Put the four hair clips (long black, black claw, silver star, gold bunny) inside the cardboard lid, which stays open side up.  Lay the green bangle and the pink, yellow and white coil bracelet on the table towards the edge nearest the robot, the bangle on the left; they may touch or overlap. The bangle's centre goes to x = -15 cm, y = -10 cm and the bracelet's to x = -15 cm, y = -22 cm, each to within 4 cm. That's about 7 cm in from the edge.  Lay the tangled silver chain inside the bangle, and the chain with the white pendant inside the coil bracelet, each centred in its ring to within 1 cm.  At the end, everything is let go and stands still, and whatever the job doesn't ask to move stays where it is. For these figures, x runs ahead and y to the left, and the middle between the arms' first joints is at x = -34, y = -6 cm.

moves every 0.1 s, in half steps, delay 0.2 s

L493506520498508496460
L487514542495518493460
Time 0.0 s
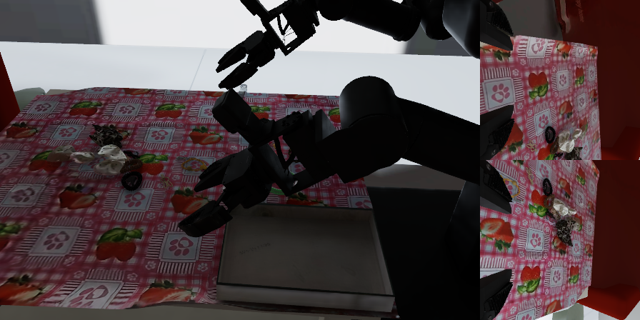C536 R478627499419558490489502599082e611587505 L471630386421560514518501598082e601587367

L473524583491534486460
L465534613486548483469e376486453
L455532631485554481486e349474464
L455534628483556480494
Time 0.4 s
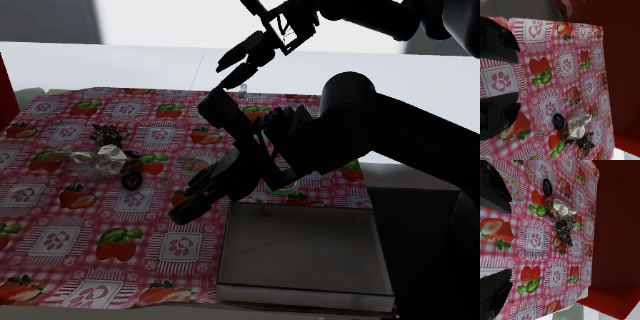C536 R478627499419558490489502599082e611587505 L469634397430567524534503594044e591587364

L454534632483556480500
L452534628483556480500
L453532621482552481500
L454528614482550484500
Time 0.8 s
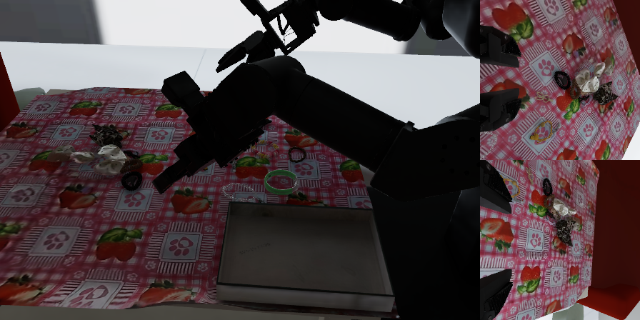C536 R478627499419558490489502599082e611587505 L461643424454579540568503573035e561579363

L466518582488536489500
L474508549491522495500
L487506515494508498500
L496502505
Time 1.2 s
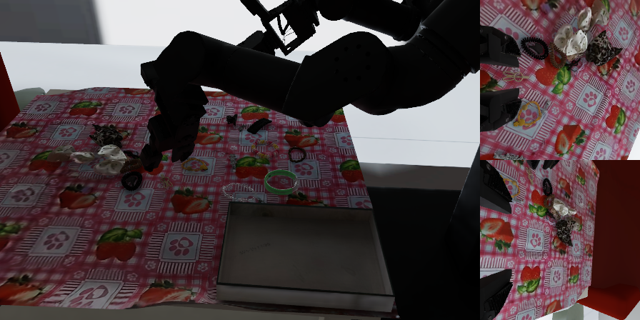C536 R478627499419558490489502599082e611587505 L455648445475587544587500549034e538566379

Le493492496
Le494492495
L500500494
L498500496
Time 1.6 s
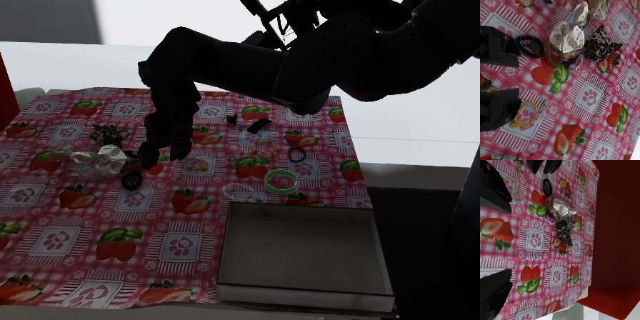C536 R478627499419558490489502599082e611587505 L454649446477587543588500547034e535563382

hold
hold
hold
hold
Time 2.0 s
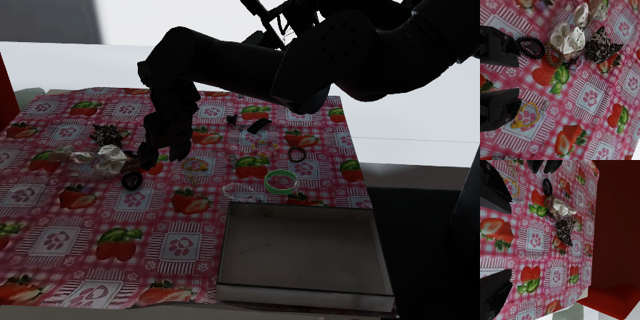C536 R478627499419558490489502599082e611587505 L453648446477588542588500547034e535563381

L514502499497500497500
L528502501494500495500
L556502506488498492500
L577504506482498490500
L569502510487500491500
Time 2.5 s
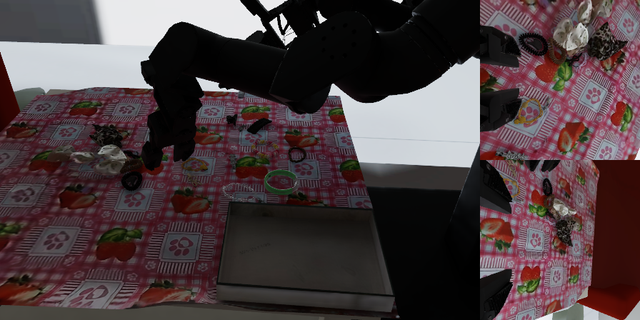C536 R478627499419558490489502599082e611587505 L457649445479590539588500548034e535563381

L547500510490500494500
L522500506e496496499
L509500505e494494498
hold
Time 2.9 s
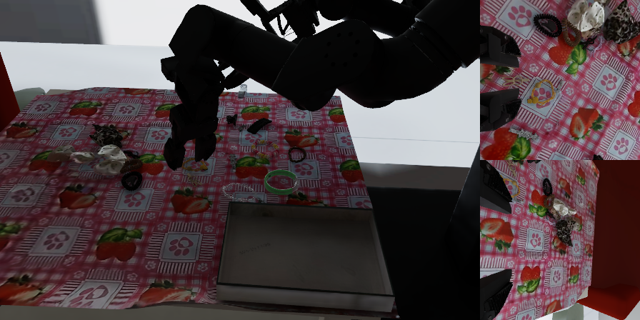C536 R478627499419558490489502599082e611587505 L469649447484594530587499549034e537565382

L497500495
hold
hold
L500514497500498500500
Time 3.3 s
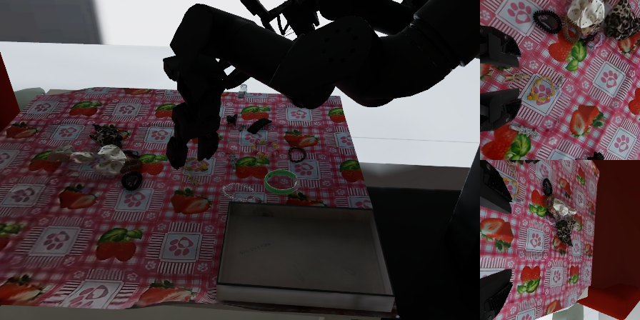C536 R478627499419558490489502599082e611587505 L469649447484594530587499549034e537565382

L501526496502494501500
L504546495500492500500
L504556498500492500500
L506546500
L506530500
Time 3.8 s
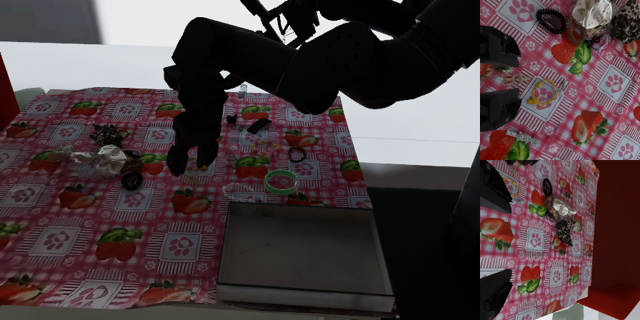C536 R478627499419558490489502599082e611587505 L469655446482594529585500552034e538566383

L500514500501500498465e493494499
L499504502500500500465e493492496
L497500497499500502474
L501500498500500500481
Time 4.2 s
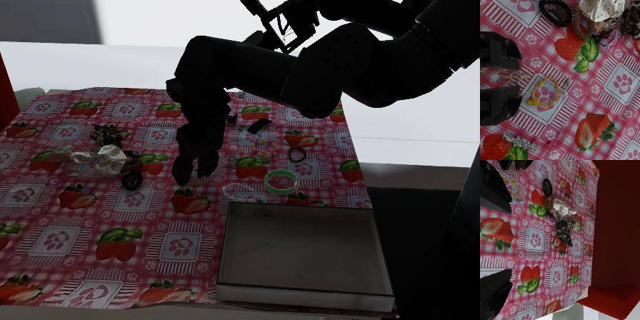C536 R478627499419558490489502599082e611587505 L469660446482594530585500553023e539567385

L501500498500500500481
L501502498500500500481
L501480498
L501456498
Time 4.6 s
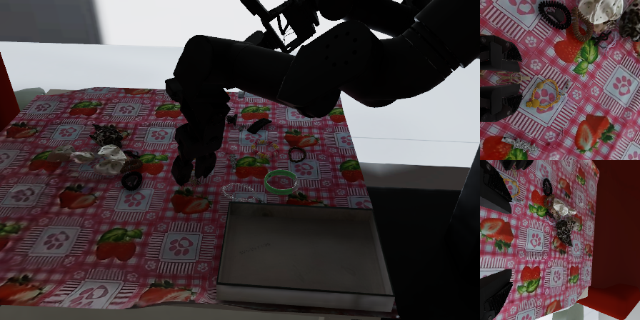C536 R478627499419558490489502599082e611587505 L469660446481594529585500553019e538566384

L499442502
L495440503
L497464500
L497486500
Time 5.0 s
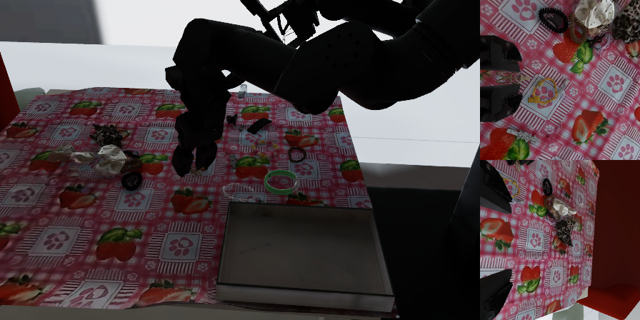C536 R478627499419558490489502599082e611587505 L470652446482594529585500553019e538566382

hold
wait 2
L509496481
L519490466
L535482432
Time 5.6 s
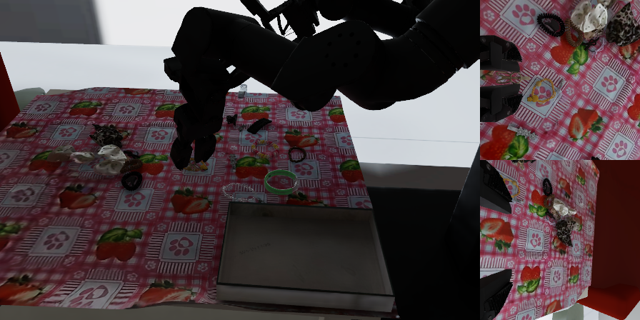C536 R478627499419558490489502599082e611587505 L470649446481594529585500553019e538565379

L551474412
L561476391
L565478389
L566488388e557490383
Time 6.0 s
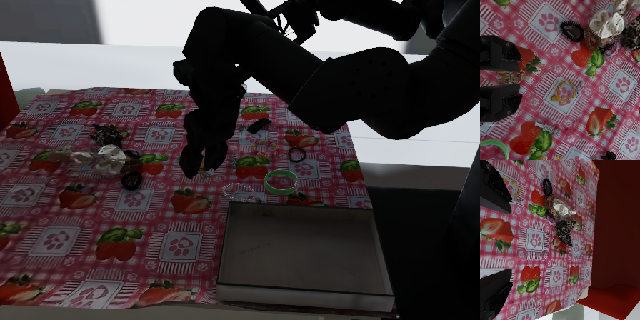C536 R478627499419558490489502599082e611587505 L477645431481594529585500553019e543568364

L566494385501498498490e562478387
L566498382
L566500385
L568510389
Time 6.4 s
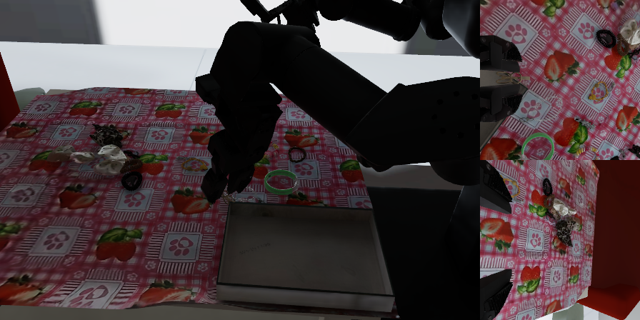C536 R478627499419558490489502599082e611587505 L490642409481594530584500554019e556566341

L568520389
L550554419
L533584450
L523576483
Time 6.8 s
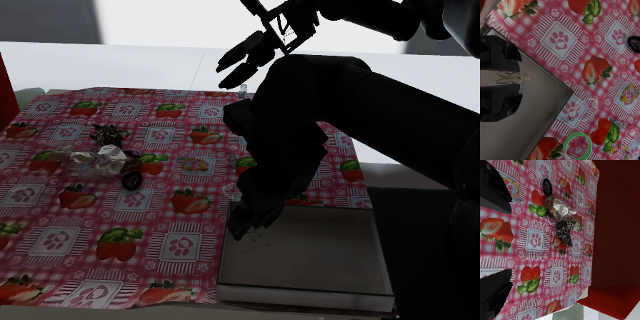C536 R478627499419558490489502599082e611587505 L501645387481593530584500554019e570558324

L517554493
L503522505500502497514
L503508503500500497512
L497500503500500500510
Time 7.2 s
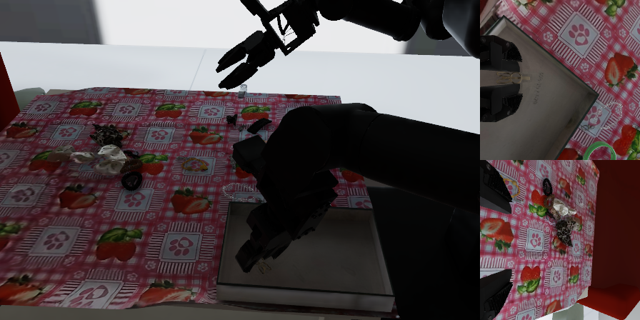C536 R478627499419558490489502599082e611587505 L505657383482594529584499554020e574558322

hold
hold
hold
hold
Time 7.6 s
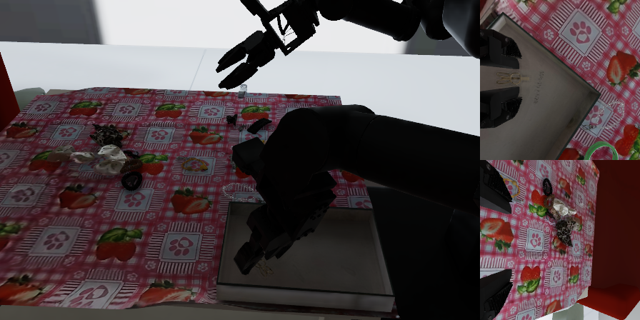C536 R478627499419558490489502599082e611587505 L505658383482594529584499554030e574559323

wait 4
R511510502504490493462 L500478500
R526520504508482488462 L500456500
R549536511515464476465 L485410492500484503500
R570552508519450466478e478456638 L475378483502468504500
R579558519526444461493e462438647 L436386460505452507500
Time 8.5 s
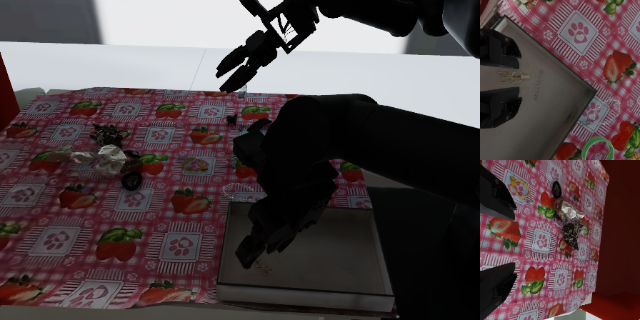C536 R482630499425564484479499598058e610585513 L506652383483594529583498556030e574558322

R583562517527440460500 L406414437503442508500
R582562516524440460500 L394440424503438505500
R579562516524444460500 L392450427506440505500
R558546513519458472500 L414462443505456504500e460520537
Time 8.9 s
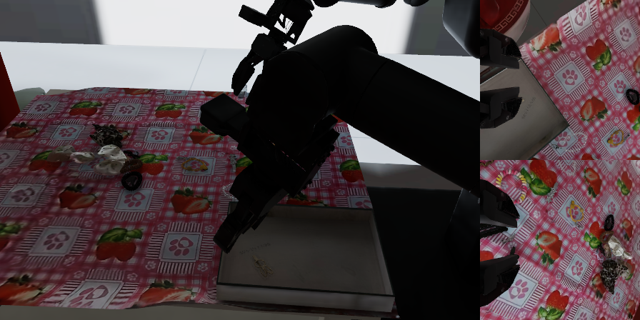C536 R496640501450582472445495584045e605575537 L495634375472593522564501577030e574560323

R539532507513470482500 L439472463505470504500e467498514
R519516503505486491500 L470486482502486501500
R506504502 L488494495
hold
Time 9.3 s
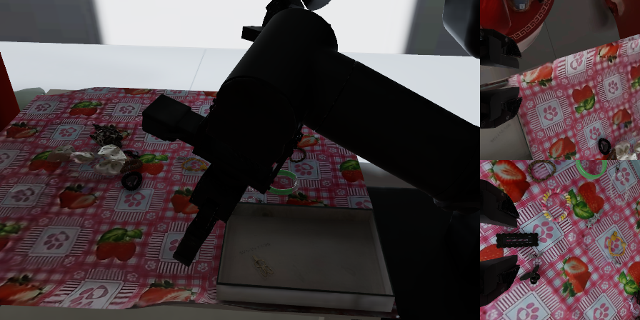C536 R509650504478594472421500562045e594565549 L478627363464592513535500594030e568565331

hold
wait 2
R500512497
R498526496501498498500
R500544497
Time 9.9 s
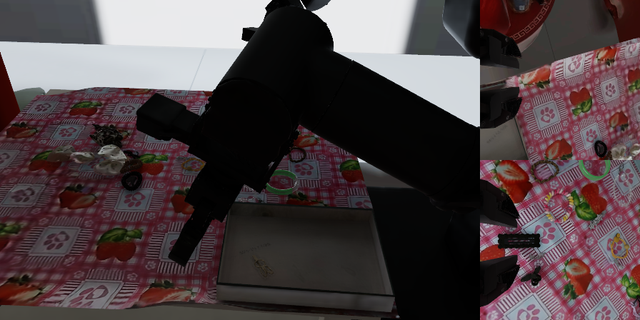C536 R510650504479594472421500561045e593564549 L477626362463592513534500594030e567565332

R500552497
R501544498
R500532500
R496514502502500501495
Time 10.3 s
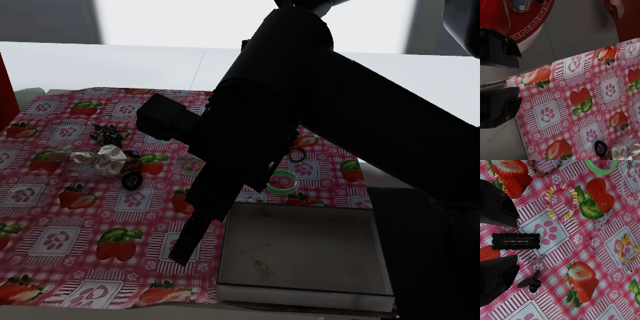C536 R510658504480594472420501560045e592566547 L477626362463592513534500594030e567565332

R499506502502500501495
R498500499502500501490
R498500499500500500490
R500502497500500500490
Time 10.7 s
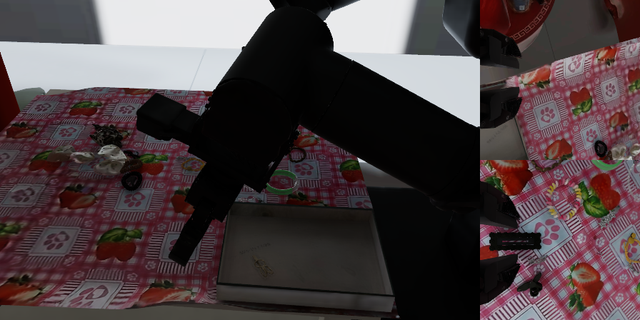C536 R509661504480594473420500561040e592567546 L477626362463592513534500594030e567565332

R500502497500500500490
R500502497500500500490
R500500500500500500490
R500500500500500500490
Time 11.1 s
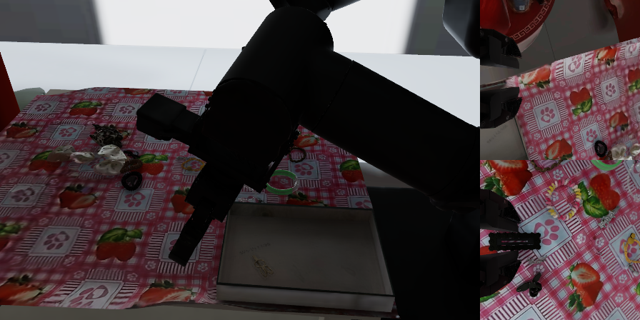C536 R509661504480594473420500561030e592567546 L477626362463592513534500594030e567565332

R500502500500500500495
R500502500500500500495
R500478500500500500495
R500456500500500500505
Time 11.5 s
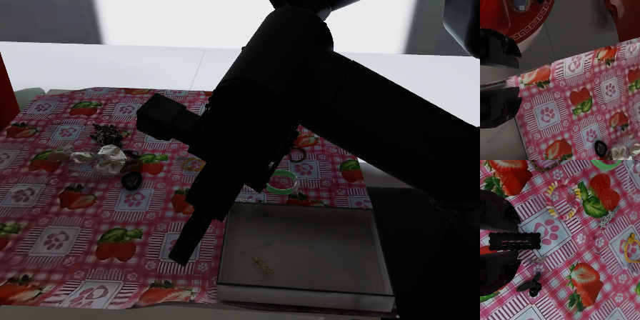C536 R509661504480594473420500561029e592567546 L477626362463592513534500594030e567565332

R496442499
R498442499
R498466499
R496488499
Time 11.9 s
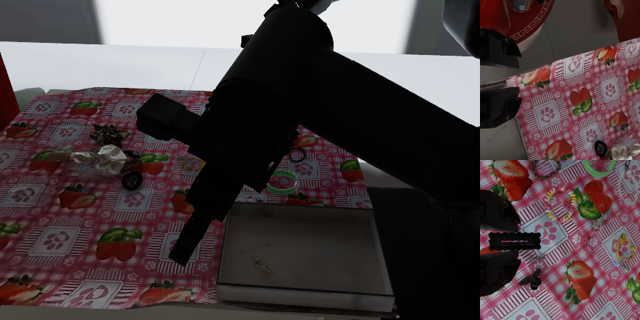C536 R510653504480594473421501561029e592565548 L477626362463592513534500594030e567565332

hold
hold
R504498477500496500500
R508496454500492500500
R512492410499484502500
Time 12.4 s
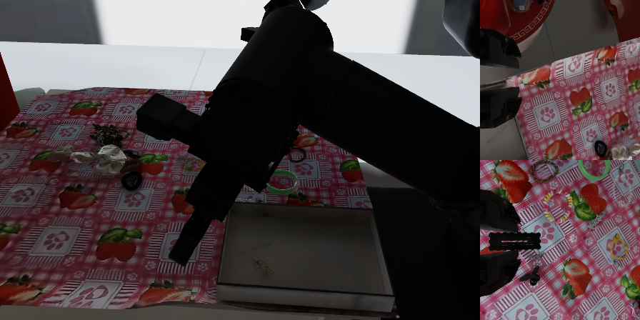C536 R509650504480594473420500560029e591565548 L477626362463592513534500594030e567565332

R518488383499478502500
R522486360499474502500
R520486358500474500500
R523486355500474500500
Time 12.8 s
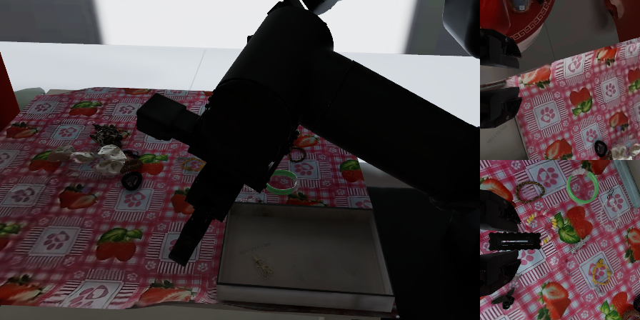C536 R512648486483594471414500551029e586568544 L477626362463592513534500594030e567565332

R520486358499474502500
R522486360499472502500
R521486364500474500500
R521490364500474500500
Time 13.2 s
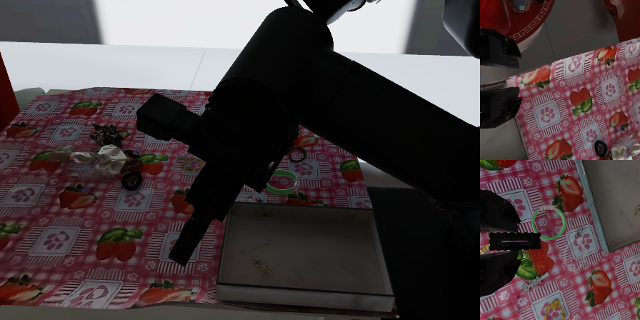C536 R517645457488594468406500535029e574573531 L477626362463592513534500594030e567565332

R521492364502474501500
R521496367502474501500
R521496367502474501500
R518506370502476501500
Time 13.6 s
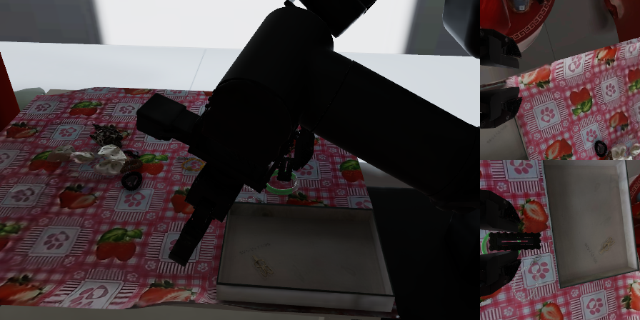C536 R521643429494594466402501518029e562575514 L477626362463592513534500594030e567565332

R518512367502476501500
R515552404500480500500
R510586440500482500500
R505586486504492498500
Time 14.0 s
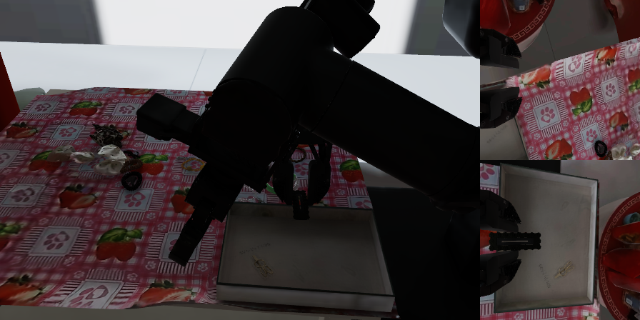C536 R525644402499593464400500501029e555574494 L477626362463592513534500594030e567565332

R505558497
R499526502502502501514
R500510500502500501512
R500500497500500500509
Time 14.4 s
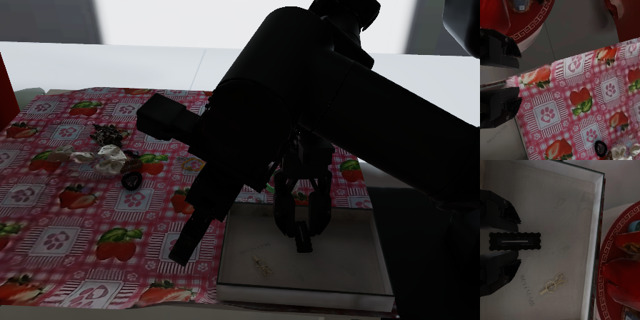C536 R526658398502594466400500495030e556575488 L477626362463592513534500594030e567565332

hold
hold
hold
hold
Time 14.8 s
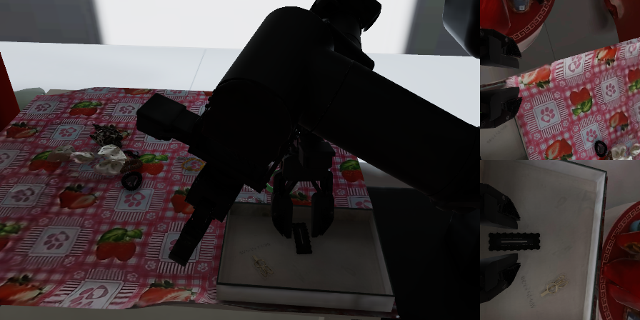C536 R526658398502594466400500495039e556575487 L477626362463592513534500594030e567565332

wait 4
R501482498
R501462498
R490430523507508501500
R481412550514518499500
R467436583520522499495
R459472608517518496495
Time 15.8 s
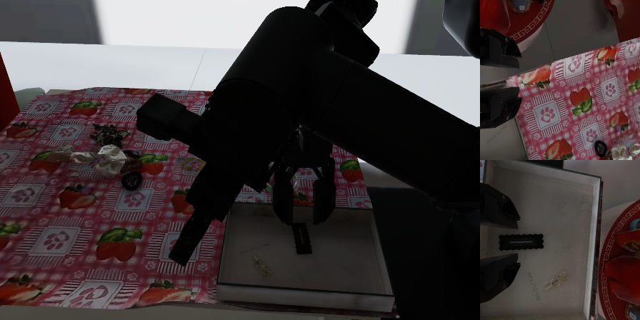C536 R526649401501595470400501500039e554574488 L477626362463592513534500594030e567565332

R474494578514516499490
R473502580518520500490e565550493
R474506600524526500490e577558485
R479528643531534495491e571552501
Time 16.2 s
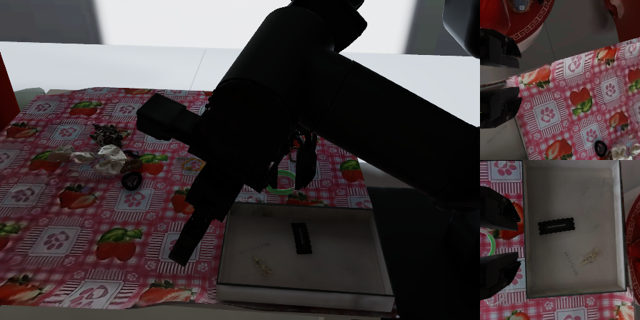C536 R518643417500598479401502511033e550571494 L477626362463592513534500594030e567565332

R479538670536538492494e553538515
R485538651531534492500e537524519
R491536617524526494500e520512517
R498522551510512495500
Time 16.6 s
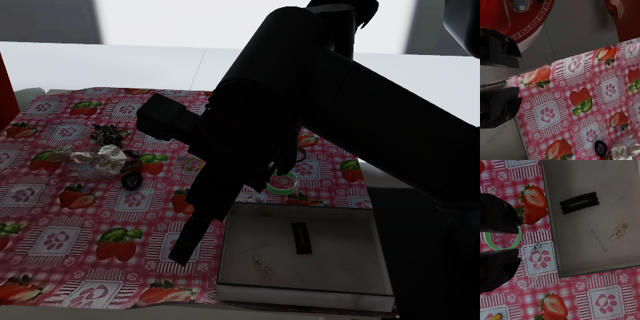C536 R512646435498600492403500526023e557576494 L477626362463592513534500594030e567565332

R499504510
R500500500
hold
hold
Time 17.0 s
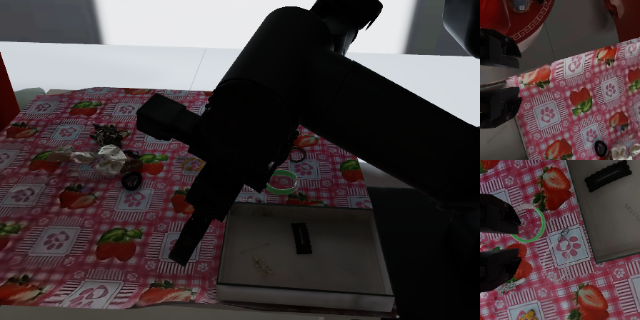C536 R511649445500600500406500534023e559578495 L477626362463592513534500594030e567565332

hold
R500514500
R500526500
R504544501
R502554501501500498500
R504546501
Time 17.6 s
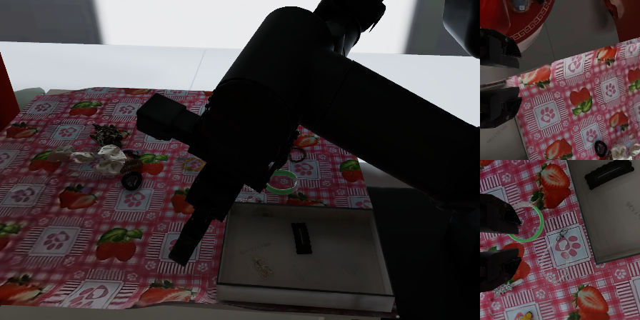C536 R511653445499600500406500533023e561579494 L477626362463592513534500594030e567565332

R504530501
R503514503500500500477
R502506501500500500477
R500502500500500500484
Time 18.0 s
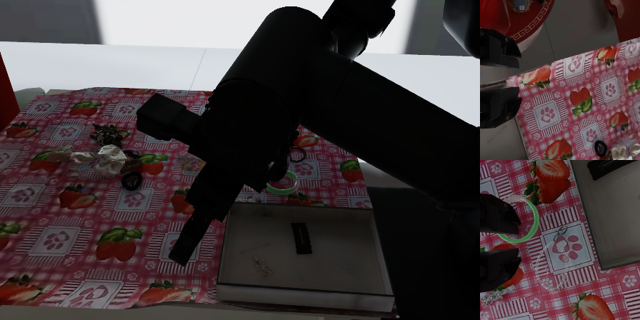C536 R511660445500600500406500533019e565581491 L477626362463592513534500594030e567565332

hold
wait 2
R500478500
R502456501
R494442500
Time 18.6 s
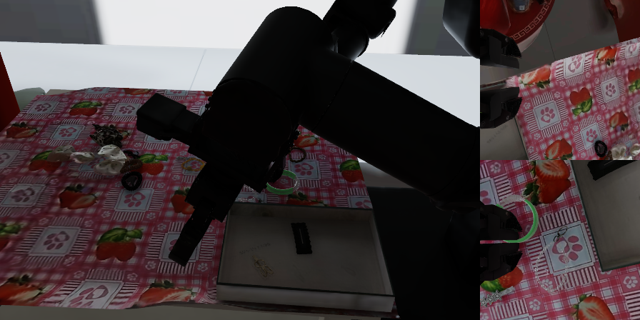C536 R512660445501600500406501533004e565581491 L477626362463592513534500594030e567565332

R494440500
R494464500
R494486500
R499498502
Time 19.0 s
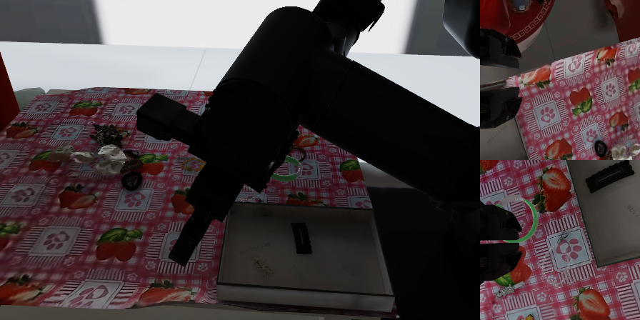C536 R512650445501600500406501533004e560578495 L477626362463592513534500594030e567565332

hold
hold
R517498504502494501497
R537498509502488501497
R582502516500476500497
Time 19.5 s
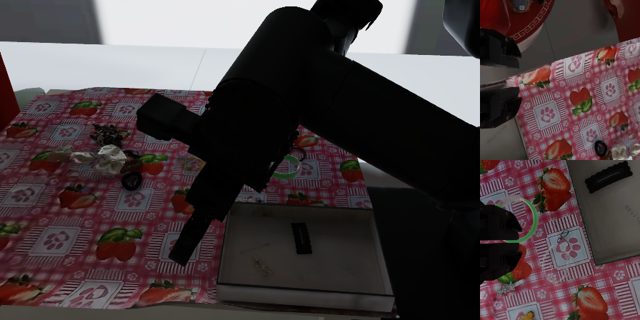C536 R512649445500600500405500532004e560578496 L477626362463592513534500594030e567565332

R615502521498466499497
R632516519498460499497
R626526514497460500497
R586540508497474497497
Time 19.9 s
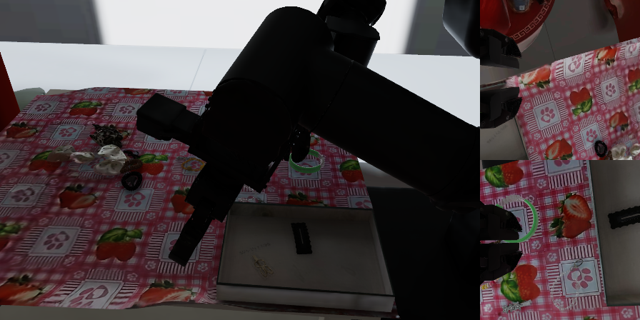C536 R528650450499600501401499515004e566580506 L477626362463592513534500594030e567565332

R543546503498488496497
R510538501e551518494
R506532502e546516490
R504518501500502500514
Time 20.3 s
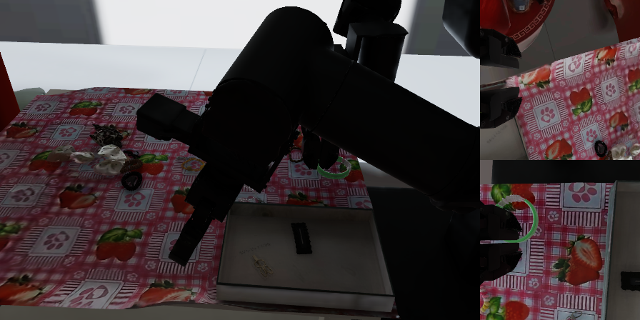C536 R541657451499600500400499499004e576583513 L477626362463592513534500594030e567565332

R503506500500502500512
R501500498500500500510
hold
hold
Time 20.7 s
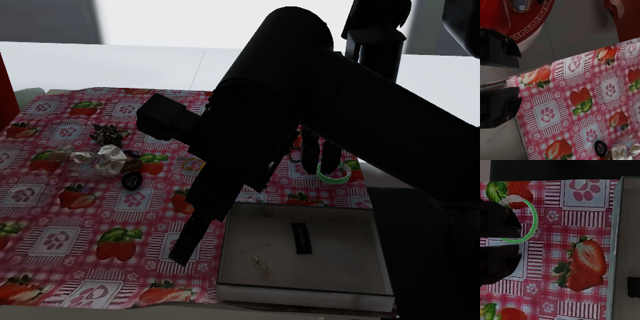C536 R542660451500600500400500499012e581584512 L477626362463592513534500594030e567565332

hold
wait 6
R499476502
R499454502
R455442527499510502509
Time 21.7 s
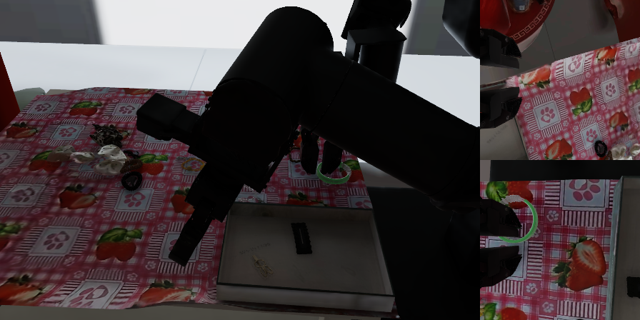C536 R542660451500600500400500499014e581584513 L477626362463592513534500594030e567565332

R421442554499518502509
R386464581500526503507e475480534
R380488586499526502500e485484527
R379502593502528501500
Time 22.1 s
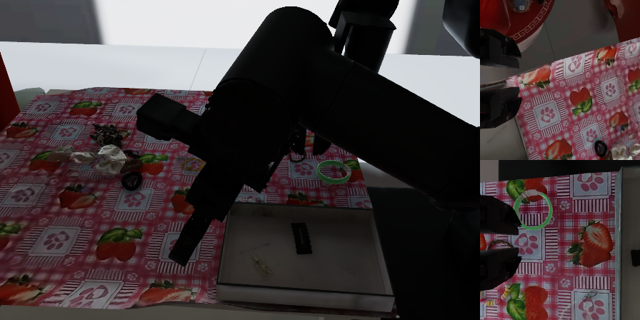C536 R533650458500600500400501507021e575581517 L477626362463592513534500594030e567565332

R382500593502526501500
R407498570500520503500
R433498553500516503500
R469500523500506500500
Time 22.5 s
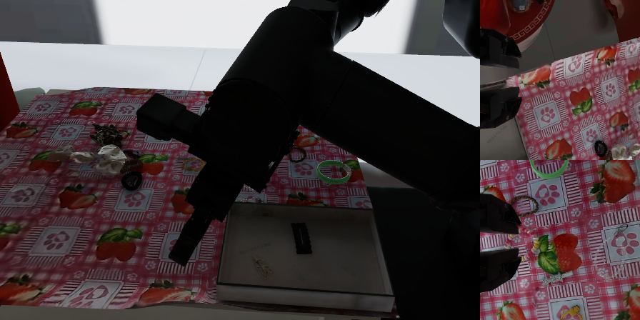C536 R511650475500600500403501524023e571578520 L477626362463592513534500594030e567565332

R485498508e489492504
hold
R497498503
hold
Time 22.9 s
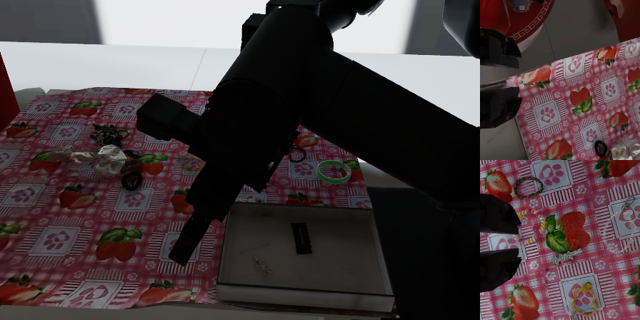C536 R505650479500600500404500528023e568577521 L477626362463592513534500594030e567565332

hold
R497510500500494500500
R497524497500486500500
R500542500500484500500
R502554501500484500500
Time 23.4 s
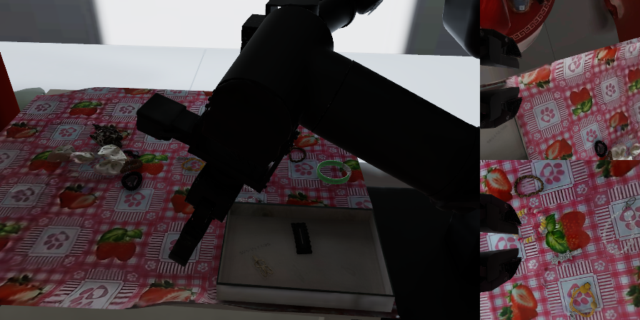C536 R505651479500600500403500525023e568577521 L477626362463592513534500594030e567565332

R503544503501492498500
R503528500
R500512497500500500477
R501506498498500499477
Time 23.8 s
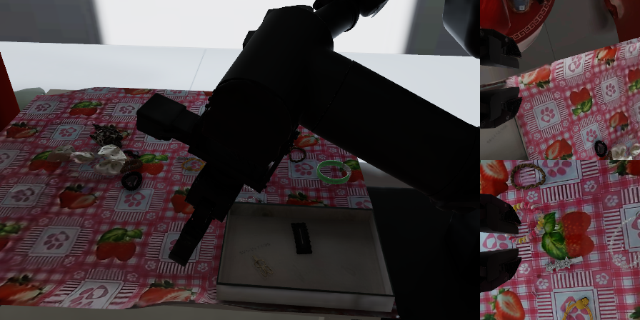C536 R505659479500600500401500517023e570578520 L477626362463592513534500594030e567565332

R500502500498500499484
R500502500500500500493
R500502500500500500493
R500500500500500500493
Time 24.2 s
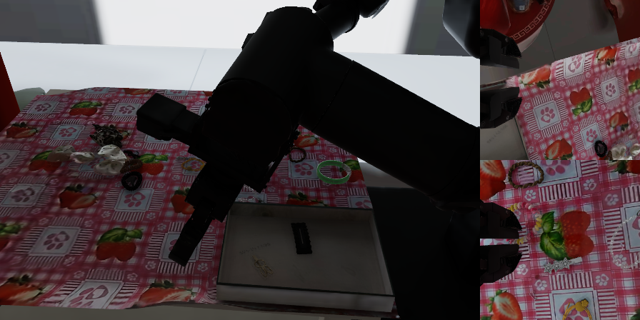C536 R505660479500600500401500517008e570578520 L477626362463592513534500594030e567565332

R500478500
R500456500
R496442499
R496442499e476474527
R496466499e482480521
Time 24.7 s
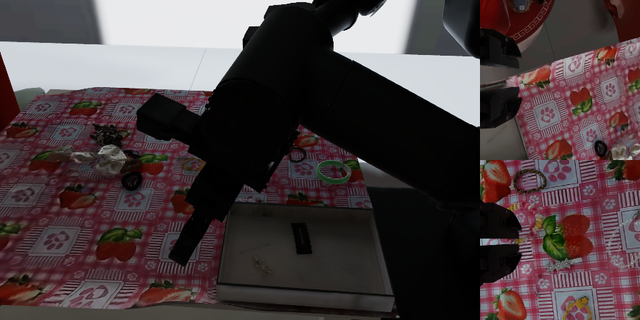C536 R505655479501600500402501517008e569577521 L477626362463592513534500594030e567565332

R494486500
hold
hold
hold
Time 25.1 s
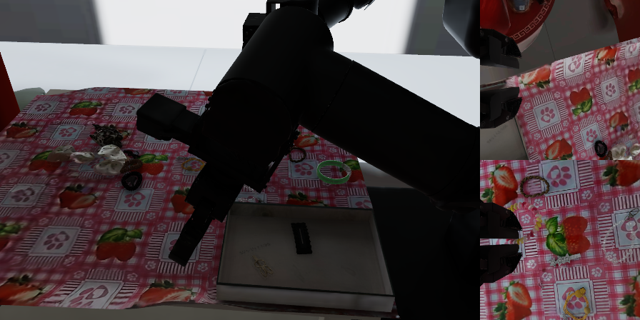C536 R505649479500600500401500517008e567574524 L477626362463592513534500594030e567565332

R519498503
R537500503
R578502507
R610502511
R633504512
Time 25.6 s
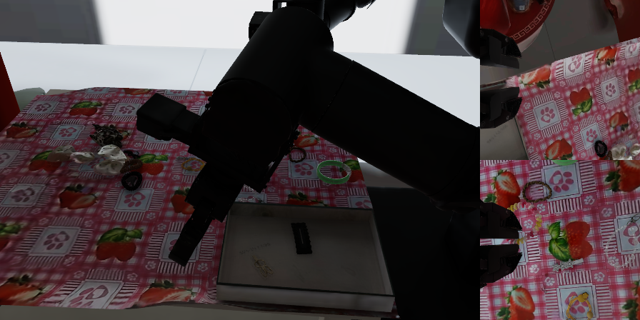C536 R509649480499600500402499518008e570574527 L477626362463592513534500594030e567565332

R637502511
R628518508
R615532508
R575542505
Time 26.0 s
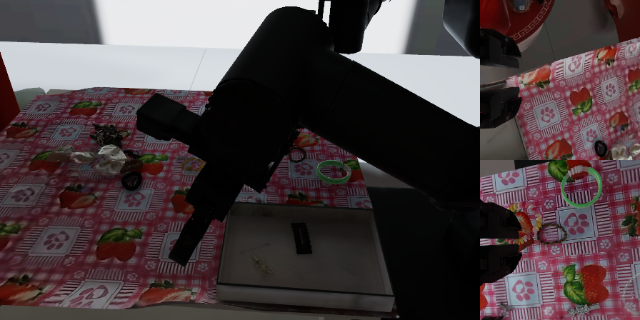C536 R530649484500600501402499518008e582574535 L477626362463592513534500594030e567565332

R536546502
R506538502
R503532503e533514484
R500518500500500500514e525510487
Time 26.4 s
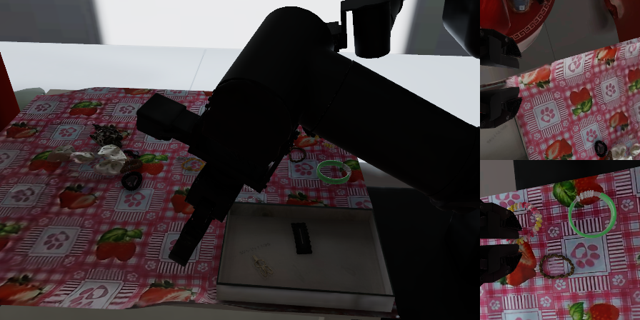C536 R546657485500600500401500517008e594575537 L477626362463592513534500594030e567565332

R503508500498500499512
R502500501500500500510
hold
hold
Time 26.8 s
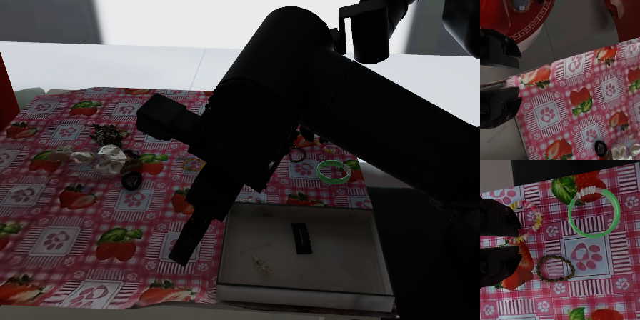C536 R545660485500600500401500517016e598576535 L477626362463592513534500594030e567565332

hold
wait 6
R498478499
R497454500
R450442518490498502525
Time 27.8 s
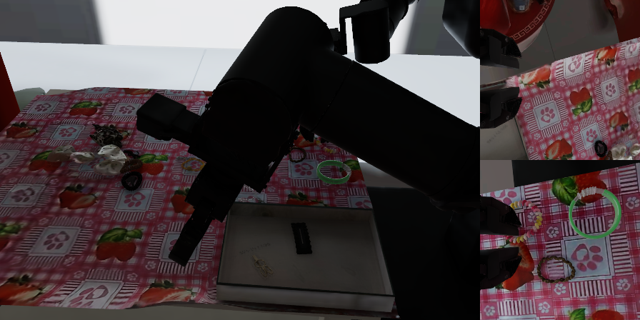C536 R546660485500600500401500517018e597576536 L477626362463592513534500594030e567565332

R410442536480496504525
R364458562481498510520e487468539
R356482565479498508509
R355498572479500506500
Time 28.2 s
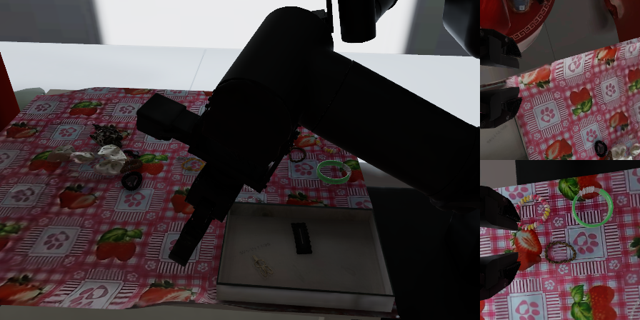C536 R536650488501600491401502514038e594571542 L477626362463592513534500594030e567565332

R352498578481500507500
R354498577481500507500
R360500569480500504500
R390498556486500504500
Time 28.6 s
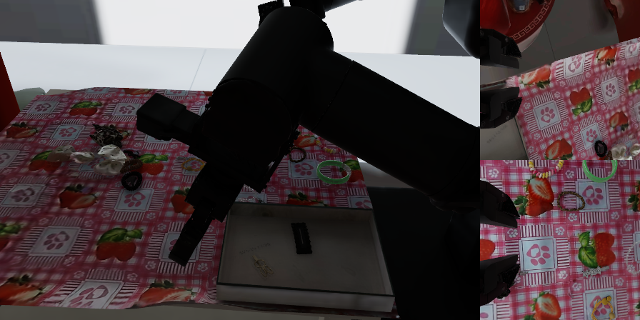C536 R510650500499597475401502510043e587568544 L477626362463592513534500594030e567565332

R422498541492500503500
R463500518
R488500505
hold
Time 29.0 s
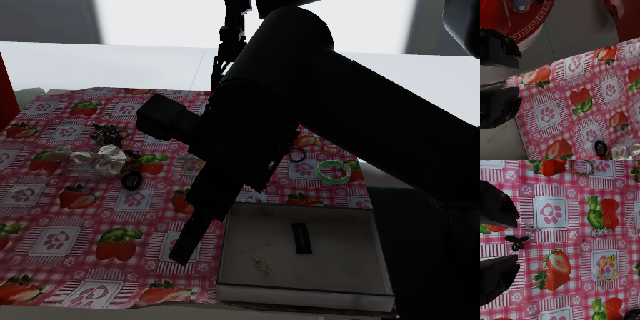C536 R491650510497594467400500509043e576566542 L477626362463592513534500594030e567565332

hold
hold
hold
hold
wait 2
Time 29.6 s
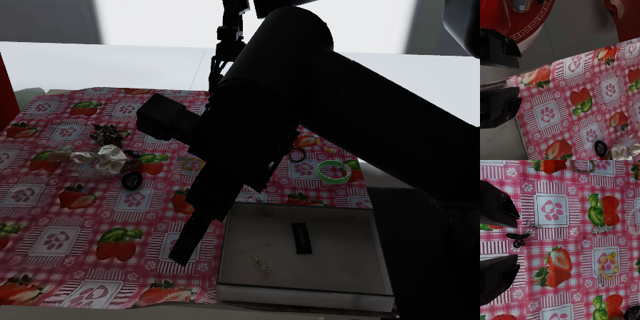C536 R490650510497594466400500510043e574566541 L477626362463592513534500594030e567565332

hold
R500512500
R500524500497500500500
R500542500
R500552503
R502542501
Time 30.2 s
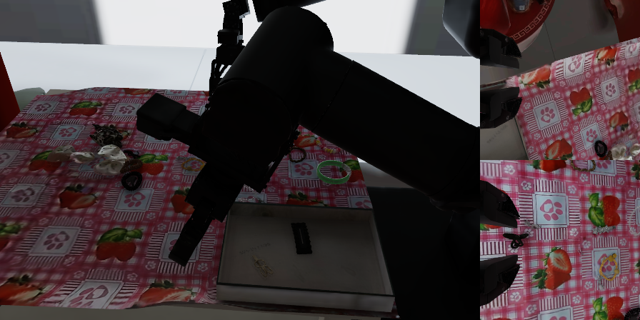C536 R490653509497594465400500509043e574567540 L477626362463592513534500594030e567565332

R502528504
R496512505502500501495
R497504503500498500495
R497500503500498500490
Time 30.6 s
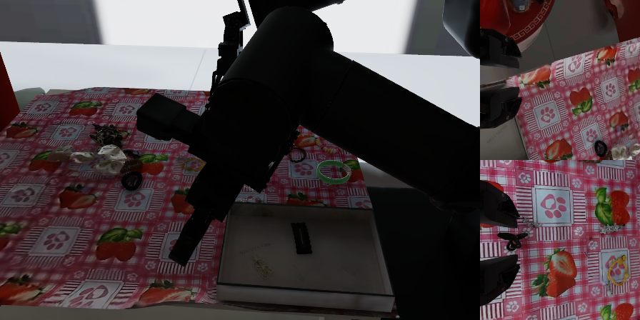C536 R490660509497593465400500509043e573569537 L477626362463592513534500594030e567565332

R497500503500500500490
R499500502500500500490
R500500500502500501490
R500498500502500501490
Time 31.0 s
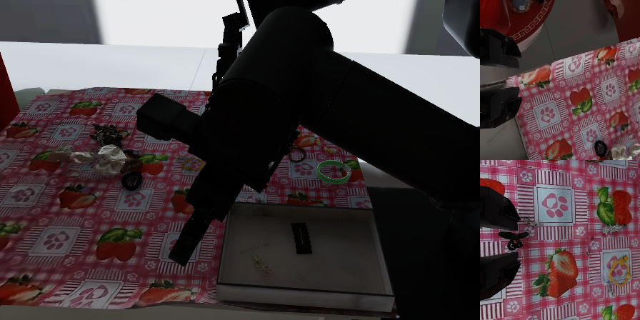C536 R490661510497593465400500509033e572569537 L477626362463592513534500594030e567565332

R500500503500500500490
R500502506501502498490
R500500506501502498495
R500500506500500500495
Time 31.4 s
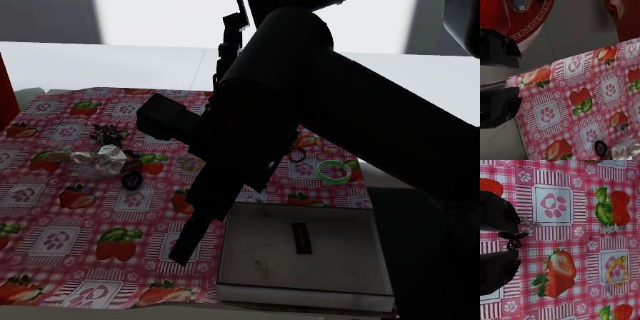C536 R490661509497593464400500508028e572569537 L477626362463592513534500594030e567565332

R499478504502500501495
R499456504502500501505
R499442502
R499442502
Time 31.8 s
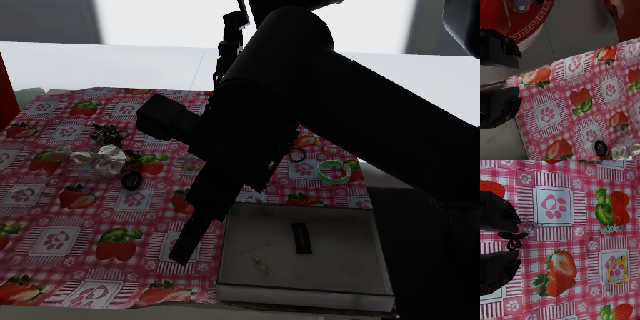C536 R490658509497594465400500509028e573568538 L477626362463592513534500594030e567565332

R499464502
R499486502
hold
R502500504
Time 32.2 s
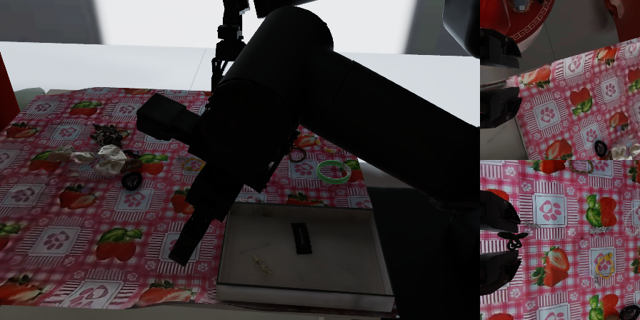C536 R490649509497593465400499508028e575566541 L477626362463592513534500594030e567565332

hold
hold
hold
hold
hold
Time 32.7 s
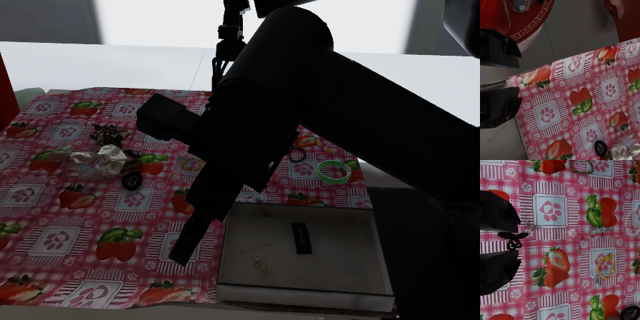C536 R490649509497594465400500508028e575566542 L477626362463592513534500594030e567565332

hold
R510498479
R518498458501498498500
R540494415500492500500
R554492383500488500500
R564492362498486499500
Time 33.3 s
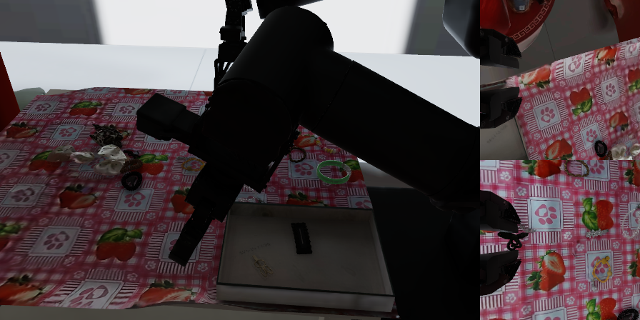C536 R493649505497594466400500508028e576567541 L477626362463592513534500594030e567565332

R564490362497486500500
R564488362499486502500
R566488364500488500500
R566488361498488499500
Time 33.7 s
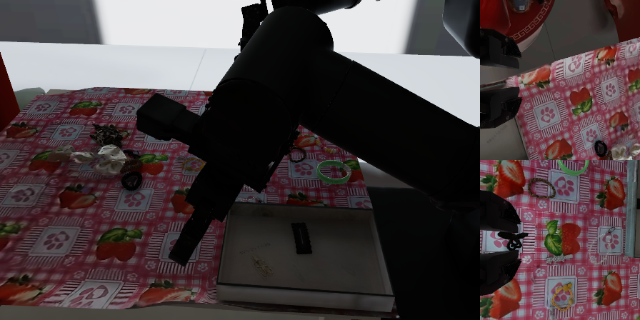C536 R504647480500594466400500501028e580573536 L477626362463592513534500594030e567565332

R566490364498486499500
R566490364498486499500
R563488364499488502500
R565488365499488502500
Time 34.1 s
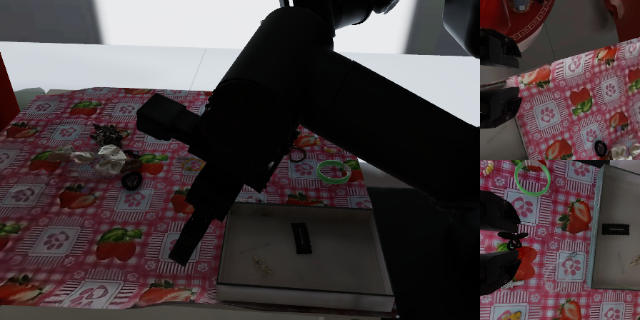C536 R517645454503594466400501493028e580579526 L477626362463592513534500594030e567565332

R567490365498486499500
R565494368500486500500
R563498370502488501500
R563506370501488498500e475502404
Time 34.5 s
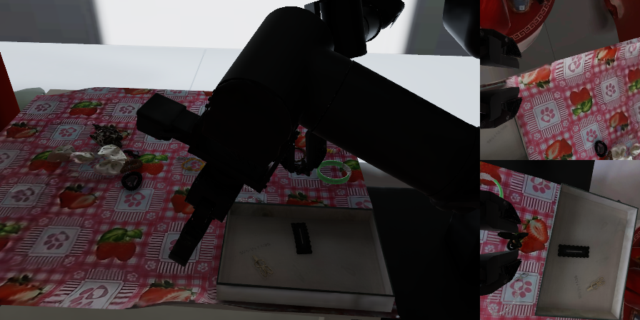C536 R529643427505594466401500485028e577583510 L477626362463592513534500594030e567565332

R563510370501486498500e478496401
R543548408502488501500
R532584435502492501500
R518584479
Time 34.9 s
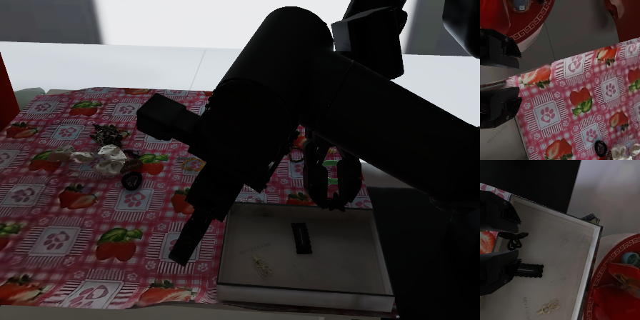C536 R541644401508594466403500477028e574584492 L477626362463592513534500594030e567565332

R505556494
R497528500502498501514
R497508500502498501512
R496498499500500503510
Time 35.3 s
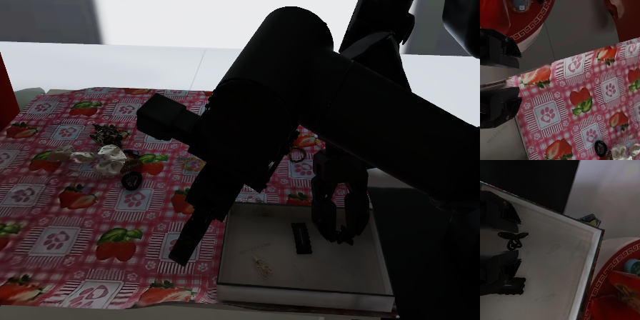C536 R545658396510594467403501475029e575585486 L477626362463592513534500594030e567565332

hold
hold
hold
hold
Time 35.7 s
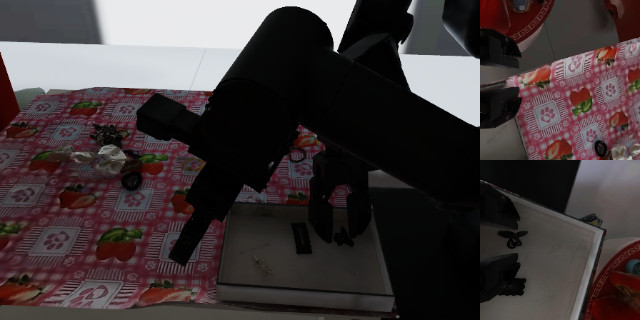C536 R545658396509594467403501475039e574584486 L477626362463592513534500594030e567565332

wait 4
R498478499
R500454500
R477426523502502501495
R457414550504504501495
R425442580505506504491
R412474598505506504493
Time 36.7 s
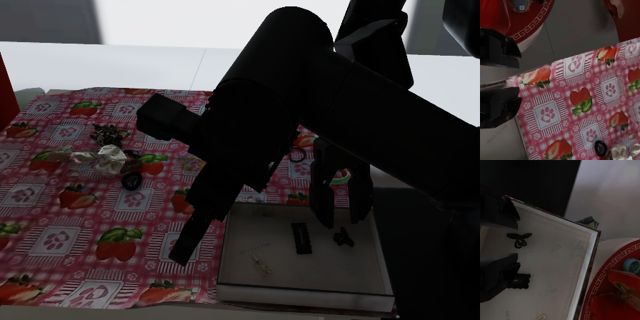C536 R543648399510595469403502476037e571583489 L477626362463592513534500594030e567565332

R407498615506508502500e465474586
R406498611506508502500e467472580
R403504612506506502500
R406508611506506502500
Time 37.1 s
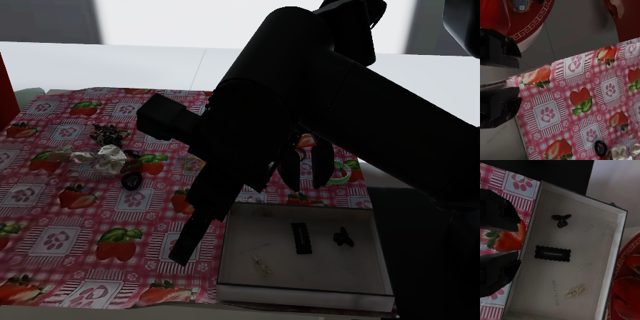C536 R527644419507596472402501481030e563579503 L477626362463592513534500594030e567565332

R406514614506510502500
R404514613506510502500
R408516611507508501500
R408516611509508502500
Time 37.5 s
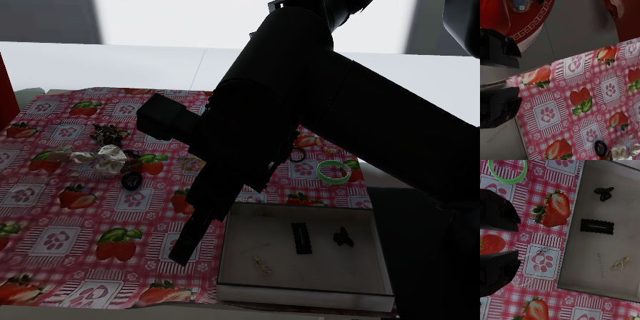C536 R509646441505597476401501485030e560574516 L477626362463592513534500594030e567565332

R431510586506506502500
R450506560503506503500
R476502527
R491500511
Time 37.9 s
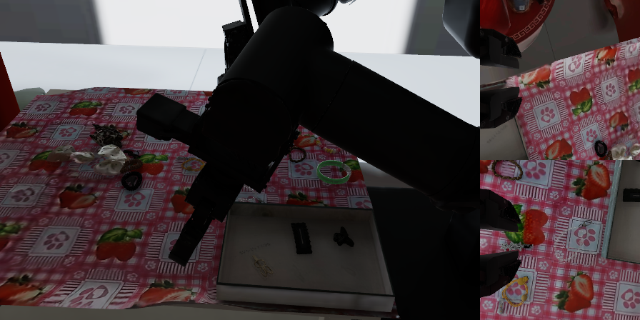C536 R494649460502598480401500490030e558570522 L477626362463592513534500594030e567565332

hold
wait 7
R497512500
R498526499
R501542498
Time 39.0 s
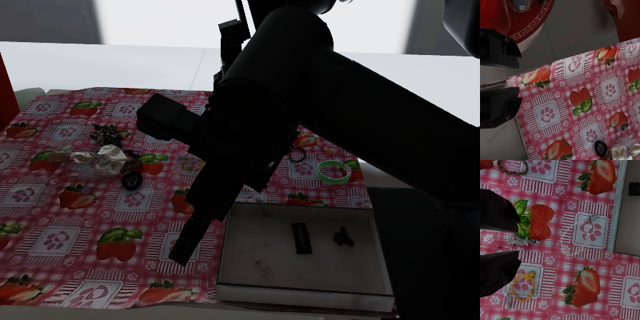C536 R492650462502598480400500490030e558569522 L477626362463592513534500594030e567565332

R505554497
R508548499
R508534499
R504516498500498497470
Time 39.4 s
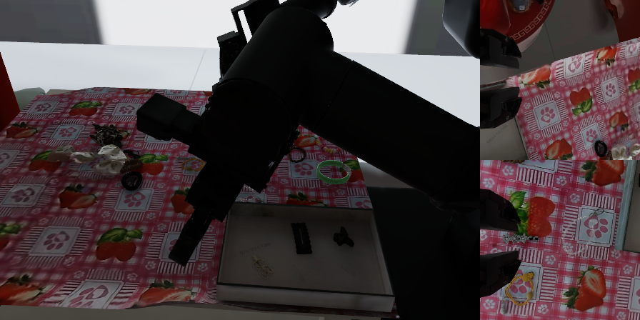C536 R491657462501598480400499491030e558571520 L477626362463592513534500594030e567565332

R504508498500498497470
R504502498501500498478
R504502498501500498486
R504502498500500500486
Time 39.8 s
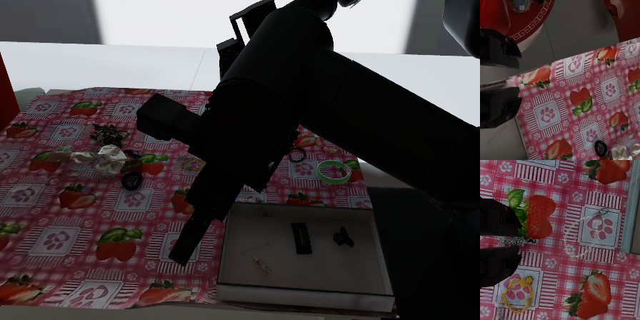C536 R492660463502598480400500490015e558571519 L477626362463592513534500594030e567565332

R504502498500500500486
R504478498
R504456498
R500442497
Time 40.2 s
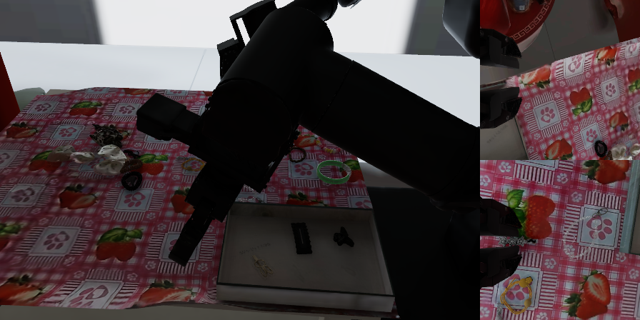C536 R492660462502598480400501491015e558571519 L477626362463592513534500594030e567565332

R495440496
R497464497
R497488497
hold
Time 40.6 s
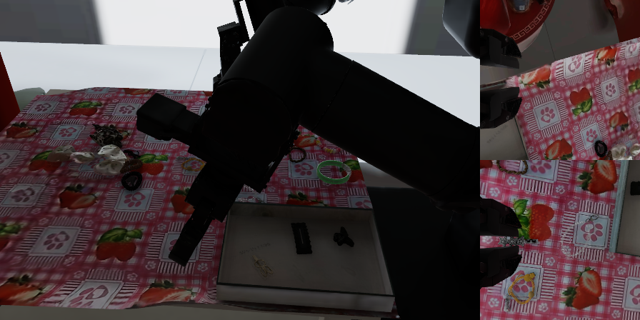C536 R492650462503598480400501490015e557569522 L477626362463592513534500594030e567565332

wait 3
R507496482498502499490
R513490464498506499490
R523480419494510500490
R531474389493514499490
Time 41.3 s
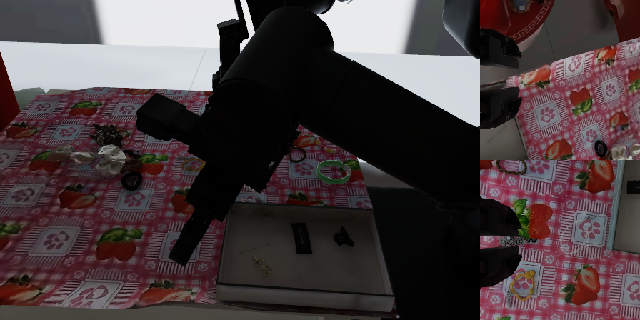C536 R492649461502598480400501492015e557570520 L477626362463592513534500594030e567565332

R538472368490516499490
R538474368490518499490
R541482368490518499490
R539488367491518498490
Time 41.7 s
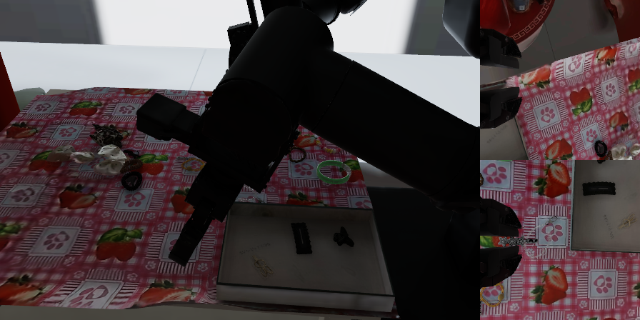C536 R498644439499597475400500504015e556573508 L477626362463592513534500594030e567565332

R539504370491520498490
R537516373491520498490
R531556413493516496490e432446481
R510582445499516502490e413428499
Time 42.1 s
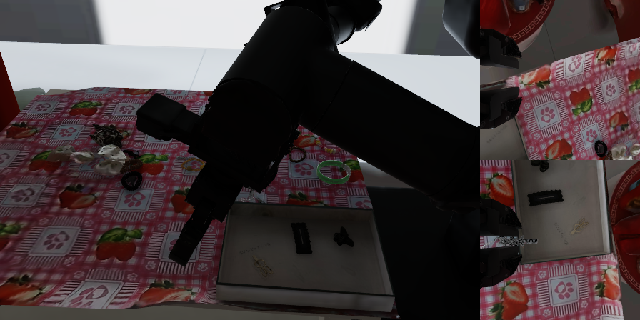C536 R505642413497595468401502517015e556575490 L477626362463592513534500594030e567565332

R509582465502512501490e423434500
R505578486502512501490e439442500
R493552502503512503514e456456499
R484528512506508502512e474474499
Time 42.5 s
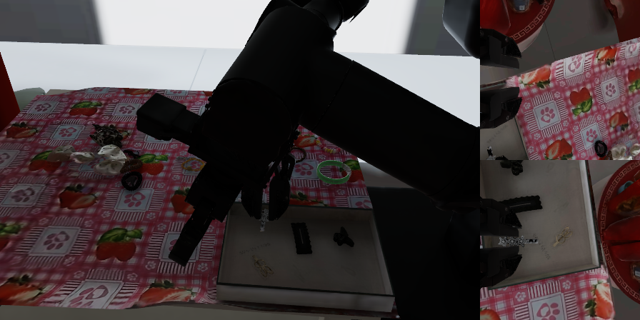C536 R509652402497593465402504520015e549569487 L477626362463592513534500594030e567565332

R485508511503502503510
R494500500
hold
hold
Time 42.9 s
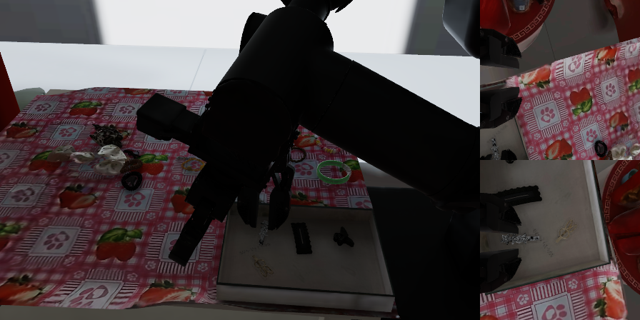C536 R508657403495594466403503524024e543564488 L477626362463592513534500594030e567565332

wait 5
R500480500
R500460500
R477432523500524500496
R457418550502550501500
R436446579499564502500
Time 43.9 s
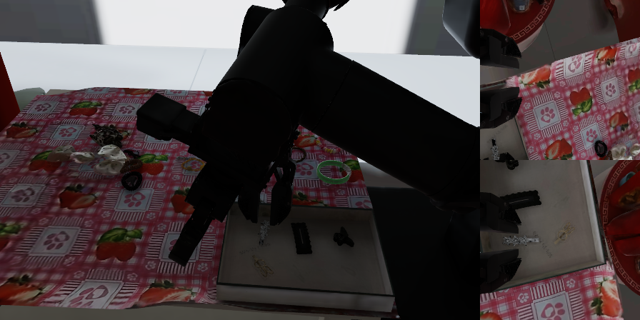C536 R507652404494594467404503527025e543564489 L477626362463592513534500594030e567565332

R430480593496568499500e541542526
R424506611498572496500e538534520
R417510613500572497500
R424516609498572499500
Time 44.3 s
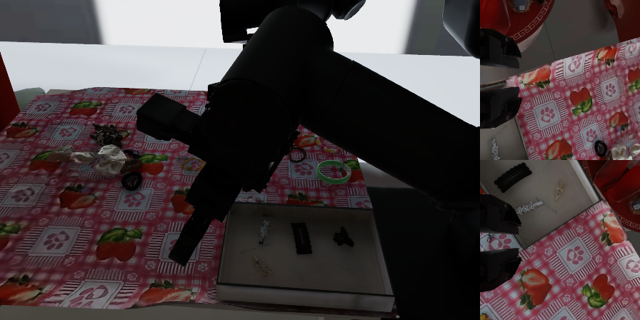C536 R494643420478594474424501565022e550570492 L477626362463592513534500594030e567565332

R429520605497570497500
R428522607498572499500e504502511
R423522613500572500500
R424524611501568498500
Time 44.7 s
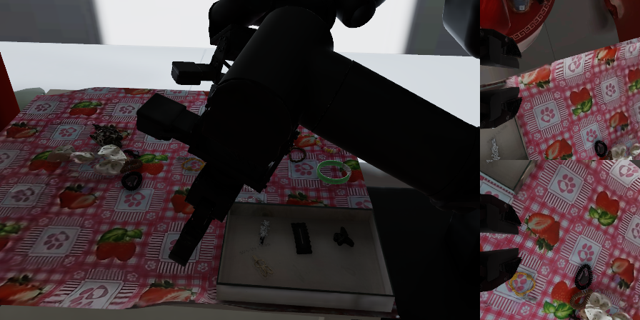C536 R477645441468594487465501594022e555575492 L477626362463592513534500594030e567565332

R426520606501566498500
R446514575500550500500
R464510553500534500500
R485506524498516499500
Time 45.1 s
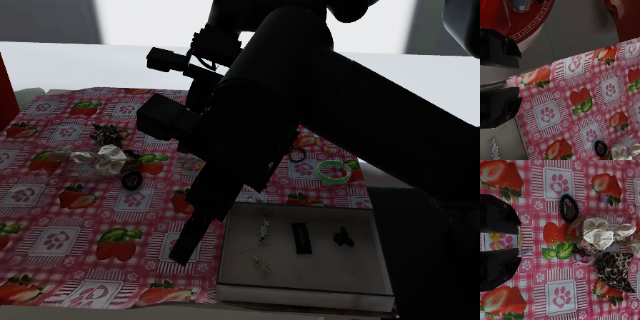C536 R462649462466594504511500599022e552572494 L477626362463592513534500594030e567565332

R495502509e492494509
hold
R499502507
R499500504
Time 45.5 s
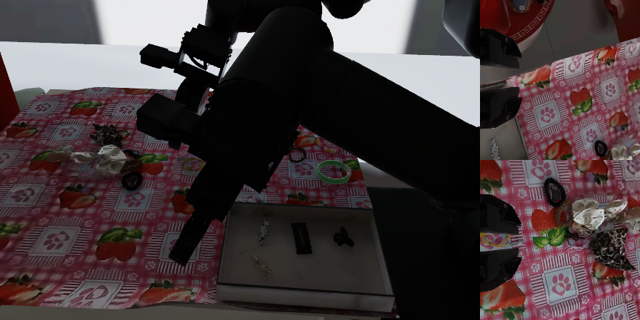C536 R459650466467594507522501598022e550571494 L477626362463592513534500594030e567565332

R499500504
R499500504
R499500504
hold
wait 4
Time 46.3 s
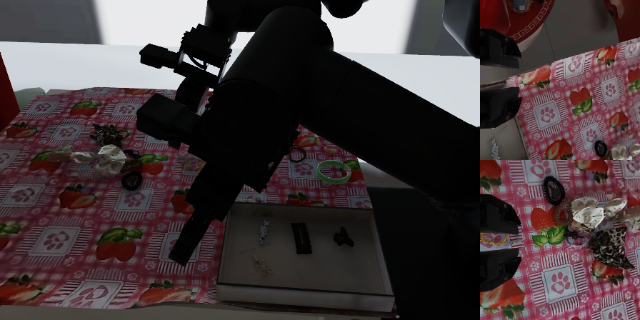C536 R459650467467594507522500598022e550570495 L477626362463592513534500594030e567565332

hold
R500522500
R501544498
R504552498
R503550497
R501532496e488488505
R504518498e491490511
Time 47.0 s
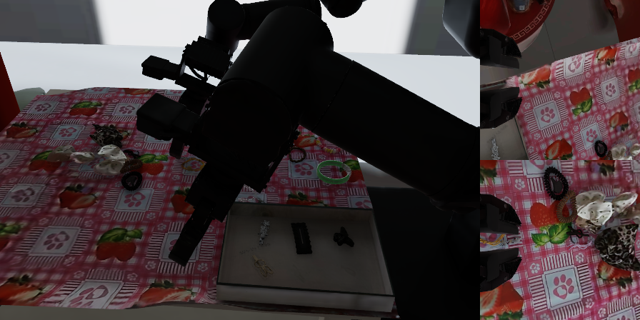C536 R459658467466594507522501598022e549570494 L477626362463592513534500594030e567565332

R499506507504500501495
R500502500503500500495
R501500498500500500490
R503500497500500500491
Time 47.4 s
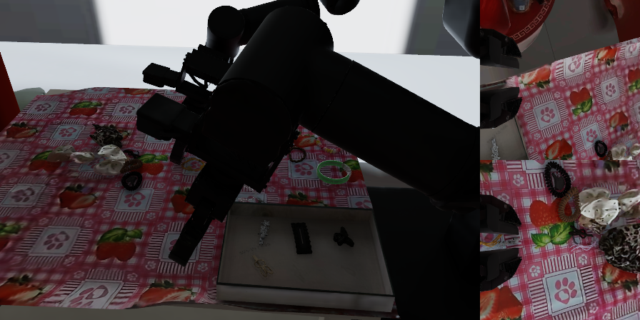C536 R459661467466594508522500597020e547568495 L477626362463592513534500594030e567565332

R503502497500500500492
R503502497500500500493
R503502497500500500495
R503502497498500499495
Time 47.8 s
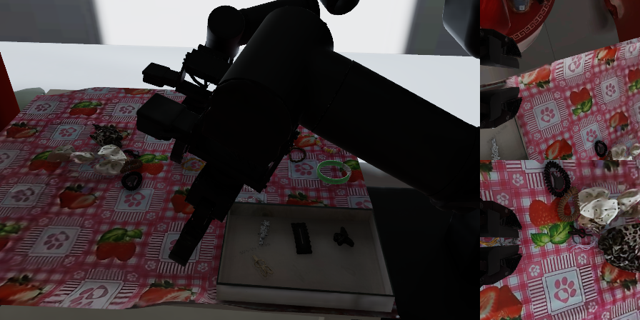C536 R458661467466594508522500597010e547568495 L477626362463592513534500594030e567565332

R503502497498500499495
R503502497500500500495
R503480497500500500505
R503458497
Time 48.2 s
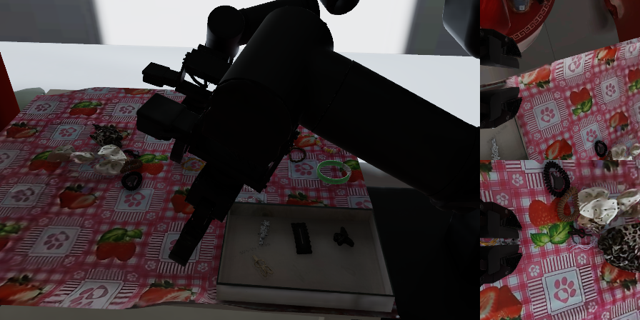C536 R458661467466594508523500597009e547568495 L477626362463592513534500594030e567565332

R498444496
R498442496e500498527
R501466496e497496521
R497488503
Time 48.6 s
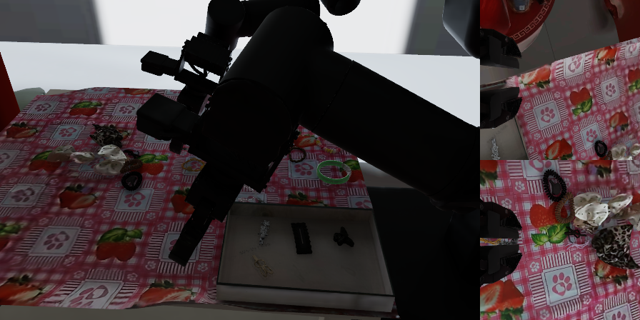C536 R459653467467594508523500597009e548569497 L477626362463592513534500594030e567565332

hold
hold
hold
hold
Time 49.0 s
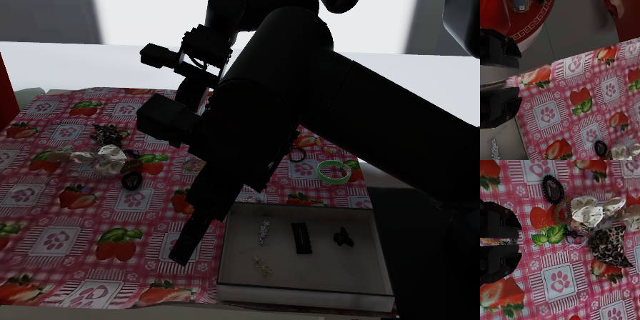C536 R459650467466594508523500597009e549569500 L477626362463592513534500594030e567565332

hold
R523500504
R544498507
R589500514
R620498517
R640500519e618548571
R642498517e620534570
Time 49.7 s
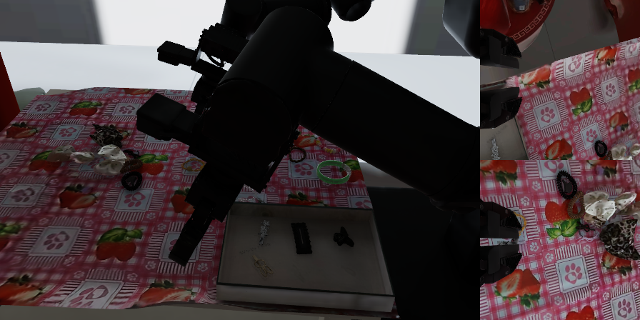C536 R471649469466594509523499597009e559576506 L477626362463592513534500594030e567565332

R643496519
R647496514
R645494520
R645496520
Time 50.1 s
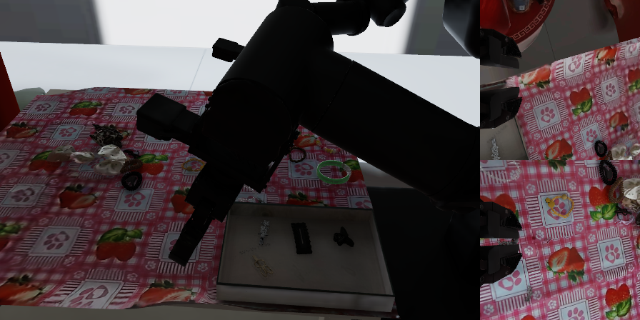C536 R499649474466594508523499597009e584582519 L477626362463592513534500594030e567565332

R643496521
R645496520
R640504519e627452534
R639516518e622442527
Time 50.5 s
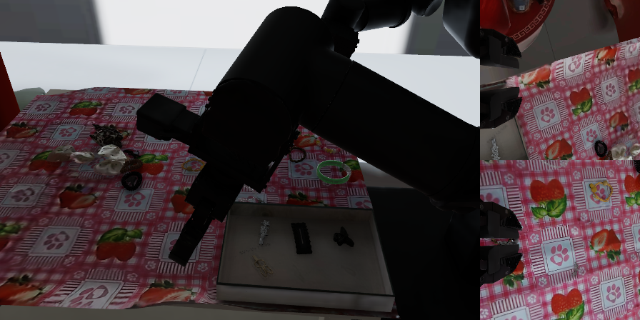C536 R528648479466594508523500597009e609579529 L477626362463592513534500594030e567565332

R596534512
R552550508
R516546503
R509540502
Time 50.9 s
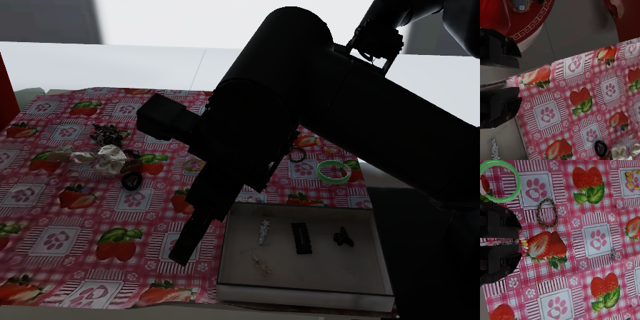C536 R549653481466594508522500597009e628571534 L477626362463592513534500594030e567565332

R501520498498500499514
R499506502498500499506
hold
R496500502
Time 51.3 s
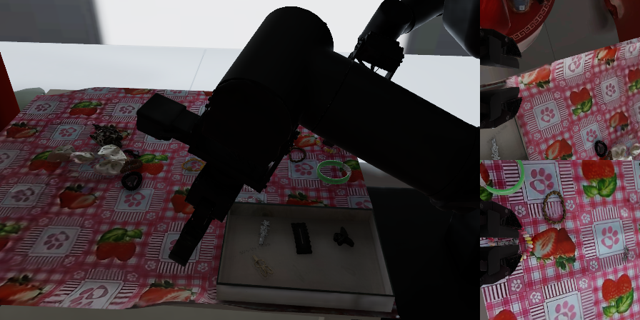C536 R551659482467594507523500597013e629571533 L477626362463592513534500594030e567565332

R496500502
R496500502
hold
hold
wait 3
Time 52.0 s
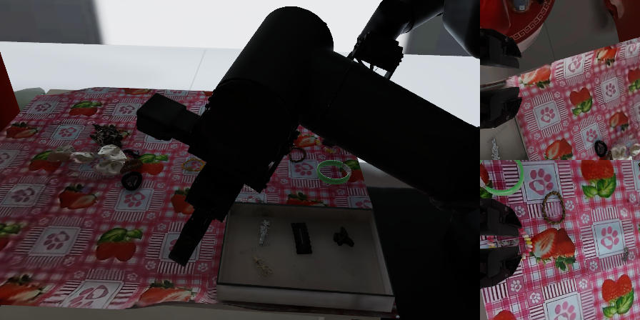C536 R551659482467594507523501597015e628571533 L477626362463592513534500594030e567565332

hold
R500480500
R498462499
R463452512504476495500
R432452526508452488500
R390464547511440491511
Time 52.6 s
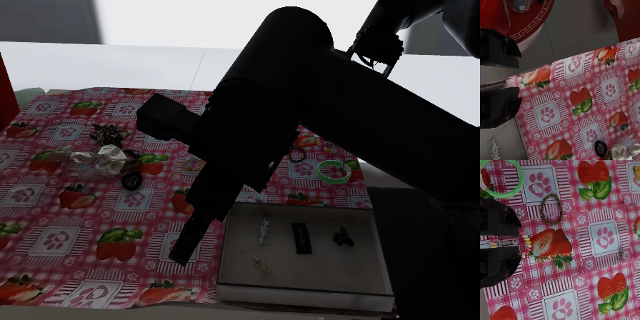C536 R551655481469595506519500598015e625570535 L477626362463592513534500594030e567565332

R384486545509436489511
R388498546511438488508
R392500544511440488500
R398500541509440487500
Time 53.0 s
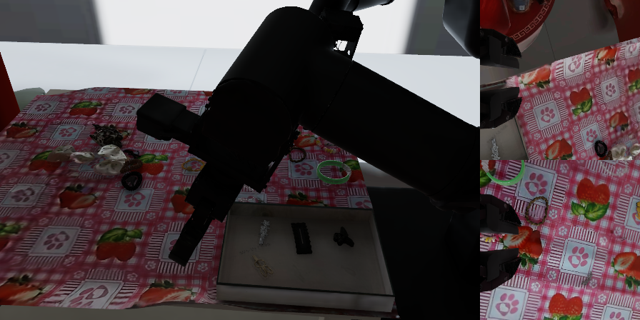C536 R534650488478598498476496597023e599570542 L477626362463592513534500594030e567565332

R402498539509440487500
R412496534509446487500e365416509
R419498532509446487500e370394512
R419498541511448488500e387392502
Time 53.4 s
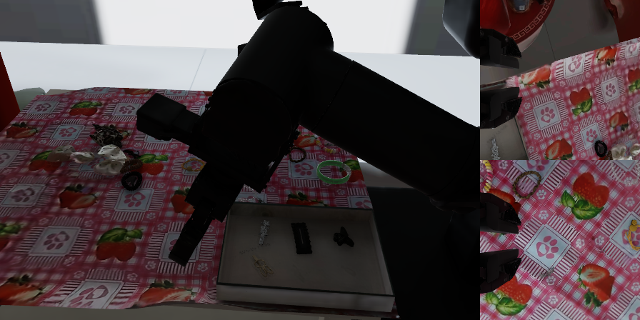C536 R516651495489599496439497579024e572564542 L477626362463592513534500594030e567565332

R425498541511448488500e404404488
R443500535509460492500
R463502524507474495500
R488504511504488498500
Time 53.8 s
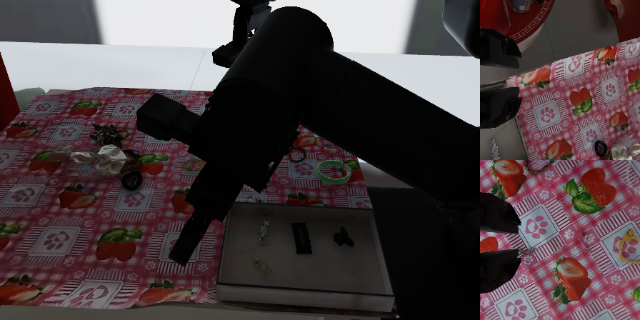C536 R501650500498600497416500554024e552547542 L477626362463592513534500594030e567565332

R495500503
hold
hold
hold
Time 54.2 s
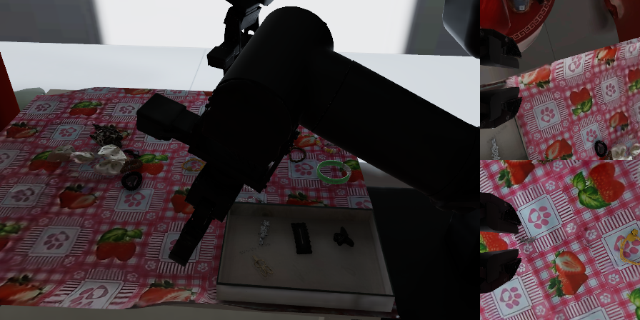C536 R498650503499600500412500548024e548543540 L477626362463592513534500594030e567565332

R503524497501498498500
R504546495500496497500
R505556497
R506554502
R503536500
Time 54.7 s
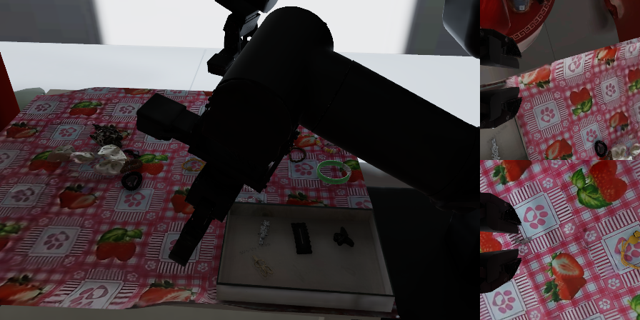C536 R498655502500600500411500546024e547544539 L477626362463592513534500594030e567565332

R503520500
R500508500500498500495
R500504500500498500495
R501502498500500500490
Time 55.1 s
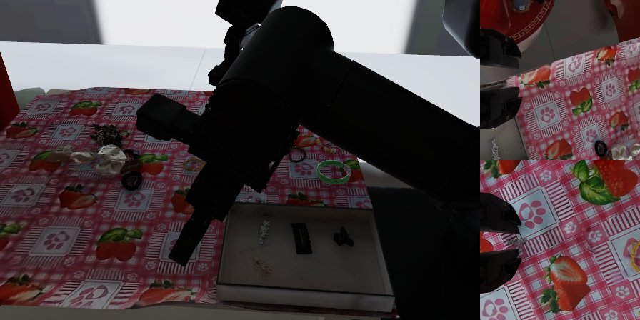C536 R498661502500600500411500546024e547547537 L477626362463592513534500594030e567565332

R503502497500500500490
R503502497500500500490
R504502495498500499492
R504504495498500499493
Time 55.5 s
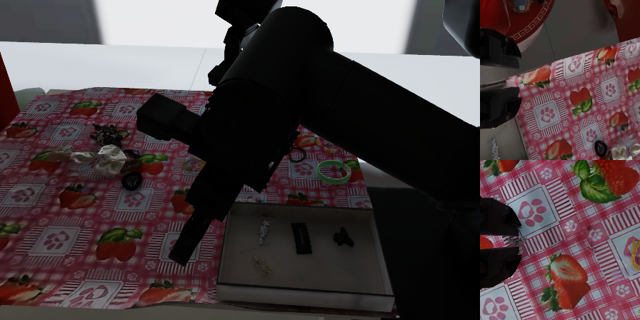C536 R497661503500600500411500546016e547547537 L477626362463592513534500594030e567565332

R504504495498498499495
R503504497500498500495
R503480497500500500505
R503458497
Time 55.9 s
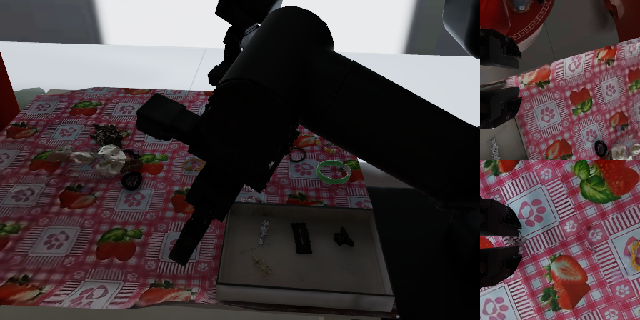C536 R497661502500600500411500546015e547547537 L477626362463592513534500594030e567565332

R497442497
R495440496
R498464496
R497488497
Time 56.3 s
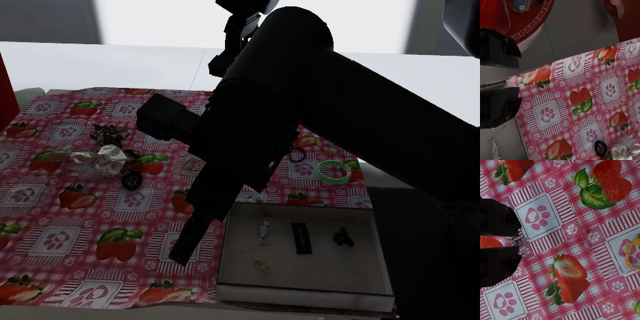C536 R498653502501600500411500546015e547544539 L477626362463592513534500594030e567565332

hold
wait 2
R516500485
R531500471
R562500438
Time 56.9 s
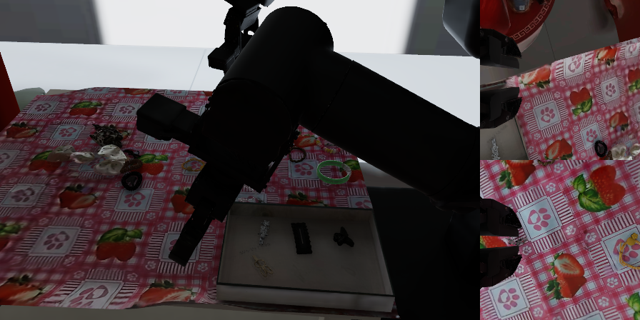C536 R498650502500600500411500546015e548543540 L477626362463592513534500594030e567565332

R584498416
R601498397
R599498398e517560465
R601498397e503544460
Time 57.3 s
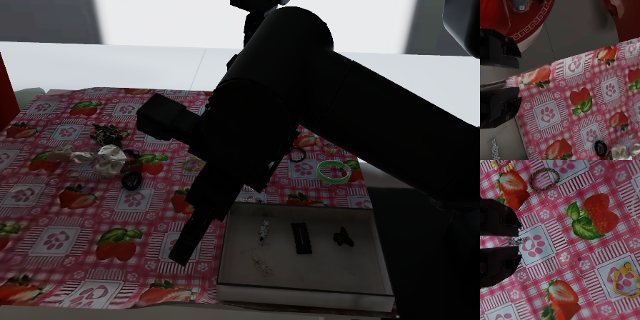C536 R511650491500600501411499546015e550549538 L477626362463592513534500594030e567565332

R594496404
R600498404
R608500398
R608514401e495526451
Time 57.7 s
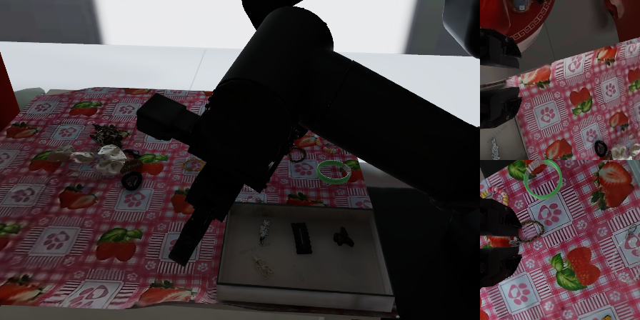C536 R530649472500600500411499546015e552559530 L477626362463592513534500594030e567565332

R601528408e487516451
R561540452
R530548478
R507544498
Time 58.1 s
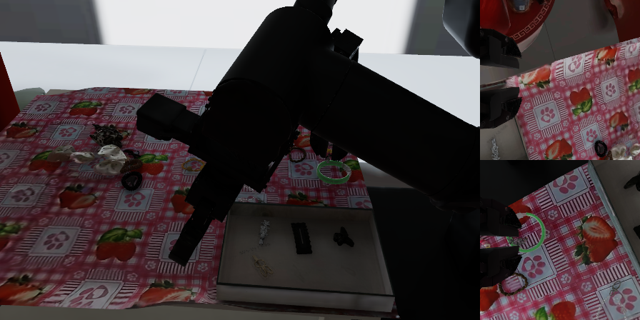C536 R549652453500600500411500546015e553566521 L477626362463592513534500594030e567565332

R508534497e489494491
R501518498500498497514e484488497
R496504502500498500506
R496500499
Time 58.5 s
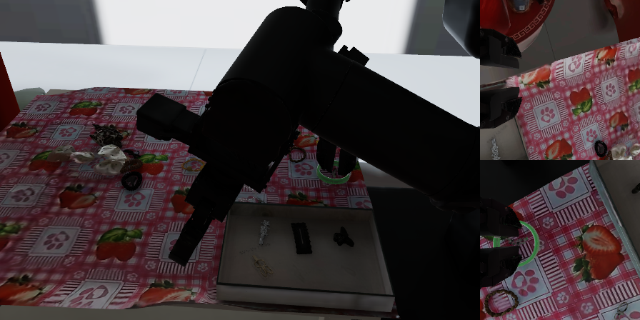C536 R552660452501600500411501546016e554568519 L477626362463592513534500594030e567565332

hold
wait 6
R500476500
R500454500
R508416521
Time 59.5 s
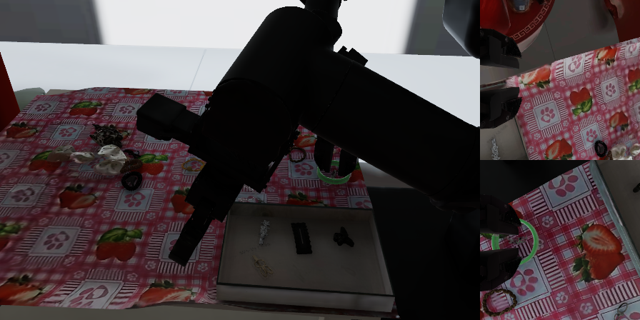C536 R551660452501600500411501546021e553567520 L477626362463592513534500594030e567565332

R516390543
R530398572e490428587
R542416589e507420599
R541440581
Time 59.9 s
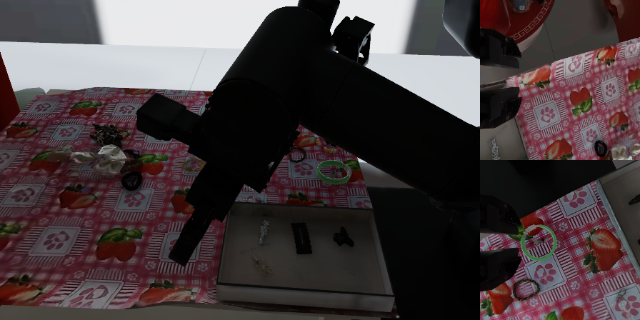C536 R554643458501600500411501546021e552561528 L477626362463592513534500594030e567565332

R531458553
R514480523
R505494507e493486505
Re490490496
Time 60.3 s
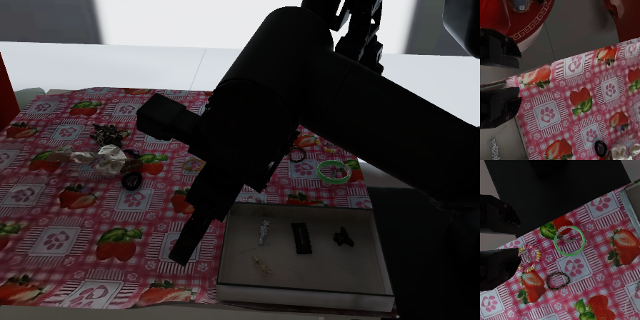C536 R561632471501600500411501546021e555550542 L477626362463592513534500594030e567565332

hold
hold
hold
hold
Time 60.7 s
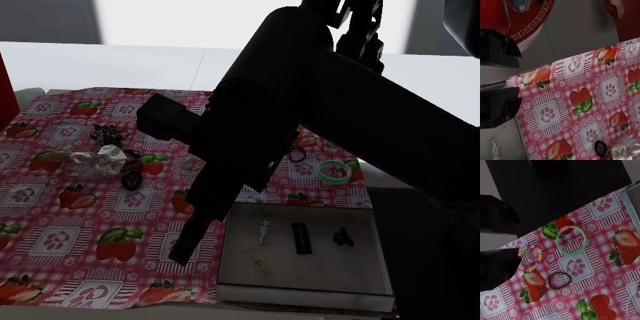C536 R561632472501600500411501546021e554549543 L477626362463592513534500594030e567565332

hold
hold
hold
hold
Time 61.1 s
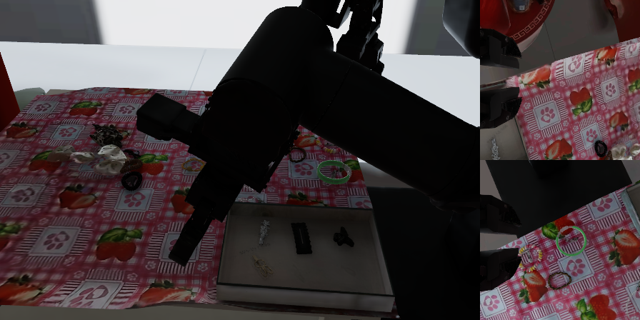C536 R561632472501600500411501545021e554549543 L477626362463592513534500594030e567565332

hold
hold
hold
hold
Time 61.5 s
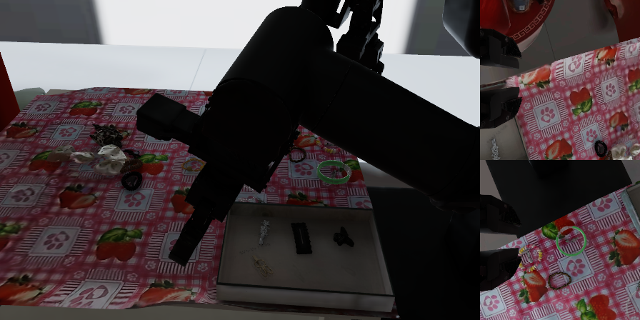C536 R561632472501600500411501545021e554549543 L477626362463592513534500594030e567565332

hold
hold
hold
hold
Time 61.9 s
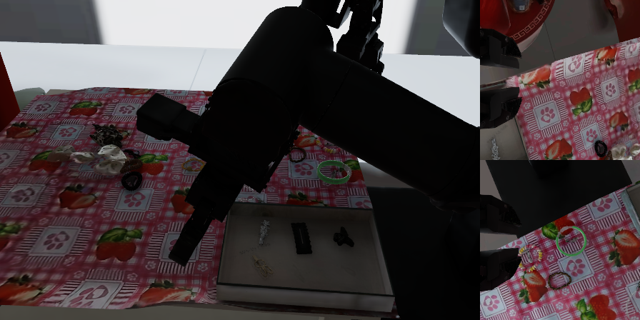C536 R561632472501600500411501545021e554549543 L477626362463592513534500594030e567565332

done
